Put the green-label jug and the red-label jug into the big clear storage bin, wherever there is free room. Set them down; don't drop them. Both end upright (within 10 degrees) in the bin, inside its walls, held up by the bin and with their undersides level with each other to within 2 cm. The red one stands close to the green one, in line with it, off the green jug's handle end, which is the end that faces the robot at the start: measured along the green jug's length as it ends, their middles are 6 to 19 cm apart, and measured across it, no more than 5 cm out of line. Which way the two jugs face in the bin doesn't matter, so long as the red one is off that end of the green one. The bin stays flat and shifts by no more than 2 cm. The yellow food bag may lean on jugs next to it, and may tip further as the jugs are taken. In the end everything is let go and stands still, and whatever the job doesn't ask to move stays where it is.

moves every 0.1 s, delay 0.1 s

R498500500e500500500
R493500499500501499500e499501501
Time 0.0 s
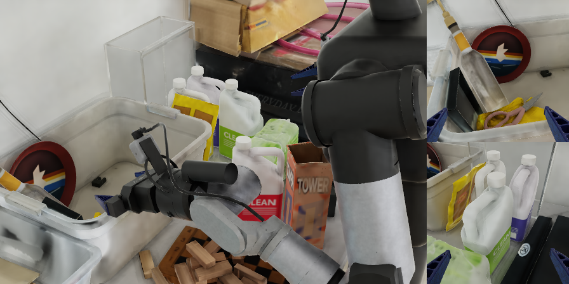C531 R555657590405530512512497599104e660591546 L451655467425527560563503578104e557649389

R487501498499503499500e498503502
R480500495499504499500e497505502
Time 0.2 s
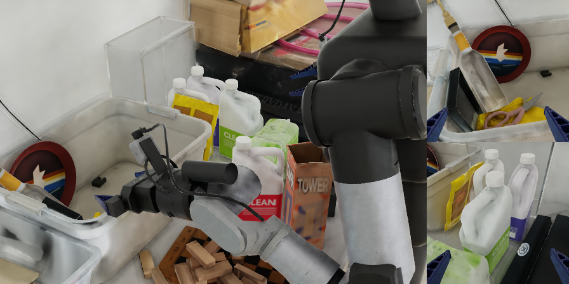C531 R553657591406531514514497599104e660591547 L451655467425527560563503578104e557649389

R477500493498505498500e497506503
R474497490498505497500e496506503
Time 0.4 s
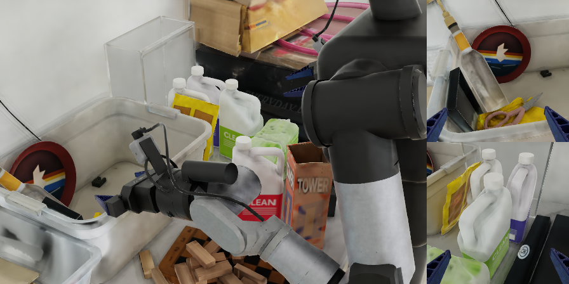C531 R549658590407533517517498598104e659592547 L451655467425527560563503578104e557649389

R474496487498505497500e496506504
R475495484498505497500e495507504
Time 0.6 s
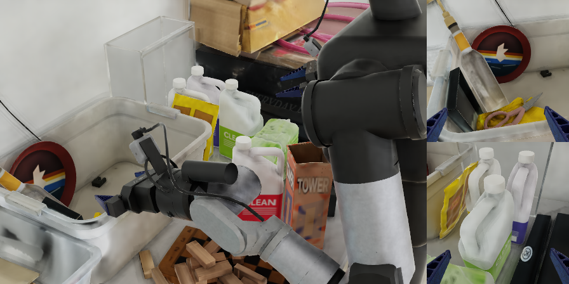C531 R544658589409535521522499598104e658593548 L451655467425527560563503578104e557649389

R479495483497505496500e495507504
R482493482498505497500e495506504
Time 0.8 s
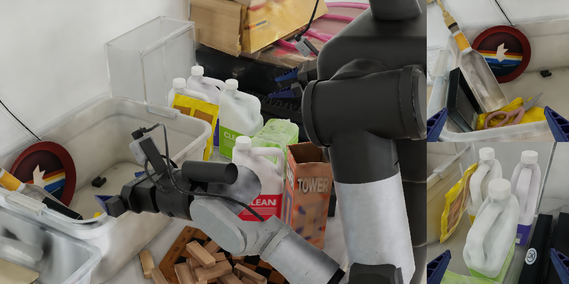C531 R540657586411539524526499597104e657595549 L451655467425527560563503578104e557649389

R485493482499504497500e495506504
R488493482499503497500e495506504
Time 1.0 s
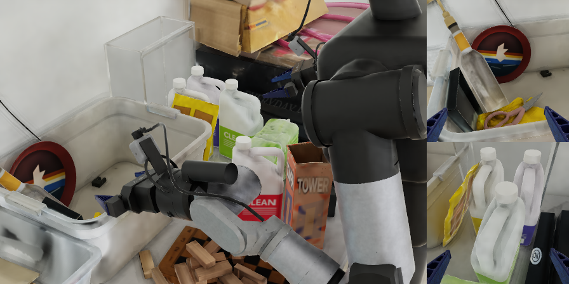C531 R537656583413541527530500596104e656596550 L451655467425527560563503578104e557649389

R492494484498503497500e496505503
R495495487499502498500e497504502
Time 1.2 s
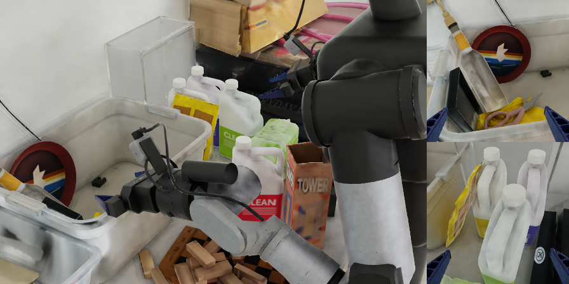C531 R535655580415544529532499595104e655597550 L451655467425527560563503578104e557649389

R497497492e498502501
R498499496e499501501
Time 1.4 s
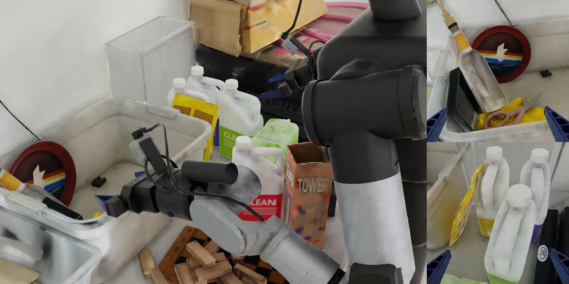C531 R534654578416545530533499594104e655597551 L451655467425527560563503578104e557649389

hold
hold
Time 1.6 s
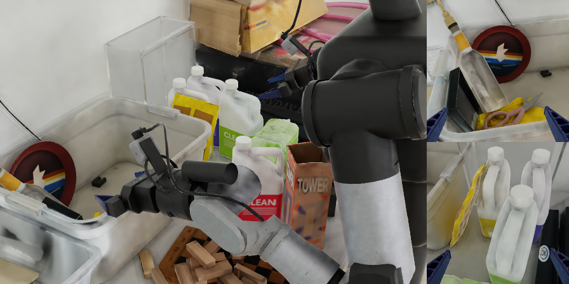C531 R534654577416545530533500594104e655598551 L451655467425527560563503578104e557649389

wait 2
R496503503499505497490
R493507507498511496490
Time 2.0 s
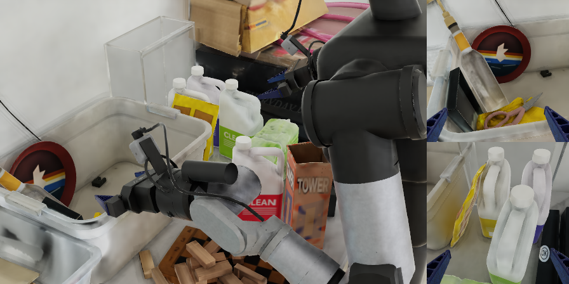C531 R534654578417546531535499594102e654599551 L451655467425527560563503578104e557649389

R487508507497514496480
R486511508497516495484
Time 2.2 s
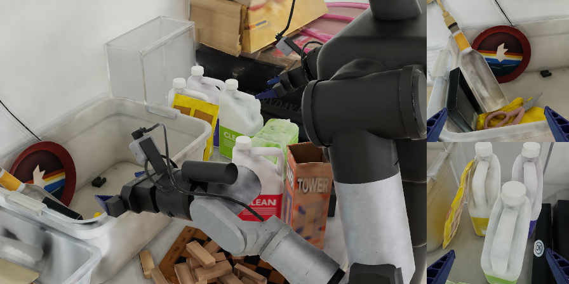C531 R533656580422549538544499590091e650603553 L451655467425527560563503578104e557649389

R481512510497514495473
R479515512496514496480
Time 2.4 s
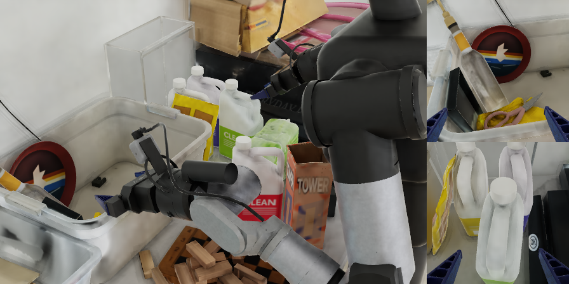C531 R530659582429553546554499584076e643611555 L451655467425527560563503578104e557649389

R481516514497510497475
R481515512499504499484
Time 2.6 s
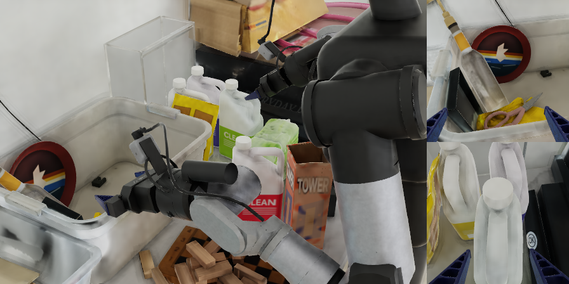C531 R526662585435556551562500579059e635617557 L451655467425527560563503578104e557649389

R491509509500502499460
R498504503500501500460
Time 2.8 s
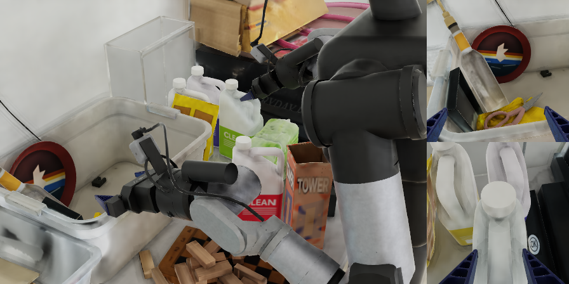C531 R523664587437557552563499577041e631620557 L451655467425527560563503578104e557649389

R500501500500500500466
R500501500499500500481
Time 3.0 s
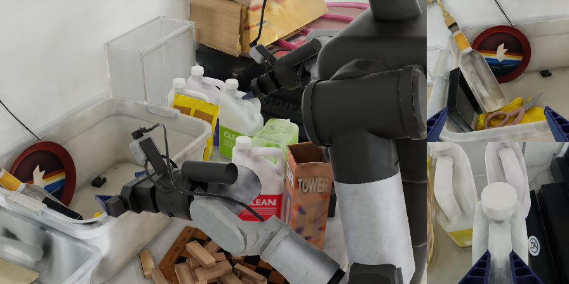C531 R522664587437557553564499577020e630621557 L451655467425527560563503578104e557649389

R500501500499500500482
R501502500500500500482
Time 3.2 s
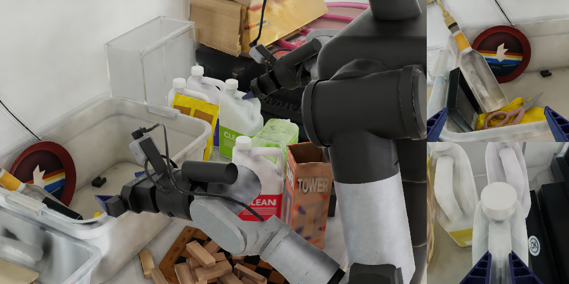C531 R522664587437557552564500577018e630621557 L451655467425527560563503578104e557649389

R500501500500500500482
R498497501
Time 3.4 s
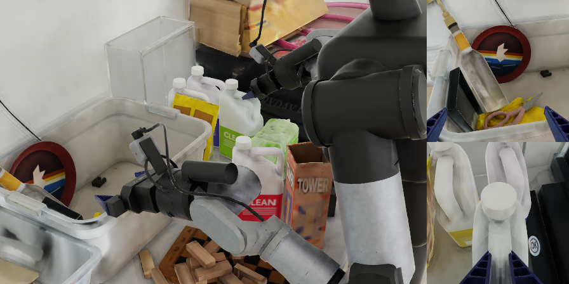C531 R522665587437557552563500577018e630621557 L451655467425527560563503578104e557649389

R497492503
R497475503
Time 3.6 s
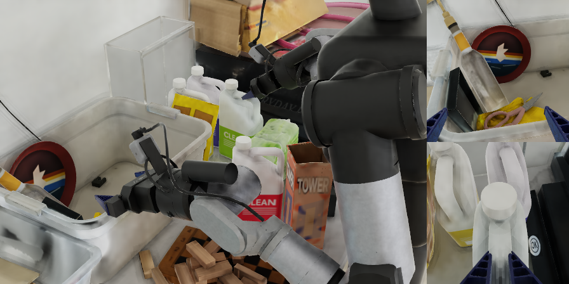C531 R522664587437558552564500577017e630620558 L451655467425527560563503578104e557649389

R496458503
R493464502502499502490
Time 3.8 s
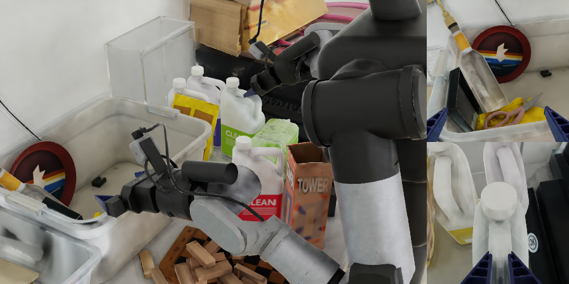C531 R523661587439560552564500577017e629618559 L451655467425527560563503578104e557649389

R495483501
R499496500
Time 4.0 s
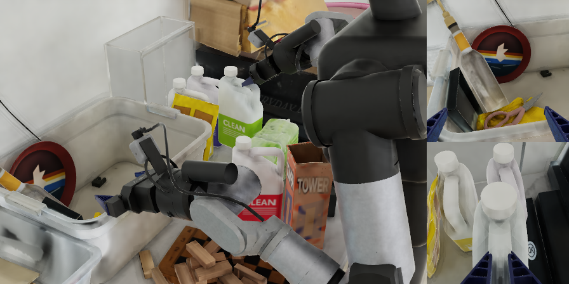C531 R522655588438558552564500577017e628616561 L451655467425527560563503578104e557649389

R498495501
R498495500
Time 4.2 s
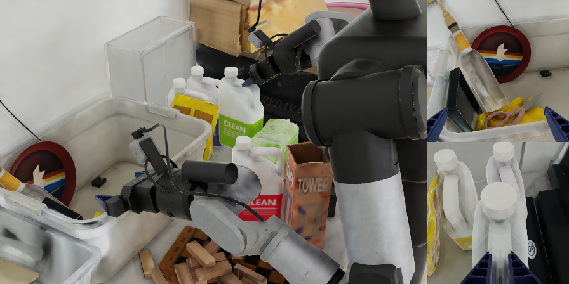C531 R522655588438559552564500577018e628616561 L451655467425527560563503578104e557649389

R498494500
R498495501
R499497502
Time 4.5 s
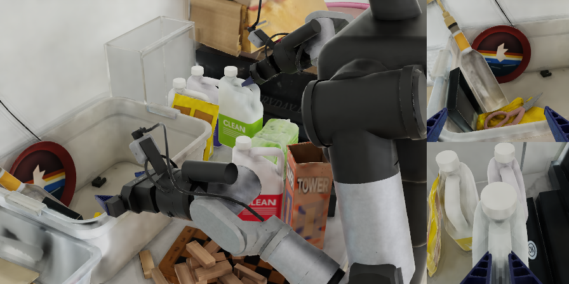C531 R522654588437558552564500577018e628616561 L451655467425527560563503578104e557649389

R499498501
hold
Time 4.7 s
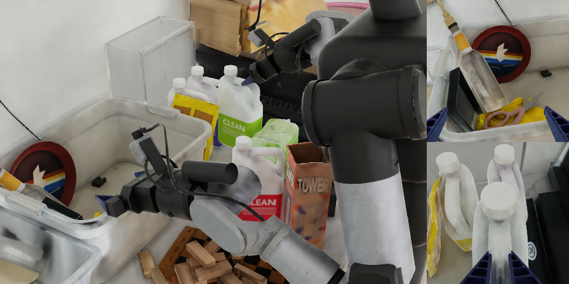C531 R521654588437558552564500577018e628616562 L451655467425527560563503578104e557649389

hold
hold
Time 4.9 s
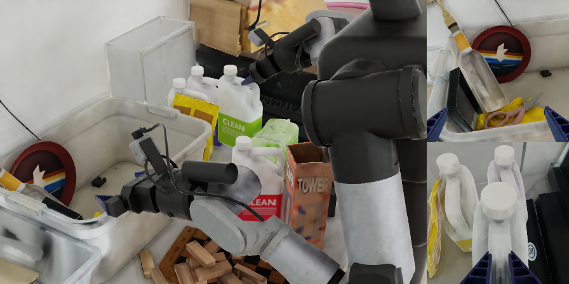C531 R521654588437558552564500577018e628615562 L451655467425527560563503578104e557649389

hold
R500480500
R500460500
R497443500
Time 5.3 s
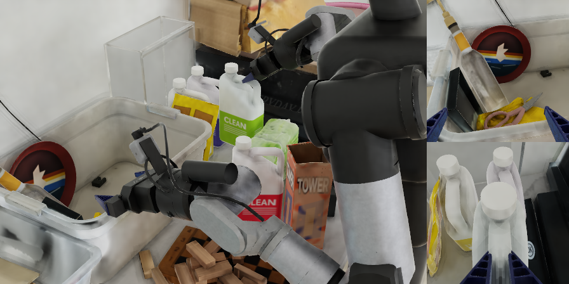C531 R522649588438559552564500577018e627613563 L451655467425527560563503578104e557649389

R498440499
R498439500
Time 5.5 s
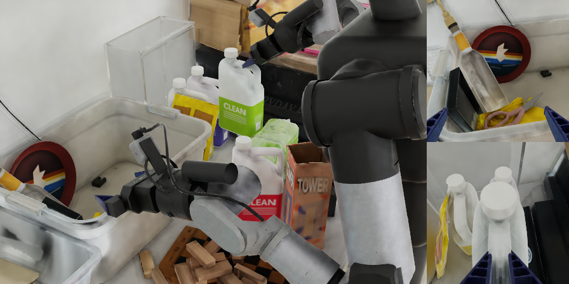C531 R522638588438559552564500577018e625607567 L451655467425527560563503578104e557649389

R499439501
R496441499
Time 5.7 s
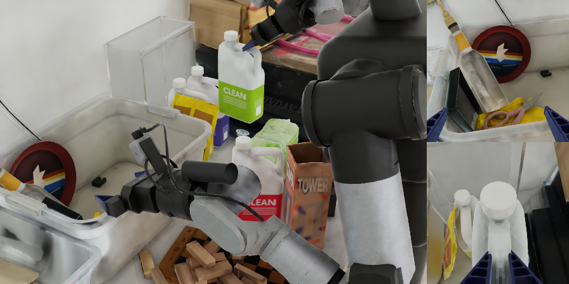C531 R521626587437559552563500577018e622600570 L451655467425527560563503578104e557649389

R493442498
R485460491
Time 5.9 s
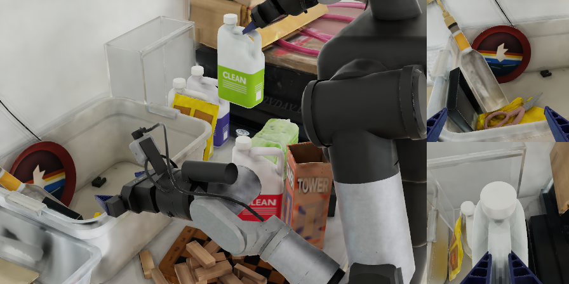C531 R521614587437558552563499577018e618594572 L451655467425527560563503578104e557649389

R478477486
R474493481e467482504
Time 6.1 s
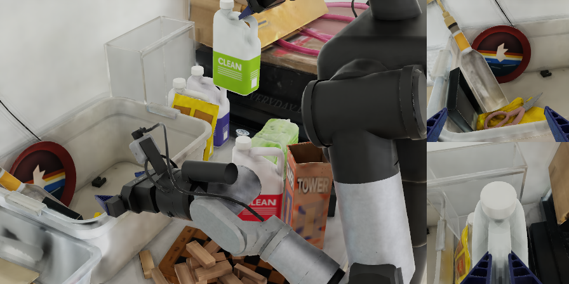C531 R517606585437557552564500577018e612589574 L451655467425527560563503578104e557649389

R472497480e467484502
R473501481
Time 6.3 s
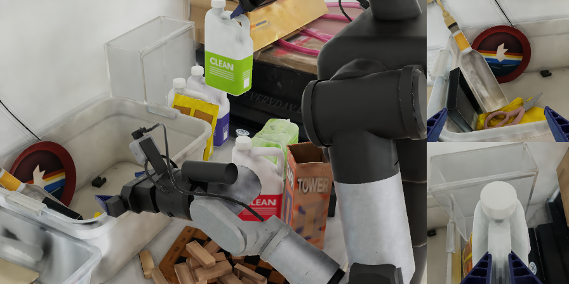C531 R512605581437557552564500577018e605586574 L451655467425527560563503578104e557649389

R473502480
R473502480
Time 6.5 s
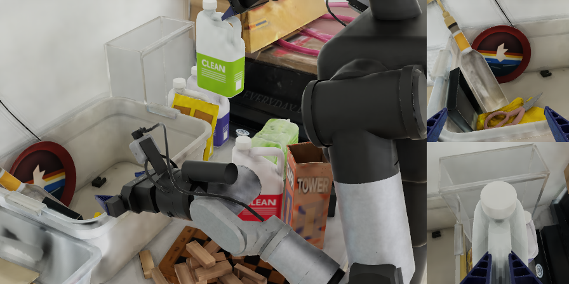C531 R506605577437557552563500577018e597585574 L451655467425527560563503578104e557649389

R472501481e468488494
R472501481e470483493
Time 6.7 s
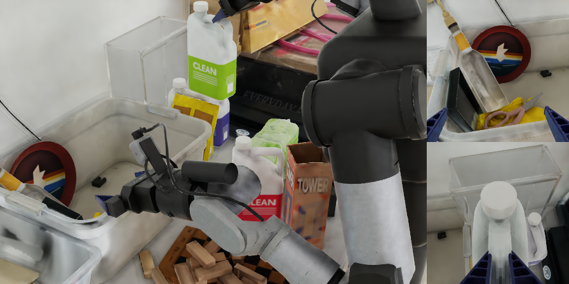C531 R500605573437557552563500577018e590585573 L451655467425527560563503578104e557649389

R473501481
R473502481
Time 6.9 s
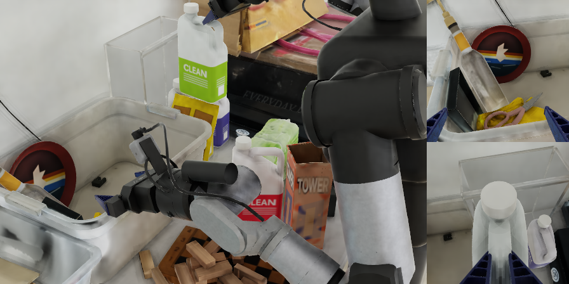C531 R494605569437557552563500577018e583582571 L451655467425527560563503578104e557649389

R473501481
R474501482e473485487
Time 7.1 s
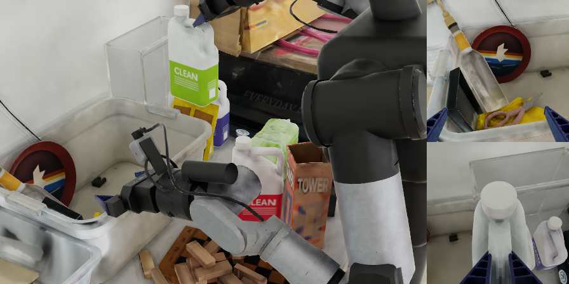C531 R489605565436557552563500578018e577582569 L451655467425527560563503578104e557649389

R473502481e475481486
R473501482
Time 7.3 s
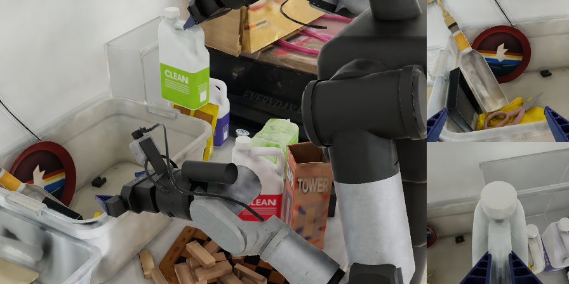C531 R483605561437557552563500577018e571580566 L451655467425527560563503578104e557649389

R473502481
R473506485
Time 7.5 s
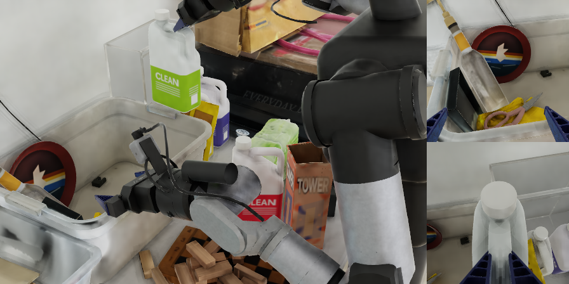C531 R477605556436557552563500578018e566578562 L451655467425527560563503578104e557649389

R472511488e479493483
R474519493e484495486
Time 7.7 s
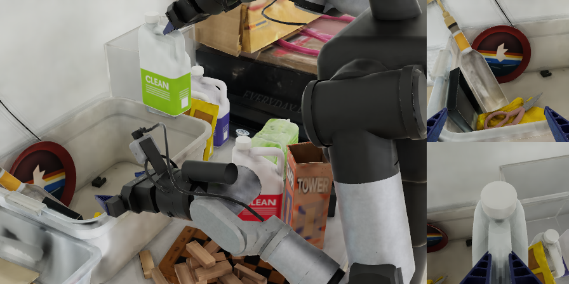C531 R471606553436557552563500578018e561578559 L451655467425527560563503578104e557649389

R477523498
R481528504
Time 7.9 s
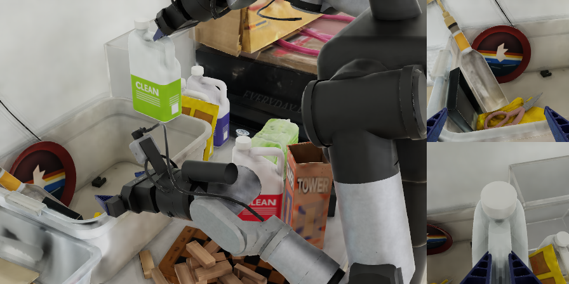C531 R466610551436557551563500578018e558577556 L451655467425527560563503578104e557649389

R484531506
R486533508
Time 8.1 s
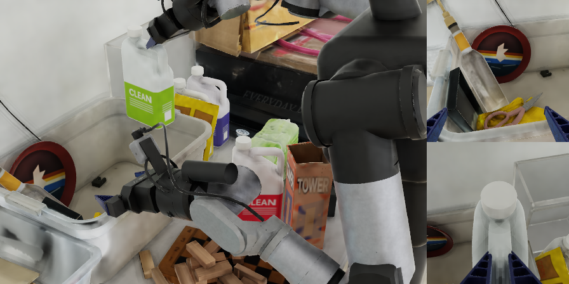C531 R462615552436557552563500578018e556580554 L451655467425527560563503578104e557649389

R485533507
R485532507
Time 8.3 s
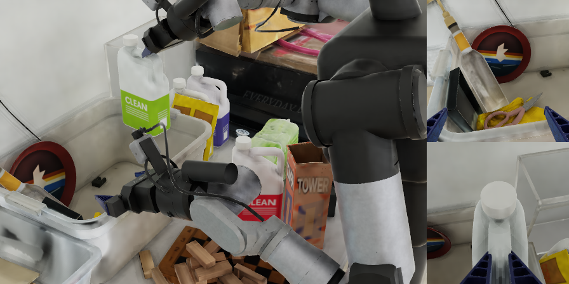C531 R458621553436557552563500578018e555583553 L451655467425527560563503578104e557649389

R486532508
R486532508
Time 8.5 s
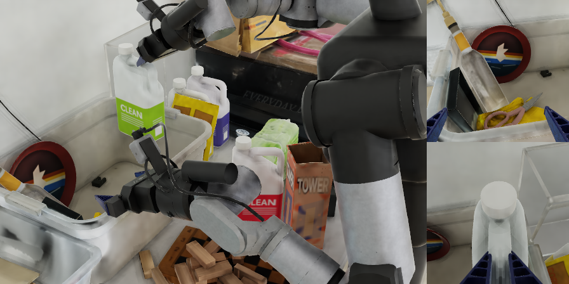C531 R455627554436557551563500578018e553586552 L451655467425527560563503578104e557649389

R485533508
R485533507
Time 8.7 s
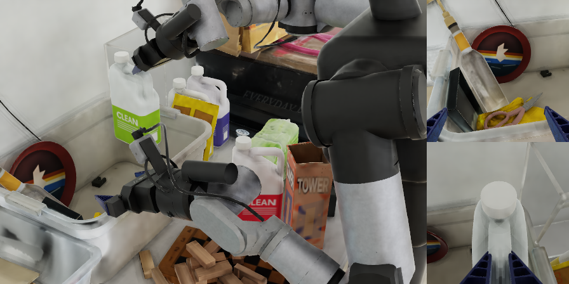C531 R451633555436557551563500578018e552589550 L451655467425527560563503578104e557649389

R486533508
R488533508
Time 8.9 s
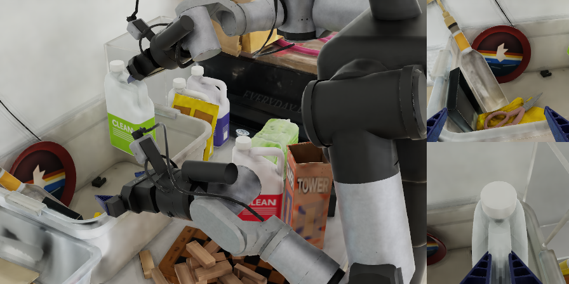C531 R448639556436557551563500578018e550592547 L451655467425527560563503578104e557649389

R490534507
R494535506
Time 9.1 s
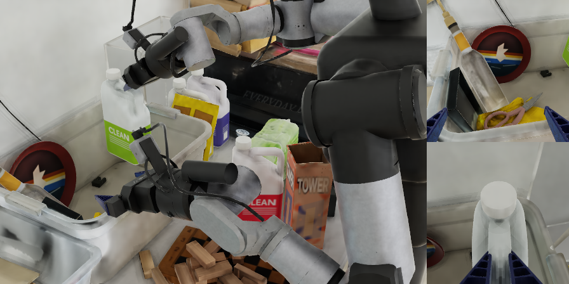C531 R445645557436557551563500578018e549594544 L451655467425527560563503578104e557649389

R496536505
R499534504
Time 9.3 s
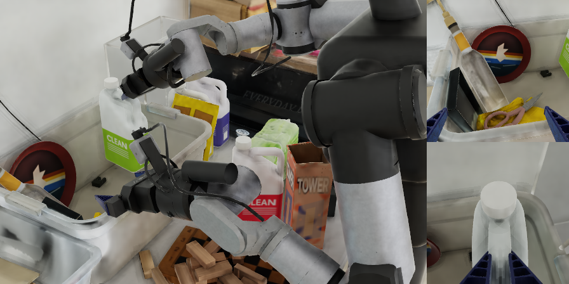C531 R443652558436557551563500578018e548598542 L451655467425527560563503578104e557649389

R501531502
R502524502
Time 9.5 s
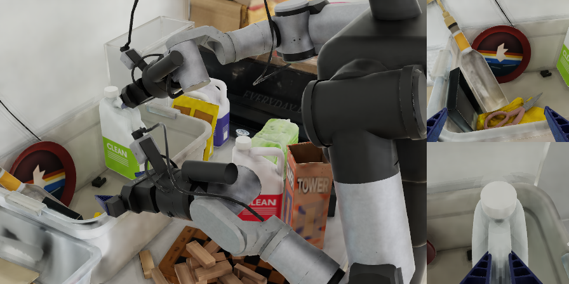C531 R443658558436557552563500578018e547600540 L451655467425527560563503578104e557649389

R502518502e500513493
R502509501501501500523
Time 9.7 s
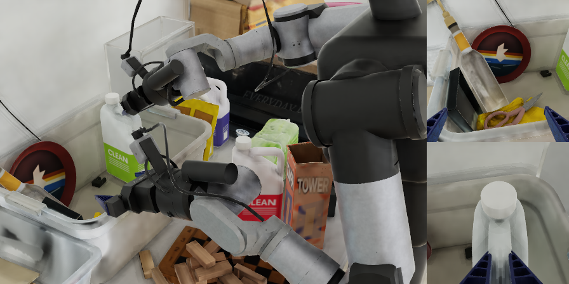C531 R443662558437557552563500578018e547603538 L451655467425527560563503578104e557649389

R502505500500501500523
R501503500500501499518
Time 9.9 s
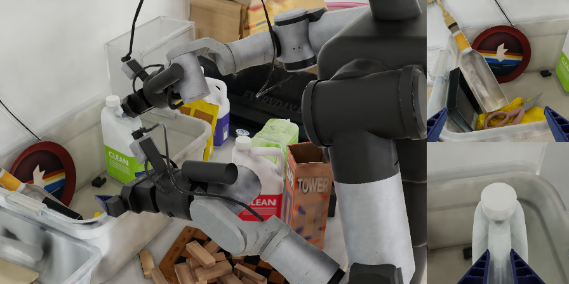C531 R443663559436557552564500577030e548604538 L451655467425527560563503578104e557649389

R502504500
R502504499
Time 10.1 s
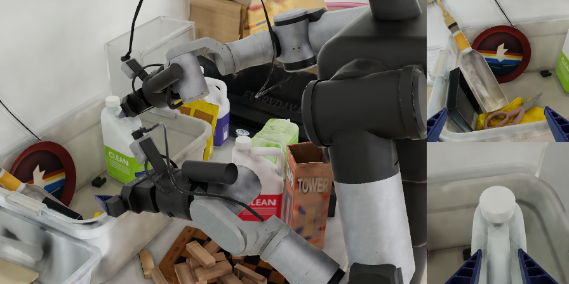C531 R442663559437557553564500577039e547604537 L451655467425527560563503578104e557649389

R503504500
R503504500
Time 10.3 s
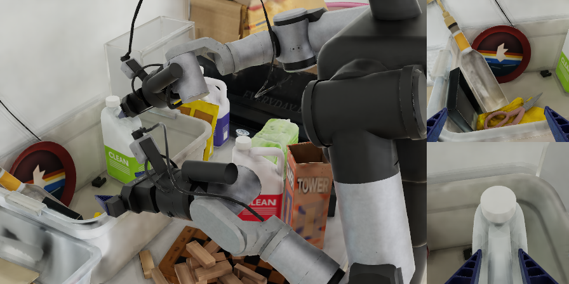C531 R442663559437557553564500577040e547604537 L451655467425527560563503578104e557649389

R512491492500500500508
R521478483500500500508
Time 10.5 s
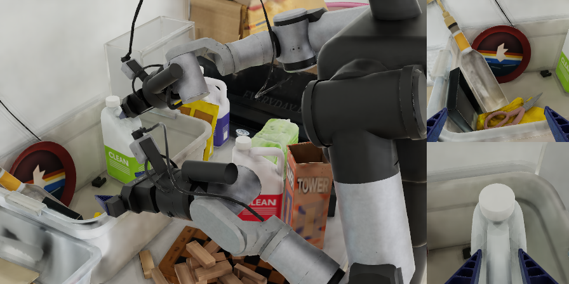C531 R444663558437557553564499576041e548604538 L451655467425527560563503578104e557649389

R525468475500496500514
R527465470499493500510
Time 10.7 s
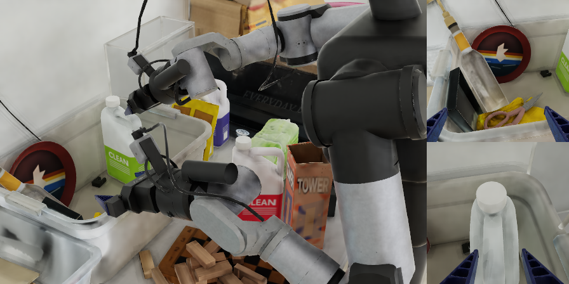C531 R449658555438557553564499577049e550602543 L451655467425527560563503578104e557649389

R529463471499488500515
R528463469500483501510
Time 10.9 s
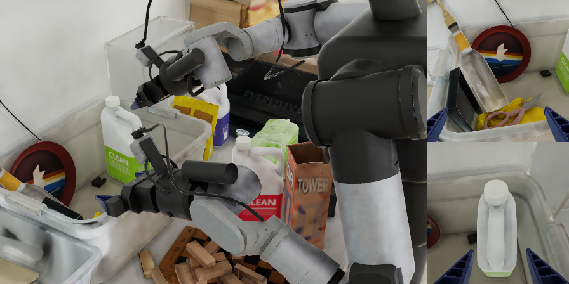C531 R455650550435558549560499580058e554600549 L451655467425527560563503578104e557649389

R517477482500489501506
R505494492500496500500
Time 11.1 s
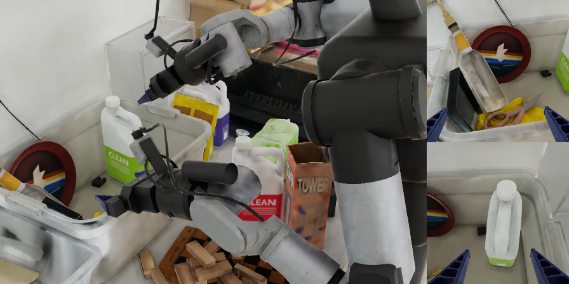C531 R460644545430557542551500586065e559597555 L451655467425527560563503578104e557649389

hold
hold
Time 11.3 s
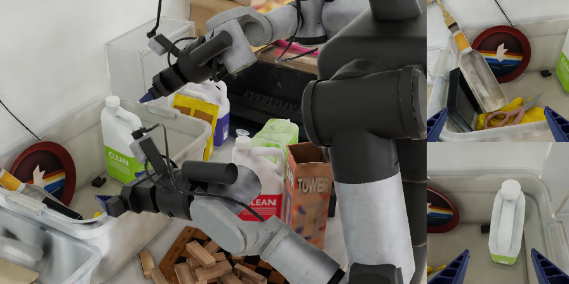C531 R460643544429557541549500587065e559596556 L451655467425527560563503578104e557649389

hold
R506500498499495498500
R512500495498489496500
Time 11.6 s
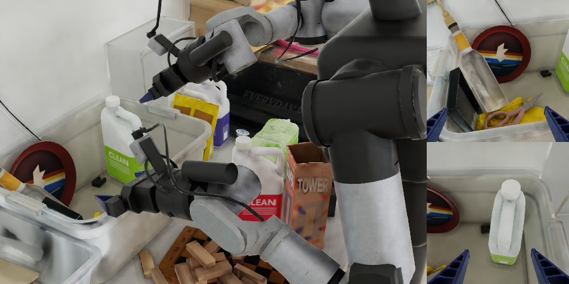C531 R461643543429558540548499588065e560596556 L451655467425527560563503578104e557649389

R517497494497485495500
R519497491497483495500
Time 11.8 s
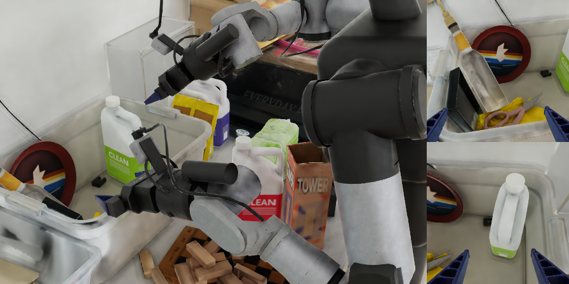C531 R464643542428561532540499592065e564594560 L451655467425527560563503578104e557649389

R519497492498483495500
R520498491498482495500
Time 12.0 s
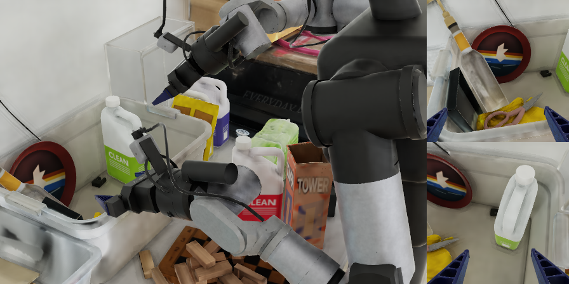C531 R468643541427565522528499596065e570592564 L451655467425527560563503578104e557649389

R520498492499482495500
R520498493499483495500
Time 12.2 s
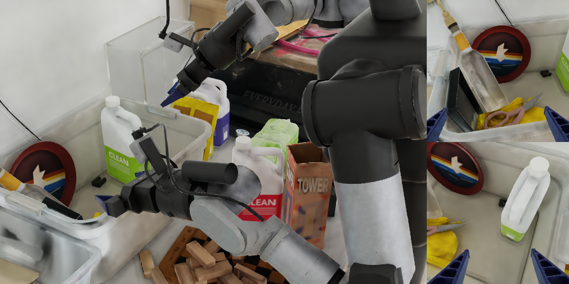C531 R472643539427568511514499599065e575589567 L451655467425527560563503578104e557649389

R520498492499483495500
R519497493500483496500
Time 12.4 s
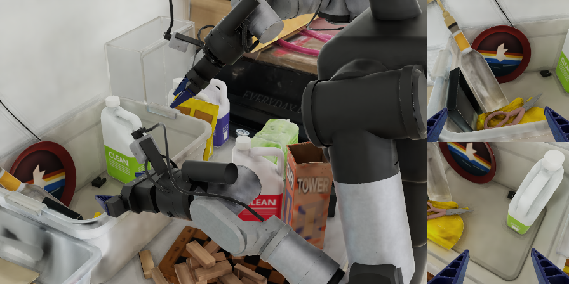C531 R477643537430571501501499600065e579586570 L451655467425527560563503578104e557649389

R519498492500483496500e518495506
R520499492500482496500e516497505
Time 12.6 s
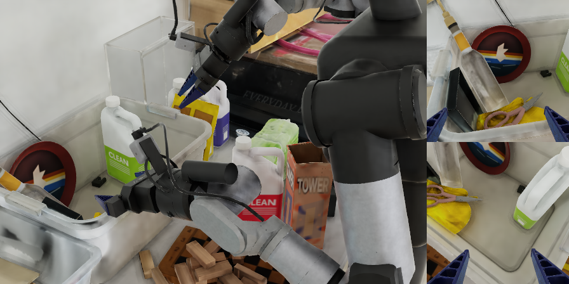C531 R481643535433573492488499599065e583584571 L451655467425527560563503578104e557649389

R520499493501482496500
R519498496501483497500
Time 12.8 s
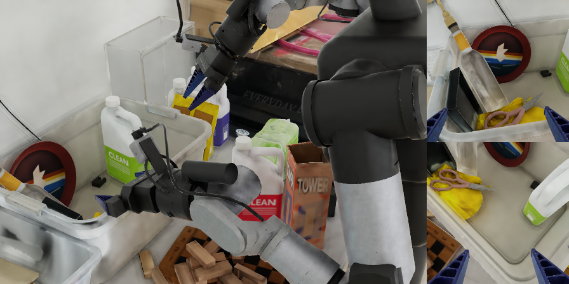C531 R485643533437576483473500596065e586584572 L451655467425527560563503578104e557649389

R520499494501483497500
R520499495501484497500
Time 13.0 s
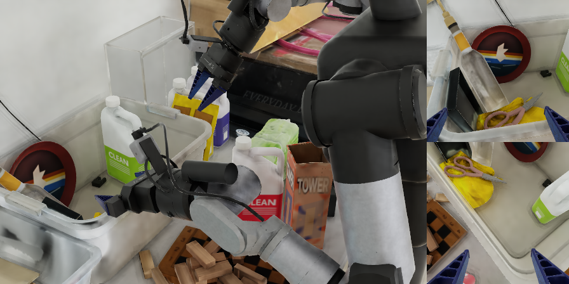C531 R490643532442577475460499592065e589583573 L451655467425527560563503578104e557649389

R520500494501483497505
R520500495501483498505
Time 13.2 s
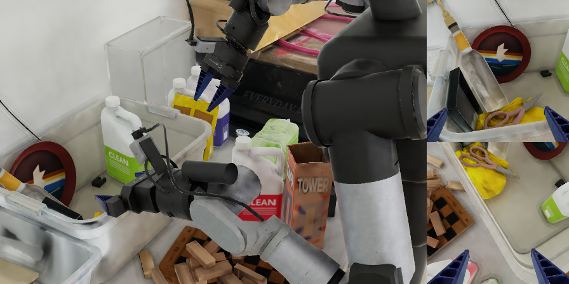C531 R494643530447579469449500586066e590582573 L451655467425527560563503578104e557649389

R520501494502483498500
R521501494502483498500
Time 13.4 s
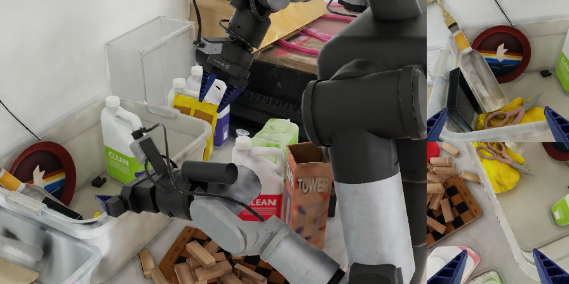C531 R499643528453580463438500578070e592582573 L451655467425527560563503578104e557649389

R521500494501482498500
R520501495501482499500
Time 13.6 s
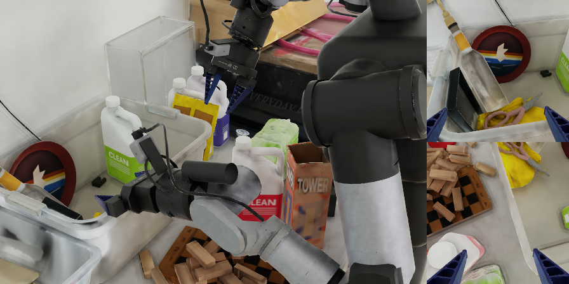C531 R503643527460581458427499569070e592582573 L451655467425527560563503578104e557649389

R520501494501483499500
R521501493501483499500
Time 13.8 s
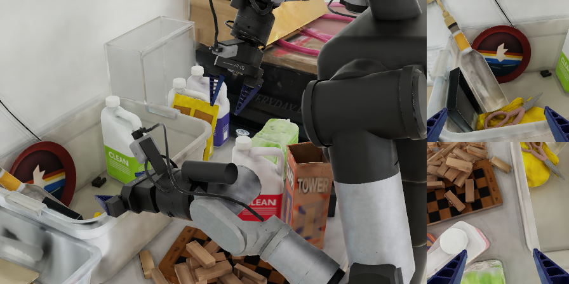C531 R508644525466582454419499558070e593582573 L451655467425527560563503578104e557649389

R512500497501490500500e500507500
R509501498500492500505e500508500
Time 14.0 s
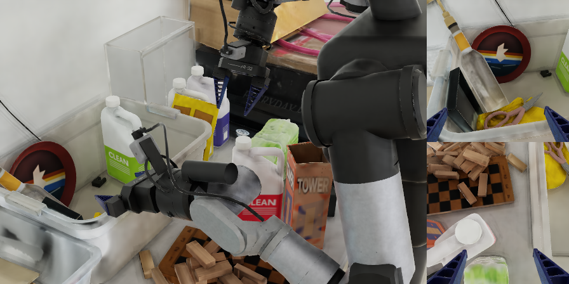C531 R511644524472583451413499549070e593583574 L451655467425527560563503578104e557649389

R511501495500489500505
R512501496500490499500
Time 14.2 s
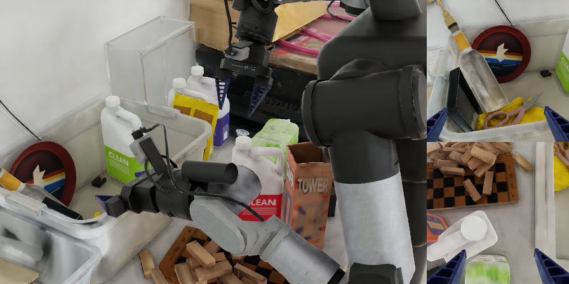C531 R514644523475583449409499543073e593584573 L451655467425527560563503578104e557649389

R508500497500494500500
R506500498500495500500
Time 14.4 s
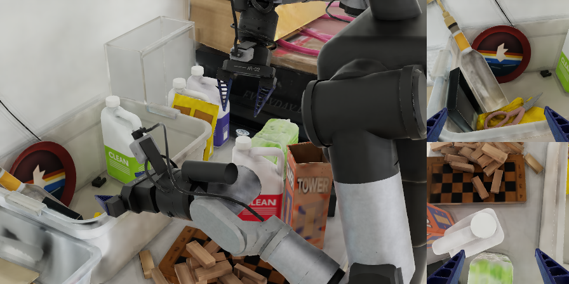C531 R516645523479583448407500537074e593585573 L451655467425527560563503578104e557649389

R506500497500494500500
R505500498500495500500
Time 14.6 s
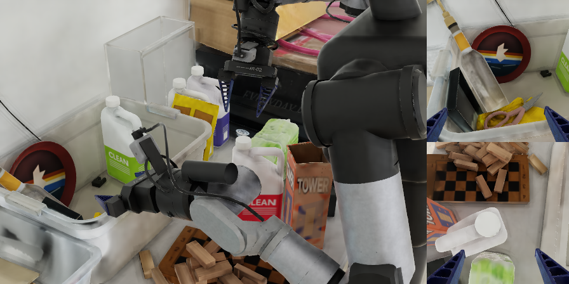C531 R517645522481583447406500533074e593585573 L451655467425527560563503578104e557649389

R504499498500496500500e499508499
R505499498500496500500e499510499
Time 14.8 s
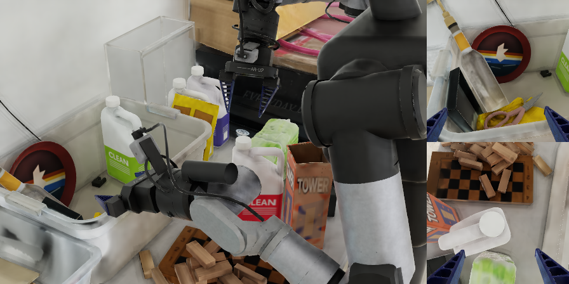C531 R518645522483583447404500529074e592586573 L451655467425527560563503578104e557649389

R504500498500496500500
R504501499500496500500
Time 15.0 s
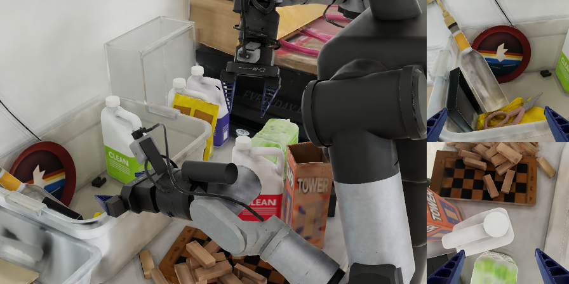C531 R520645521485583446404500527074e592587573 L451655467425527560563503578104e557649389

R502500499
hold
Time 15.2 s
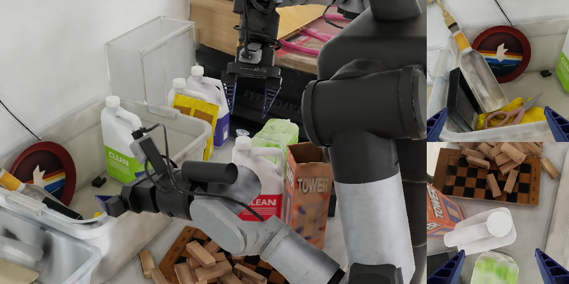C531 R520645521486583446403500524074e592588573 L451655467425527560563503578104e557649389

hold
hold
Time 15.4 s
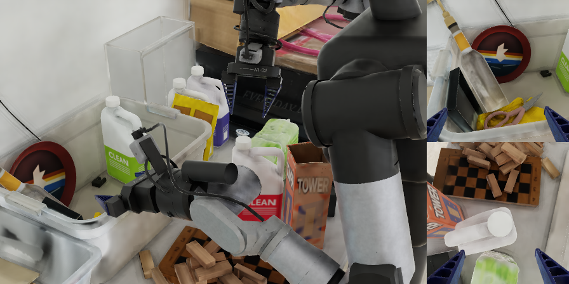C531 R520645521487583446403500524074e592588573 L451655467425527560563503578104e557649389

hold
R498510494500500500495
R496521487500500500495
R497527483500499500490
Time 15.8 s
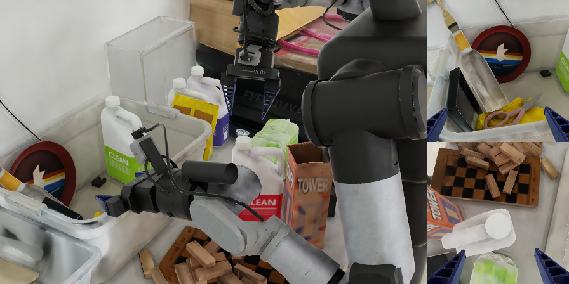C531 R519647520486583446403499524071e591589573 L451655467425527560563503578104e557649389

R497527482500499500493
R497525484500500500491e493522494
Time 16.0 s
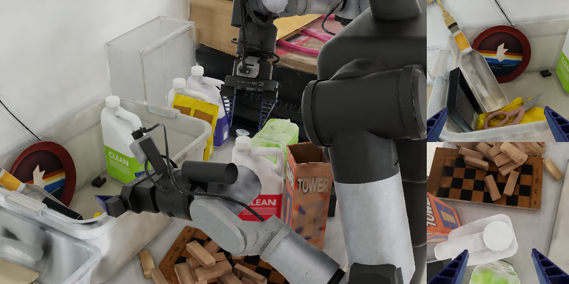C531 R518653516486583446403499524065e590592572 L451655467425527560563503578104e557649389

R498522485500500500494e494522494
R499511491499500500460
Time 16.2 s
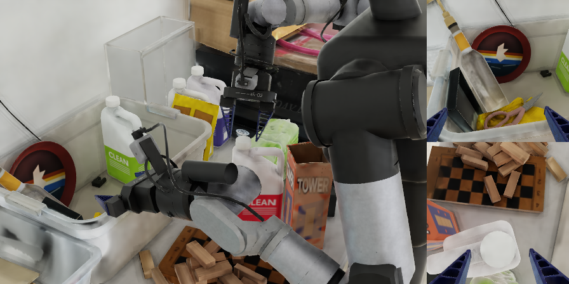C531 R518658513486583446403499524060e588596571 L451655467425527560563503578104e557649389

R500503497500500500460
R500501500500500500460
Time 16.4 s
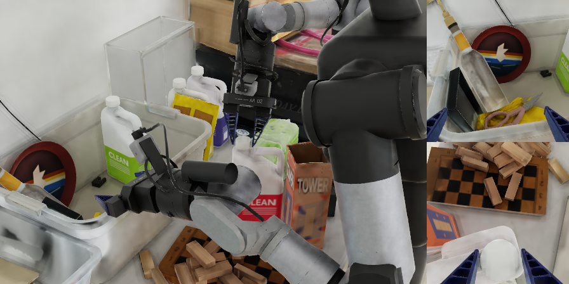C531 R518660511486583446403500524041e588599570 L451655467425527560563503578104e557649389

R499500500500500500465
R499500500500500500465
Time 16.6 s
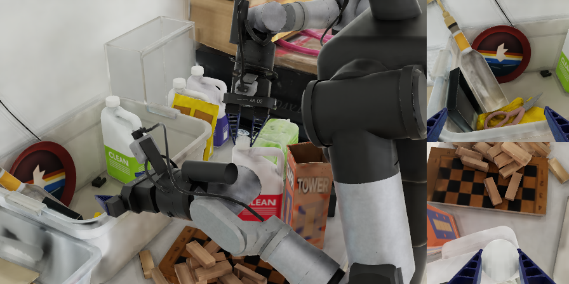C531 R518660511486583446403500524036e588599570 L451655467425527560563503578104e557649389

R500500500500500500465
R497494500
R495488500
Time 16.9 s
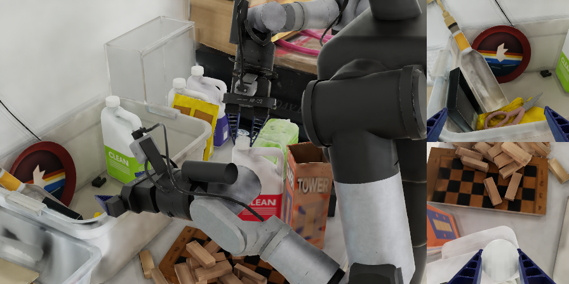C531 R518660512487583446403500524036e587598570 L451655467425527560563503578104e557649389

R492471500
R491457500
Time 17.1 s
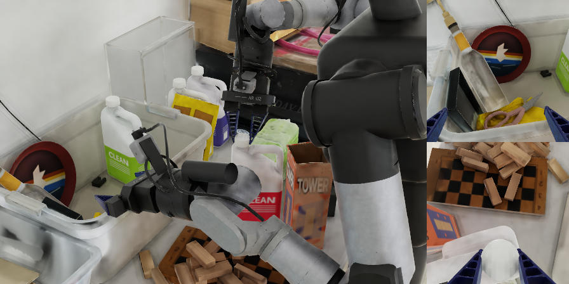C531 R517657512487583446403501524036e586597570 L451655467425527560563503578104e557649389

R492469500
R495489501
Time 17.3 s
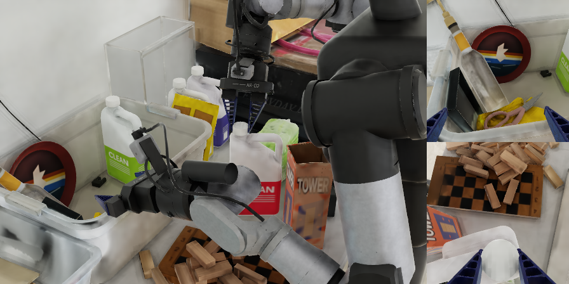C531 R516649511487583446403500524036e585594570 L451655467425527560563503578104e557649389

hold
hold
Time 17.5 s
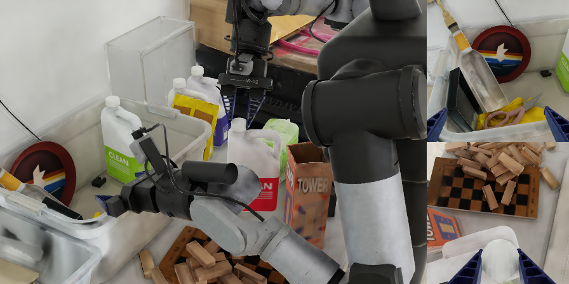C531 R515648512487583446403500524036e584593570 L451655467425527560563503578104e557649389

R500498499
R500498499
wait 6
R497479501
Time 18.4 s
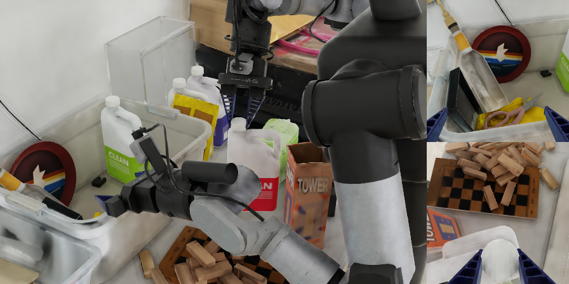C531 R515647511487583446403500524036e584593570 L451655467425527560563503578104e557649389

R494459502
R489445503
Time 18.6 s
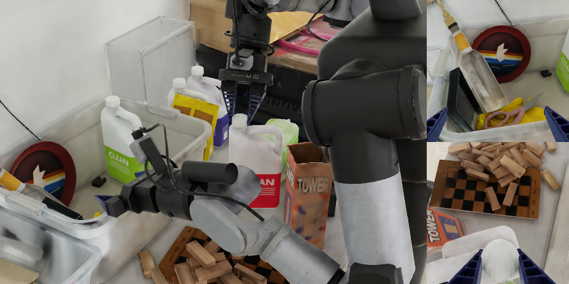C531 R515642511488583445403501524036e583591570 L451655467425527560563503578104e557649389

R490443504
R489441503
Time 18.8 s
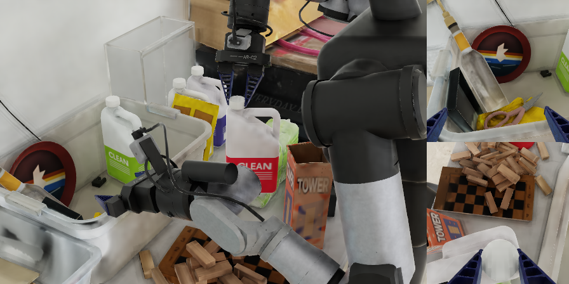C531 R513631512487583446403501524036e580586570 L451655467425527560563503578104e557649389

R489441502e481474491
R486444505500505501490
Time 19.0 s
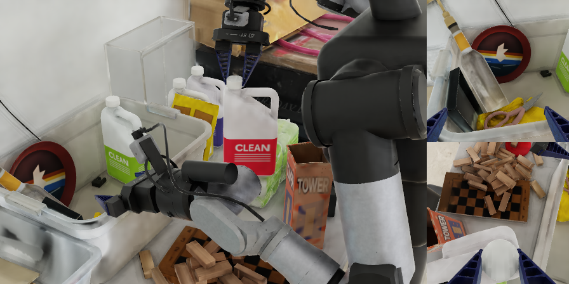C531 R512619512487583446403501524036e577580569 L451655467425527560563503578104e557649389

R483447507500510501490
R481463510500515501490
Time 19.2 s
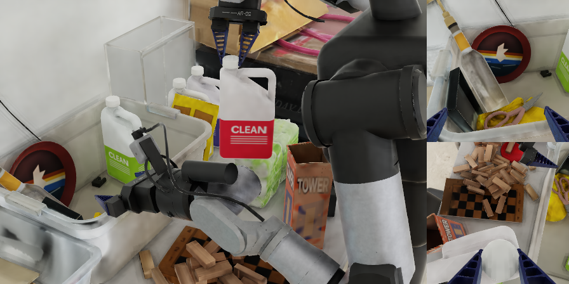C531 R509608514485583447404500528036e574575567 L451655467425527560563503578104e557649389

R481477511500518501490
R481489514500520500490e508484501
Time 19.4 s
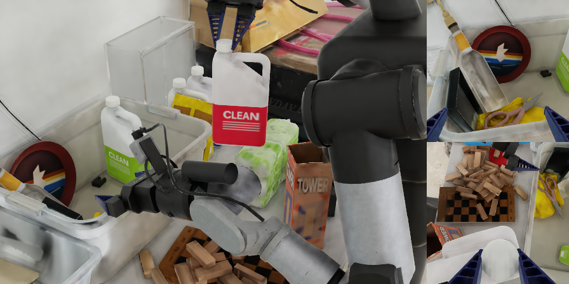C531 R505601515478583449408500539036e573571566 L451655467425527560563503578104e557649389

R482492513500520500490e509485501
R483496514500520500490
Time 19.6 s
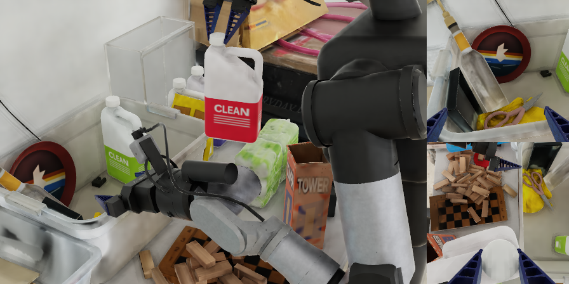C531 R502598518471583452415500552036e575568566 L451655467425527560563503578104e557649389

R483498513501520501490
R484500513501520501490
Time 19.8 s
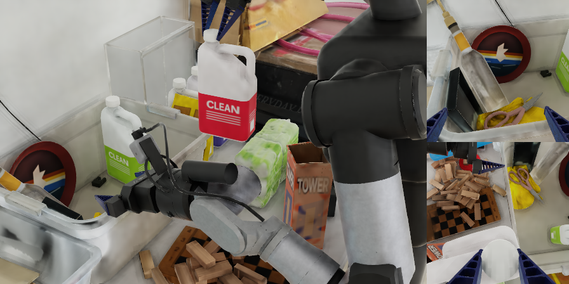C531 R498598521464583457424500565036e576566566 L451655467425527560563503578104e557649389

R484500512501519500490
R484501513500519500490
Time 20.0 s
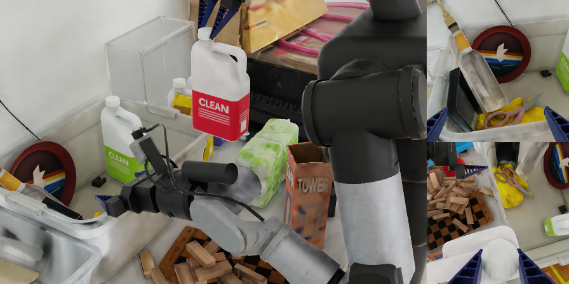C531 R495598523458583463434500575036e577565566 L451655467425527560563503578104e557649389

R484500512500519501490
R484501513501519501490
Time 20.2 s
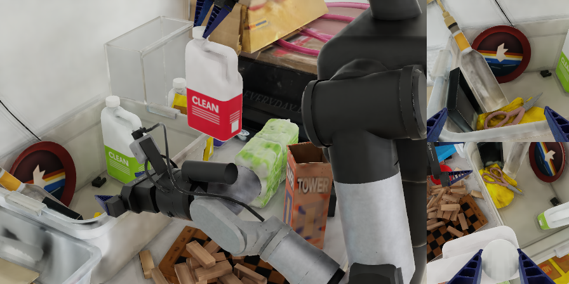C531 R492598525453583469446501584036e576564566 L451655467425527560563503578104e557649389

R484500513501519500490
R484500512500519500490
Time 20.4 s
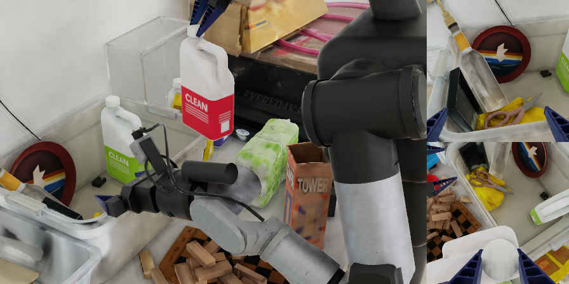C531 R489598528450583477458500591036e576563565 L451655467425527560563503578104e557649389

R483500512500519501490
R483500513501520501490
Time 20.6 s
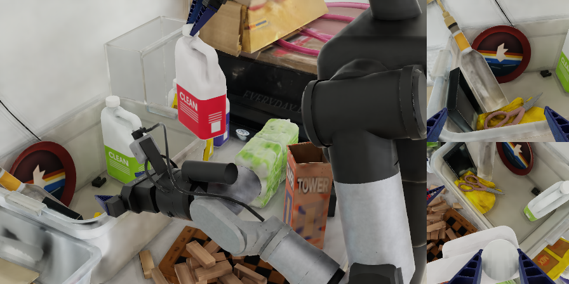C531 R486598530447583484472500596036e574562564 L451655467425527560563503578104e557649389

R484499513501520500490
R484499513501519500490e484499490
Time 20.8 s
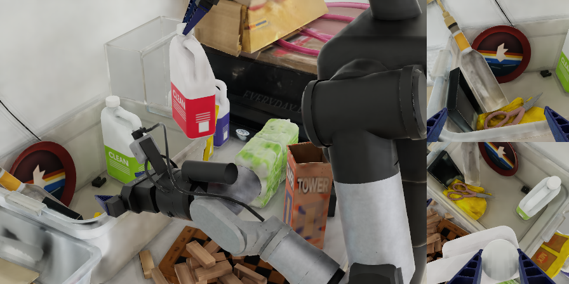C531 R483598533445583492486500599036e572561563 L451655467425527560563503578104e557649389

R484500514501519500490e484500490
R484500513500519501490
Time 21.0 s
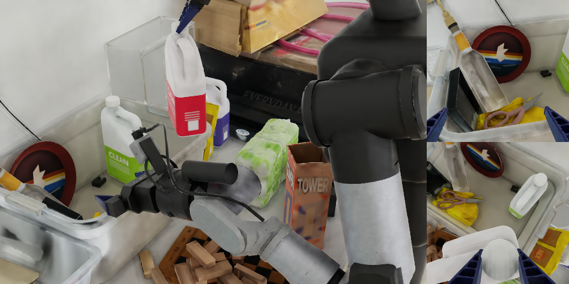C531 R480598535445583500500500600036e569560560 L451655467425527560563503578104e557649389

R484499514500520501490
R484501514501520500490
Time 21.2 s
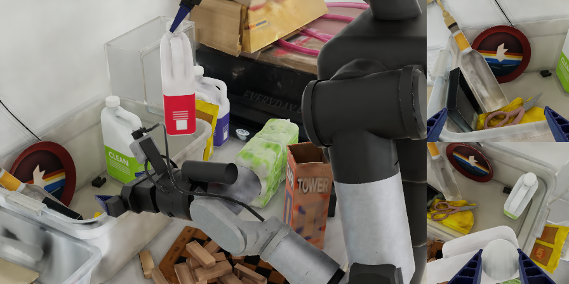C531 R477598538445583508515500599036e566559558 L451655467425527560563503578104e557649389

R484502514501520500490
R485507515501520500490
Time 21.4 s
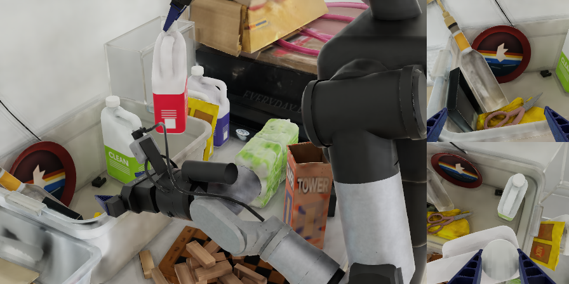C531 R474598540447583516529500596036e562559555 L451655467425527560563503578104e557649389

R485511515501520500490
R489521512501515500490
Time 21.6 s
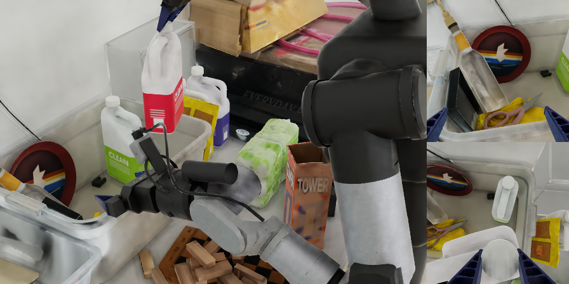C531 R471600542450583524542500591036e559559551 L451655467425527560563503578104e557649389

R492528509501510500490
R496534506500505500490
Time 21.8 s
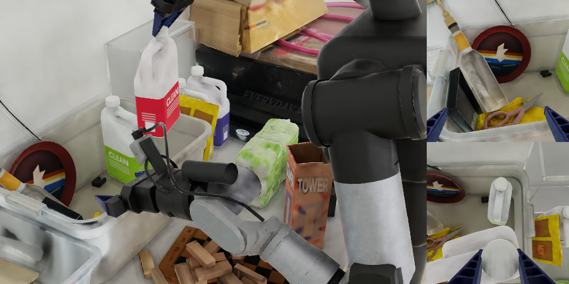C531 R469604544452583529551500586036e556560550 L451655467425527560563503578104e557649389

R498535502
R500535503
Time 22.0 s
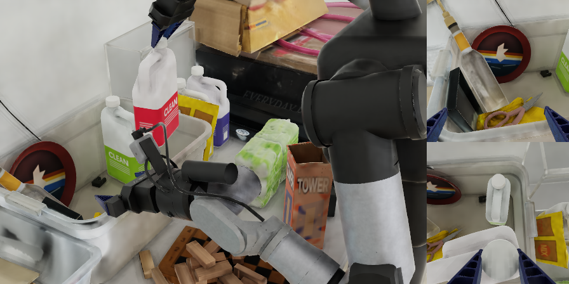C531 R468611544453583529553500585036e556563550 L451655467425527560563503578104e557649389

R500535503
R500535503
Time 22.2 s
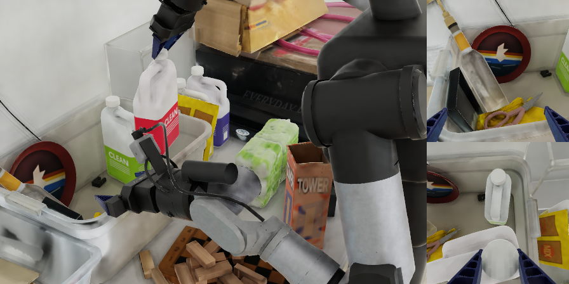C531 R468619545453583529553501584036e556567552 L451655467425527560563503578104e557649389

R500535502
R500536502
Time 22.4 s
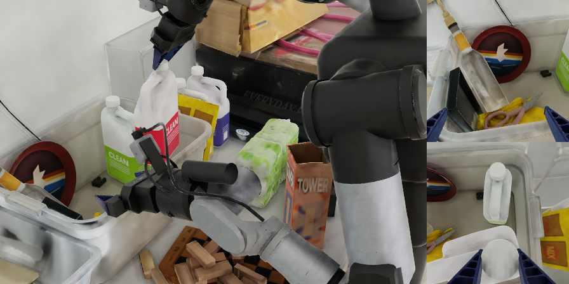C531 R468625545453583529554501584036e556570553 L451655467425527560563503578104e557649389

R500536501
R500536501
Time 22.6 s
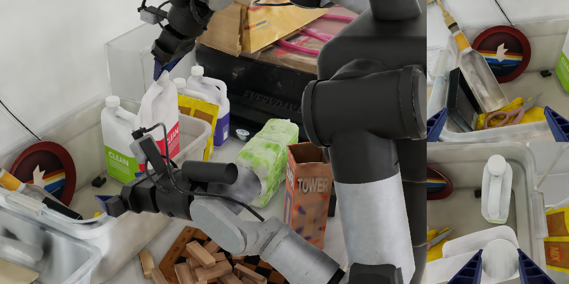C531 R468633545453583530554500584036e556573554 L451655467425527560563503578104e557649389

R500536501
R500536501e499524501
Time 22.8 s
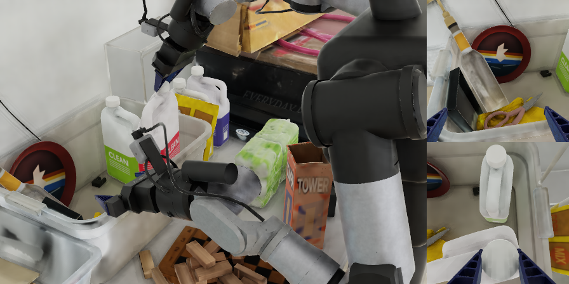C531 R468640545453583530554500584036e556577554 L451655467425527560563503578104e557649389

R500536501e499525500
R500532500
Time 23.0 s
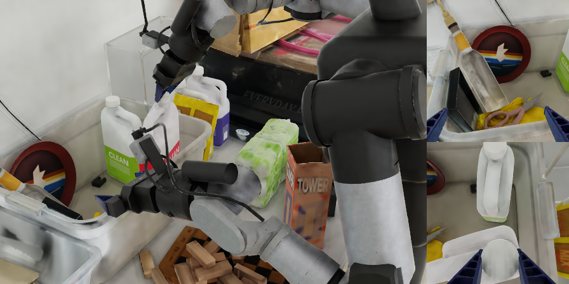C531 R468647545453583530554500584036e556581554 L451655467425527560563503578104e557649389

R499529501
R500523503
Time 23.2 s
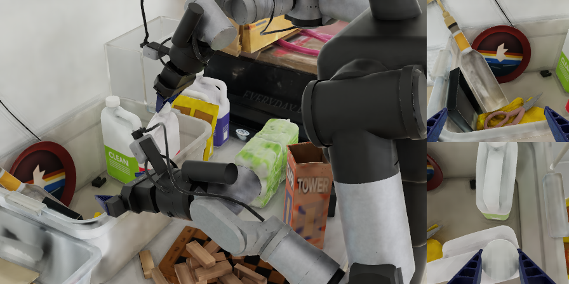C531 R468653544453583529553500585036e556585554 L451655467425527560563503578104e557649389

R500517503
R499508503501500500519
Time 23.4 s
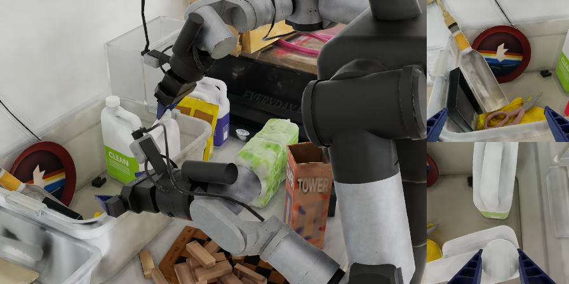C531 R468658545453583529553500585036e556587554 L451655467425527560563503578104e557649389

R499503502501500500519
R499501502501500500516
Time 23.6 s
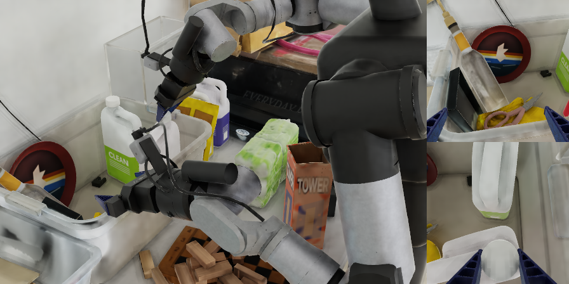C531 R468659545453583529553500585044e556588554 L451655467425527560563503578104e557649389

R500501502
R500501502
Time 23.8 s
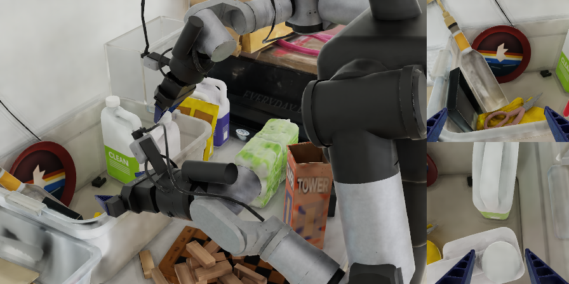C531 R468659545453583529553500585053e556588554 L451655467425527560563503578104e557649389

R500501502
R500501502
R507492497502500503514
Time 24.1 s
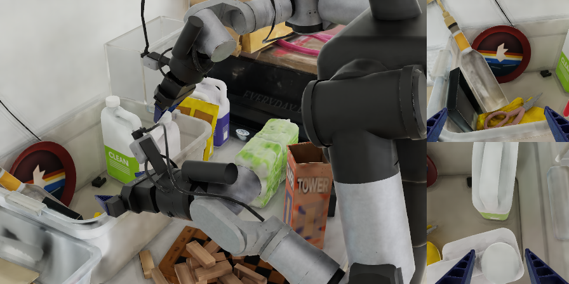C531 R468659545453583530553500585053e556588554 L451655467425527560563503578104e557649389

R514482492504500506514
R520474486506499508526
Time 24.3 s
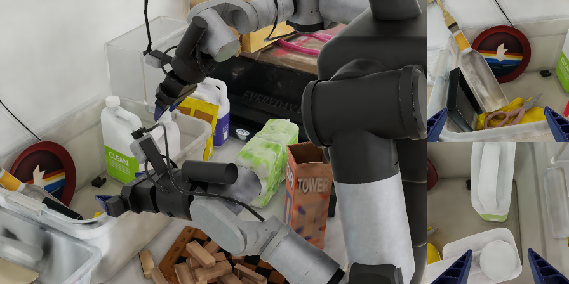C531 R469656545450581532554500584062e557587555 L451655467425527560563503578104e557649389

R522469483507498510519
R524468482507498510529e512496510
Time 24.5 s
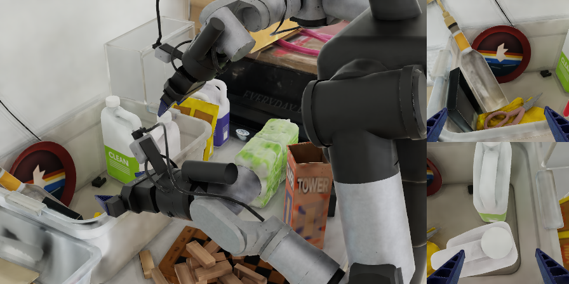C531 R474650542445576536555500584079e560585558 L451655467425527560563503578104e557649389

R524468483506498510520e509497507
R514482488503499506511
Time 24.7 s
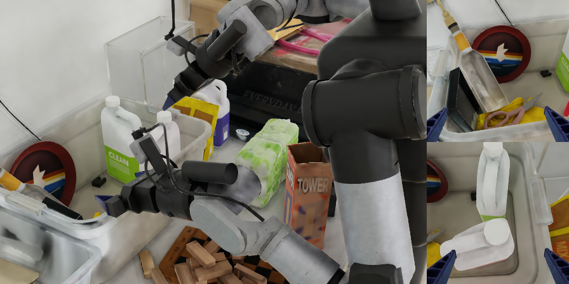C531 R478643539440569539554499584097e562584559 L451655467425527560563503578104e557649389

R505495495
hold
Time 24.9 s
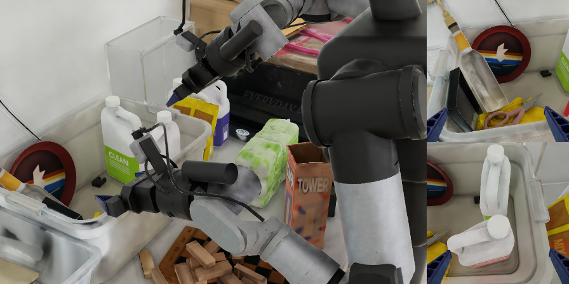C531 R481641537437567540554500584103e563583560 L451655467425527560563503578104e557649389

hold
hold
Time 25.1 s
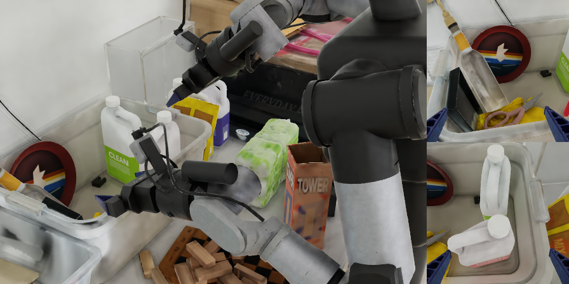C531 R481641537437567540554500584103e562584560 L451655467425527560563503578104e557649389

hold
hold
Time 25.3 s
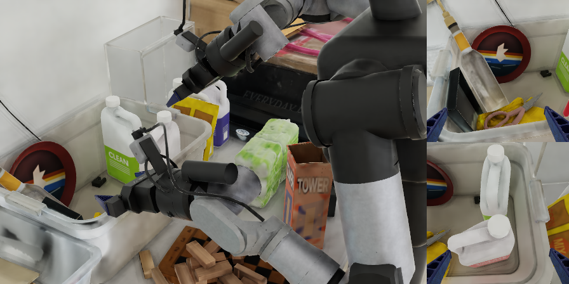C531 R481640537437567540554500584103e562584560 L451655467425527560563503578104e557649389

hold
hold
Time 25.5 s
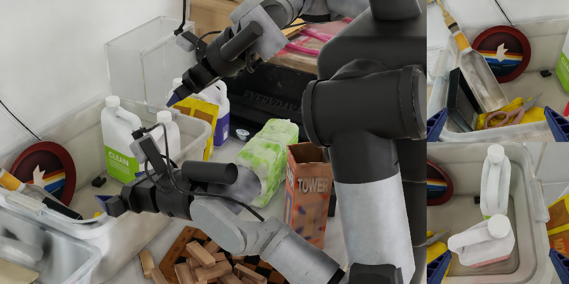C531 R481640537437567540554500584103e562584560 L451655467425527560563503578104e557649389

hold
hold
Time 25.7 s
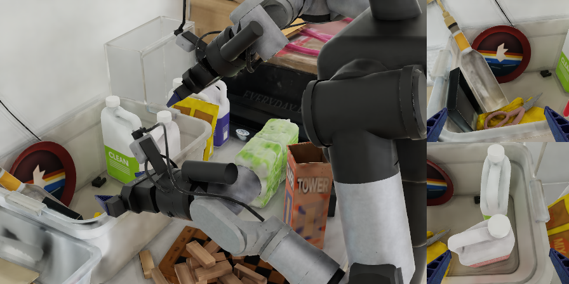C531 R481640537437567540554500584103e562584560 L451655467425527560563503578104e557649389

hold
hold
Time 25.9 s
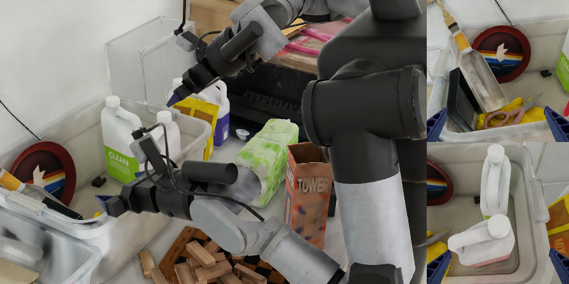C531 R481640537437567540554500584103e562584560 L451655467425527560563503578104e557649389

hold
hold
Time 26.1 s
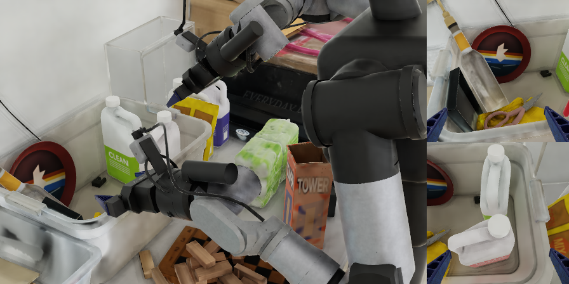C531 R481640537437567540554500584103e562584560 L451655467425527560563503578104e557649389

done
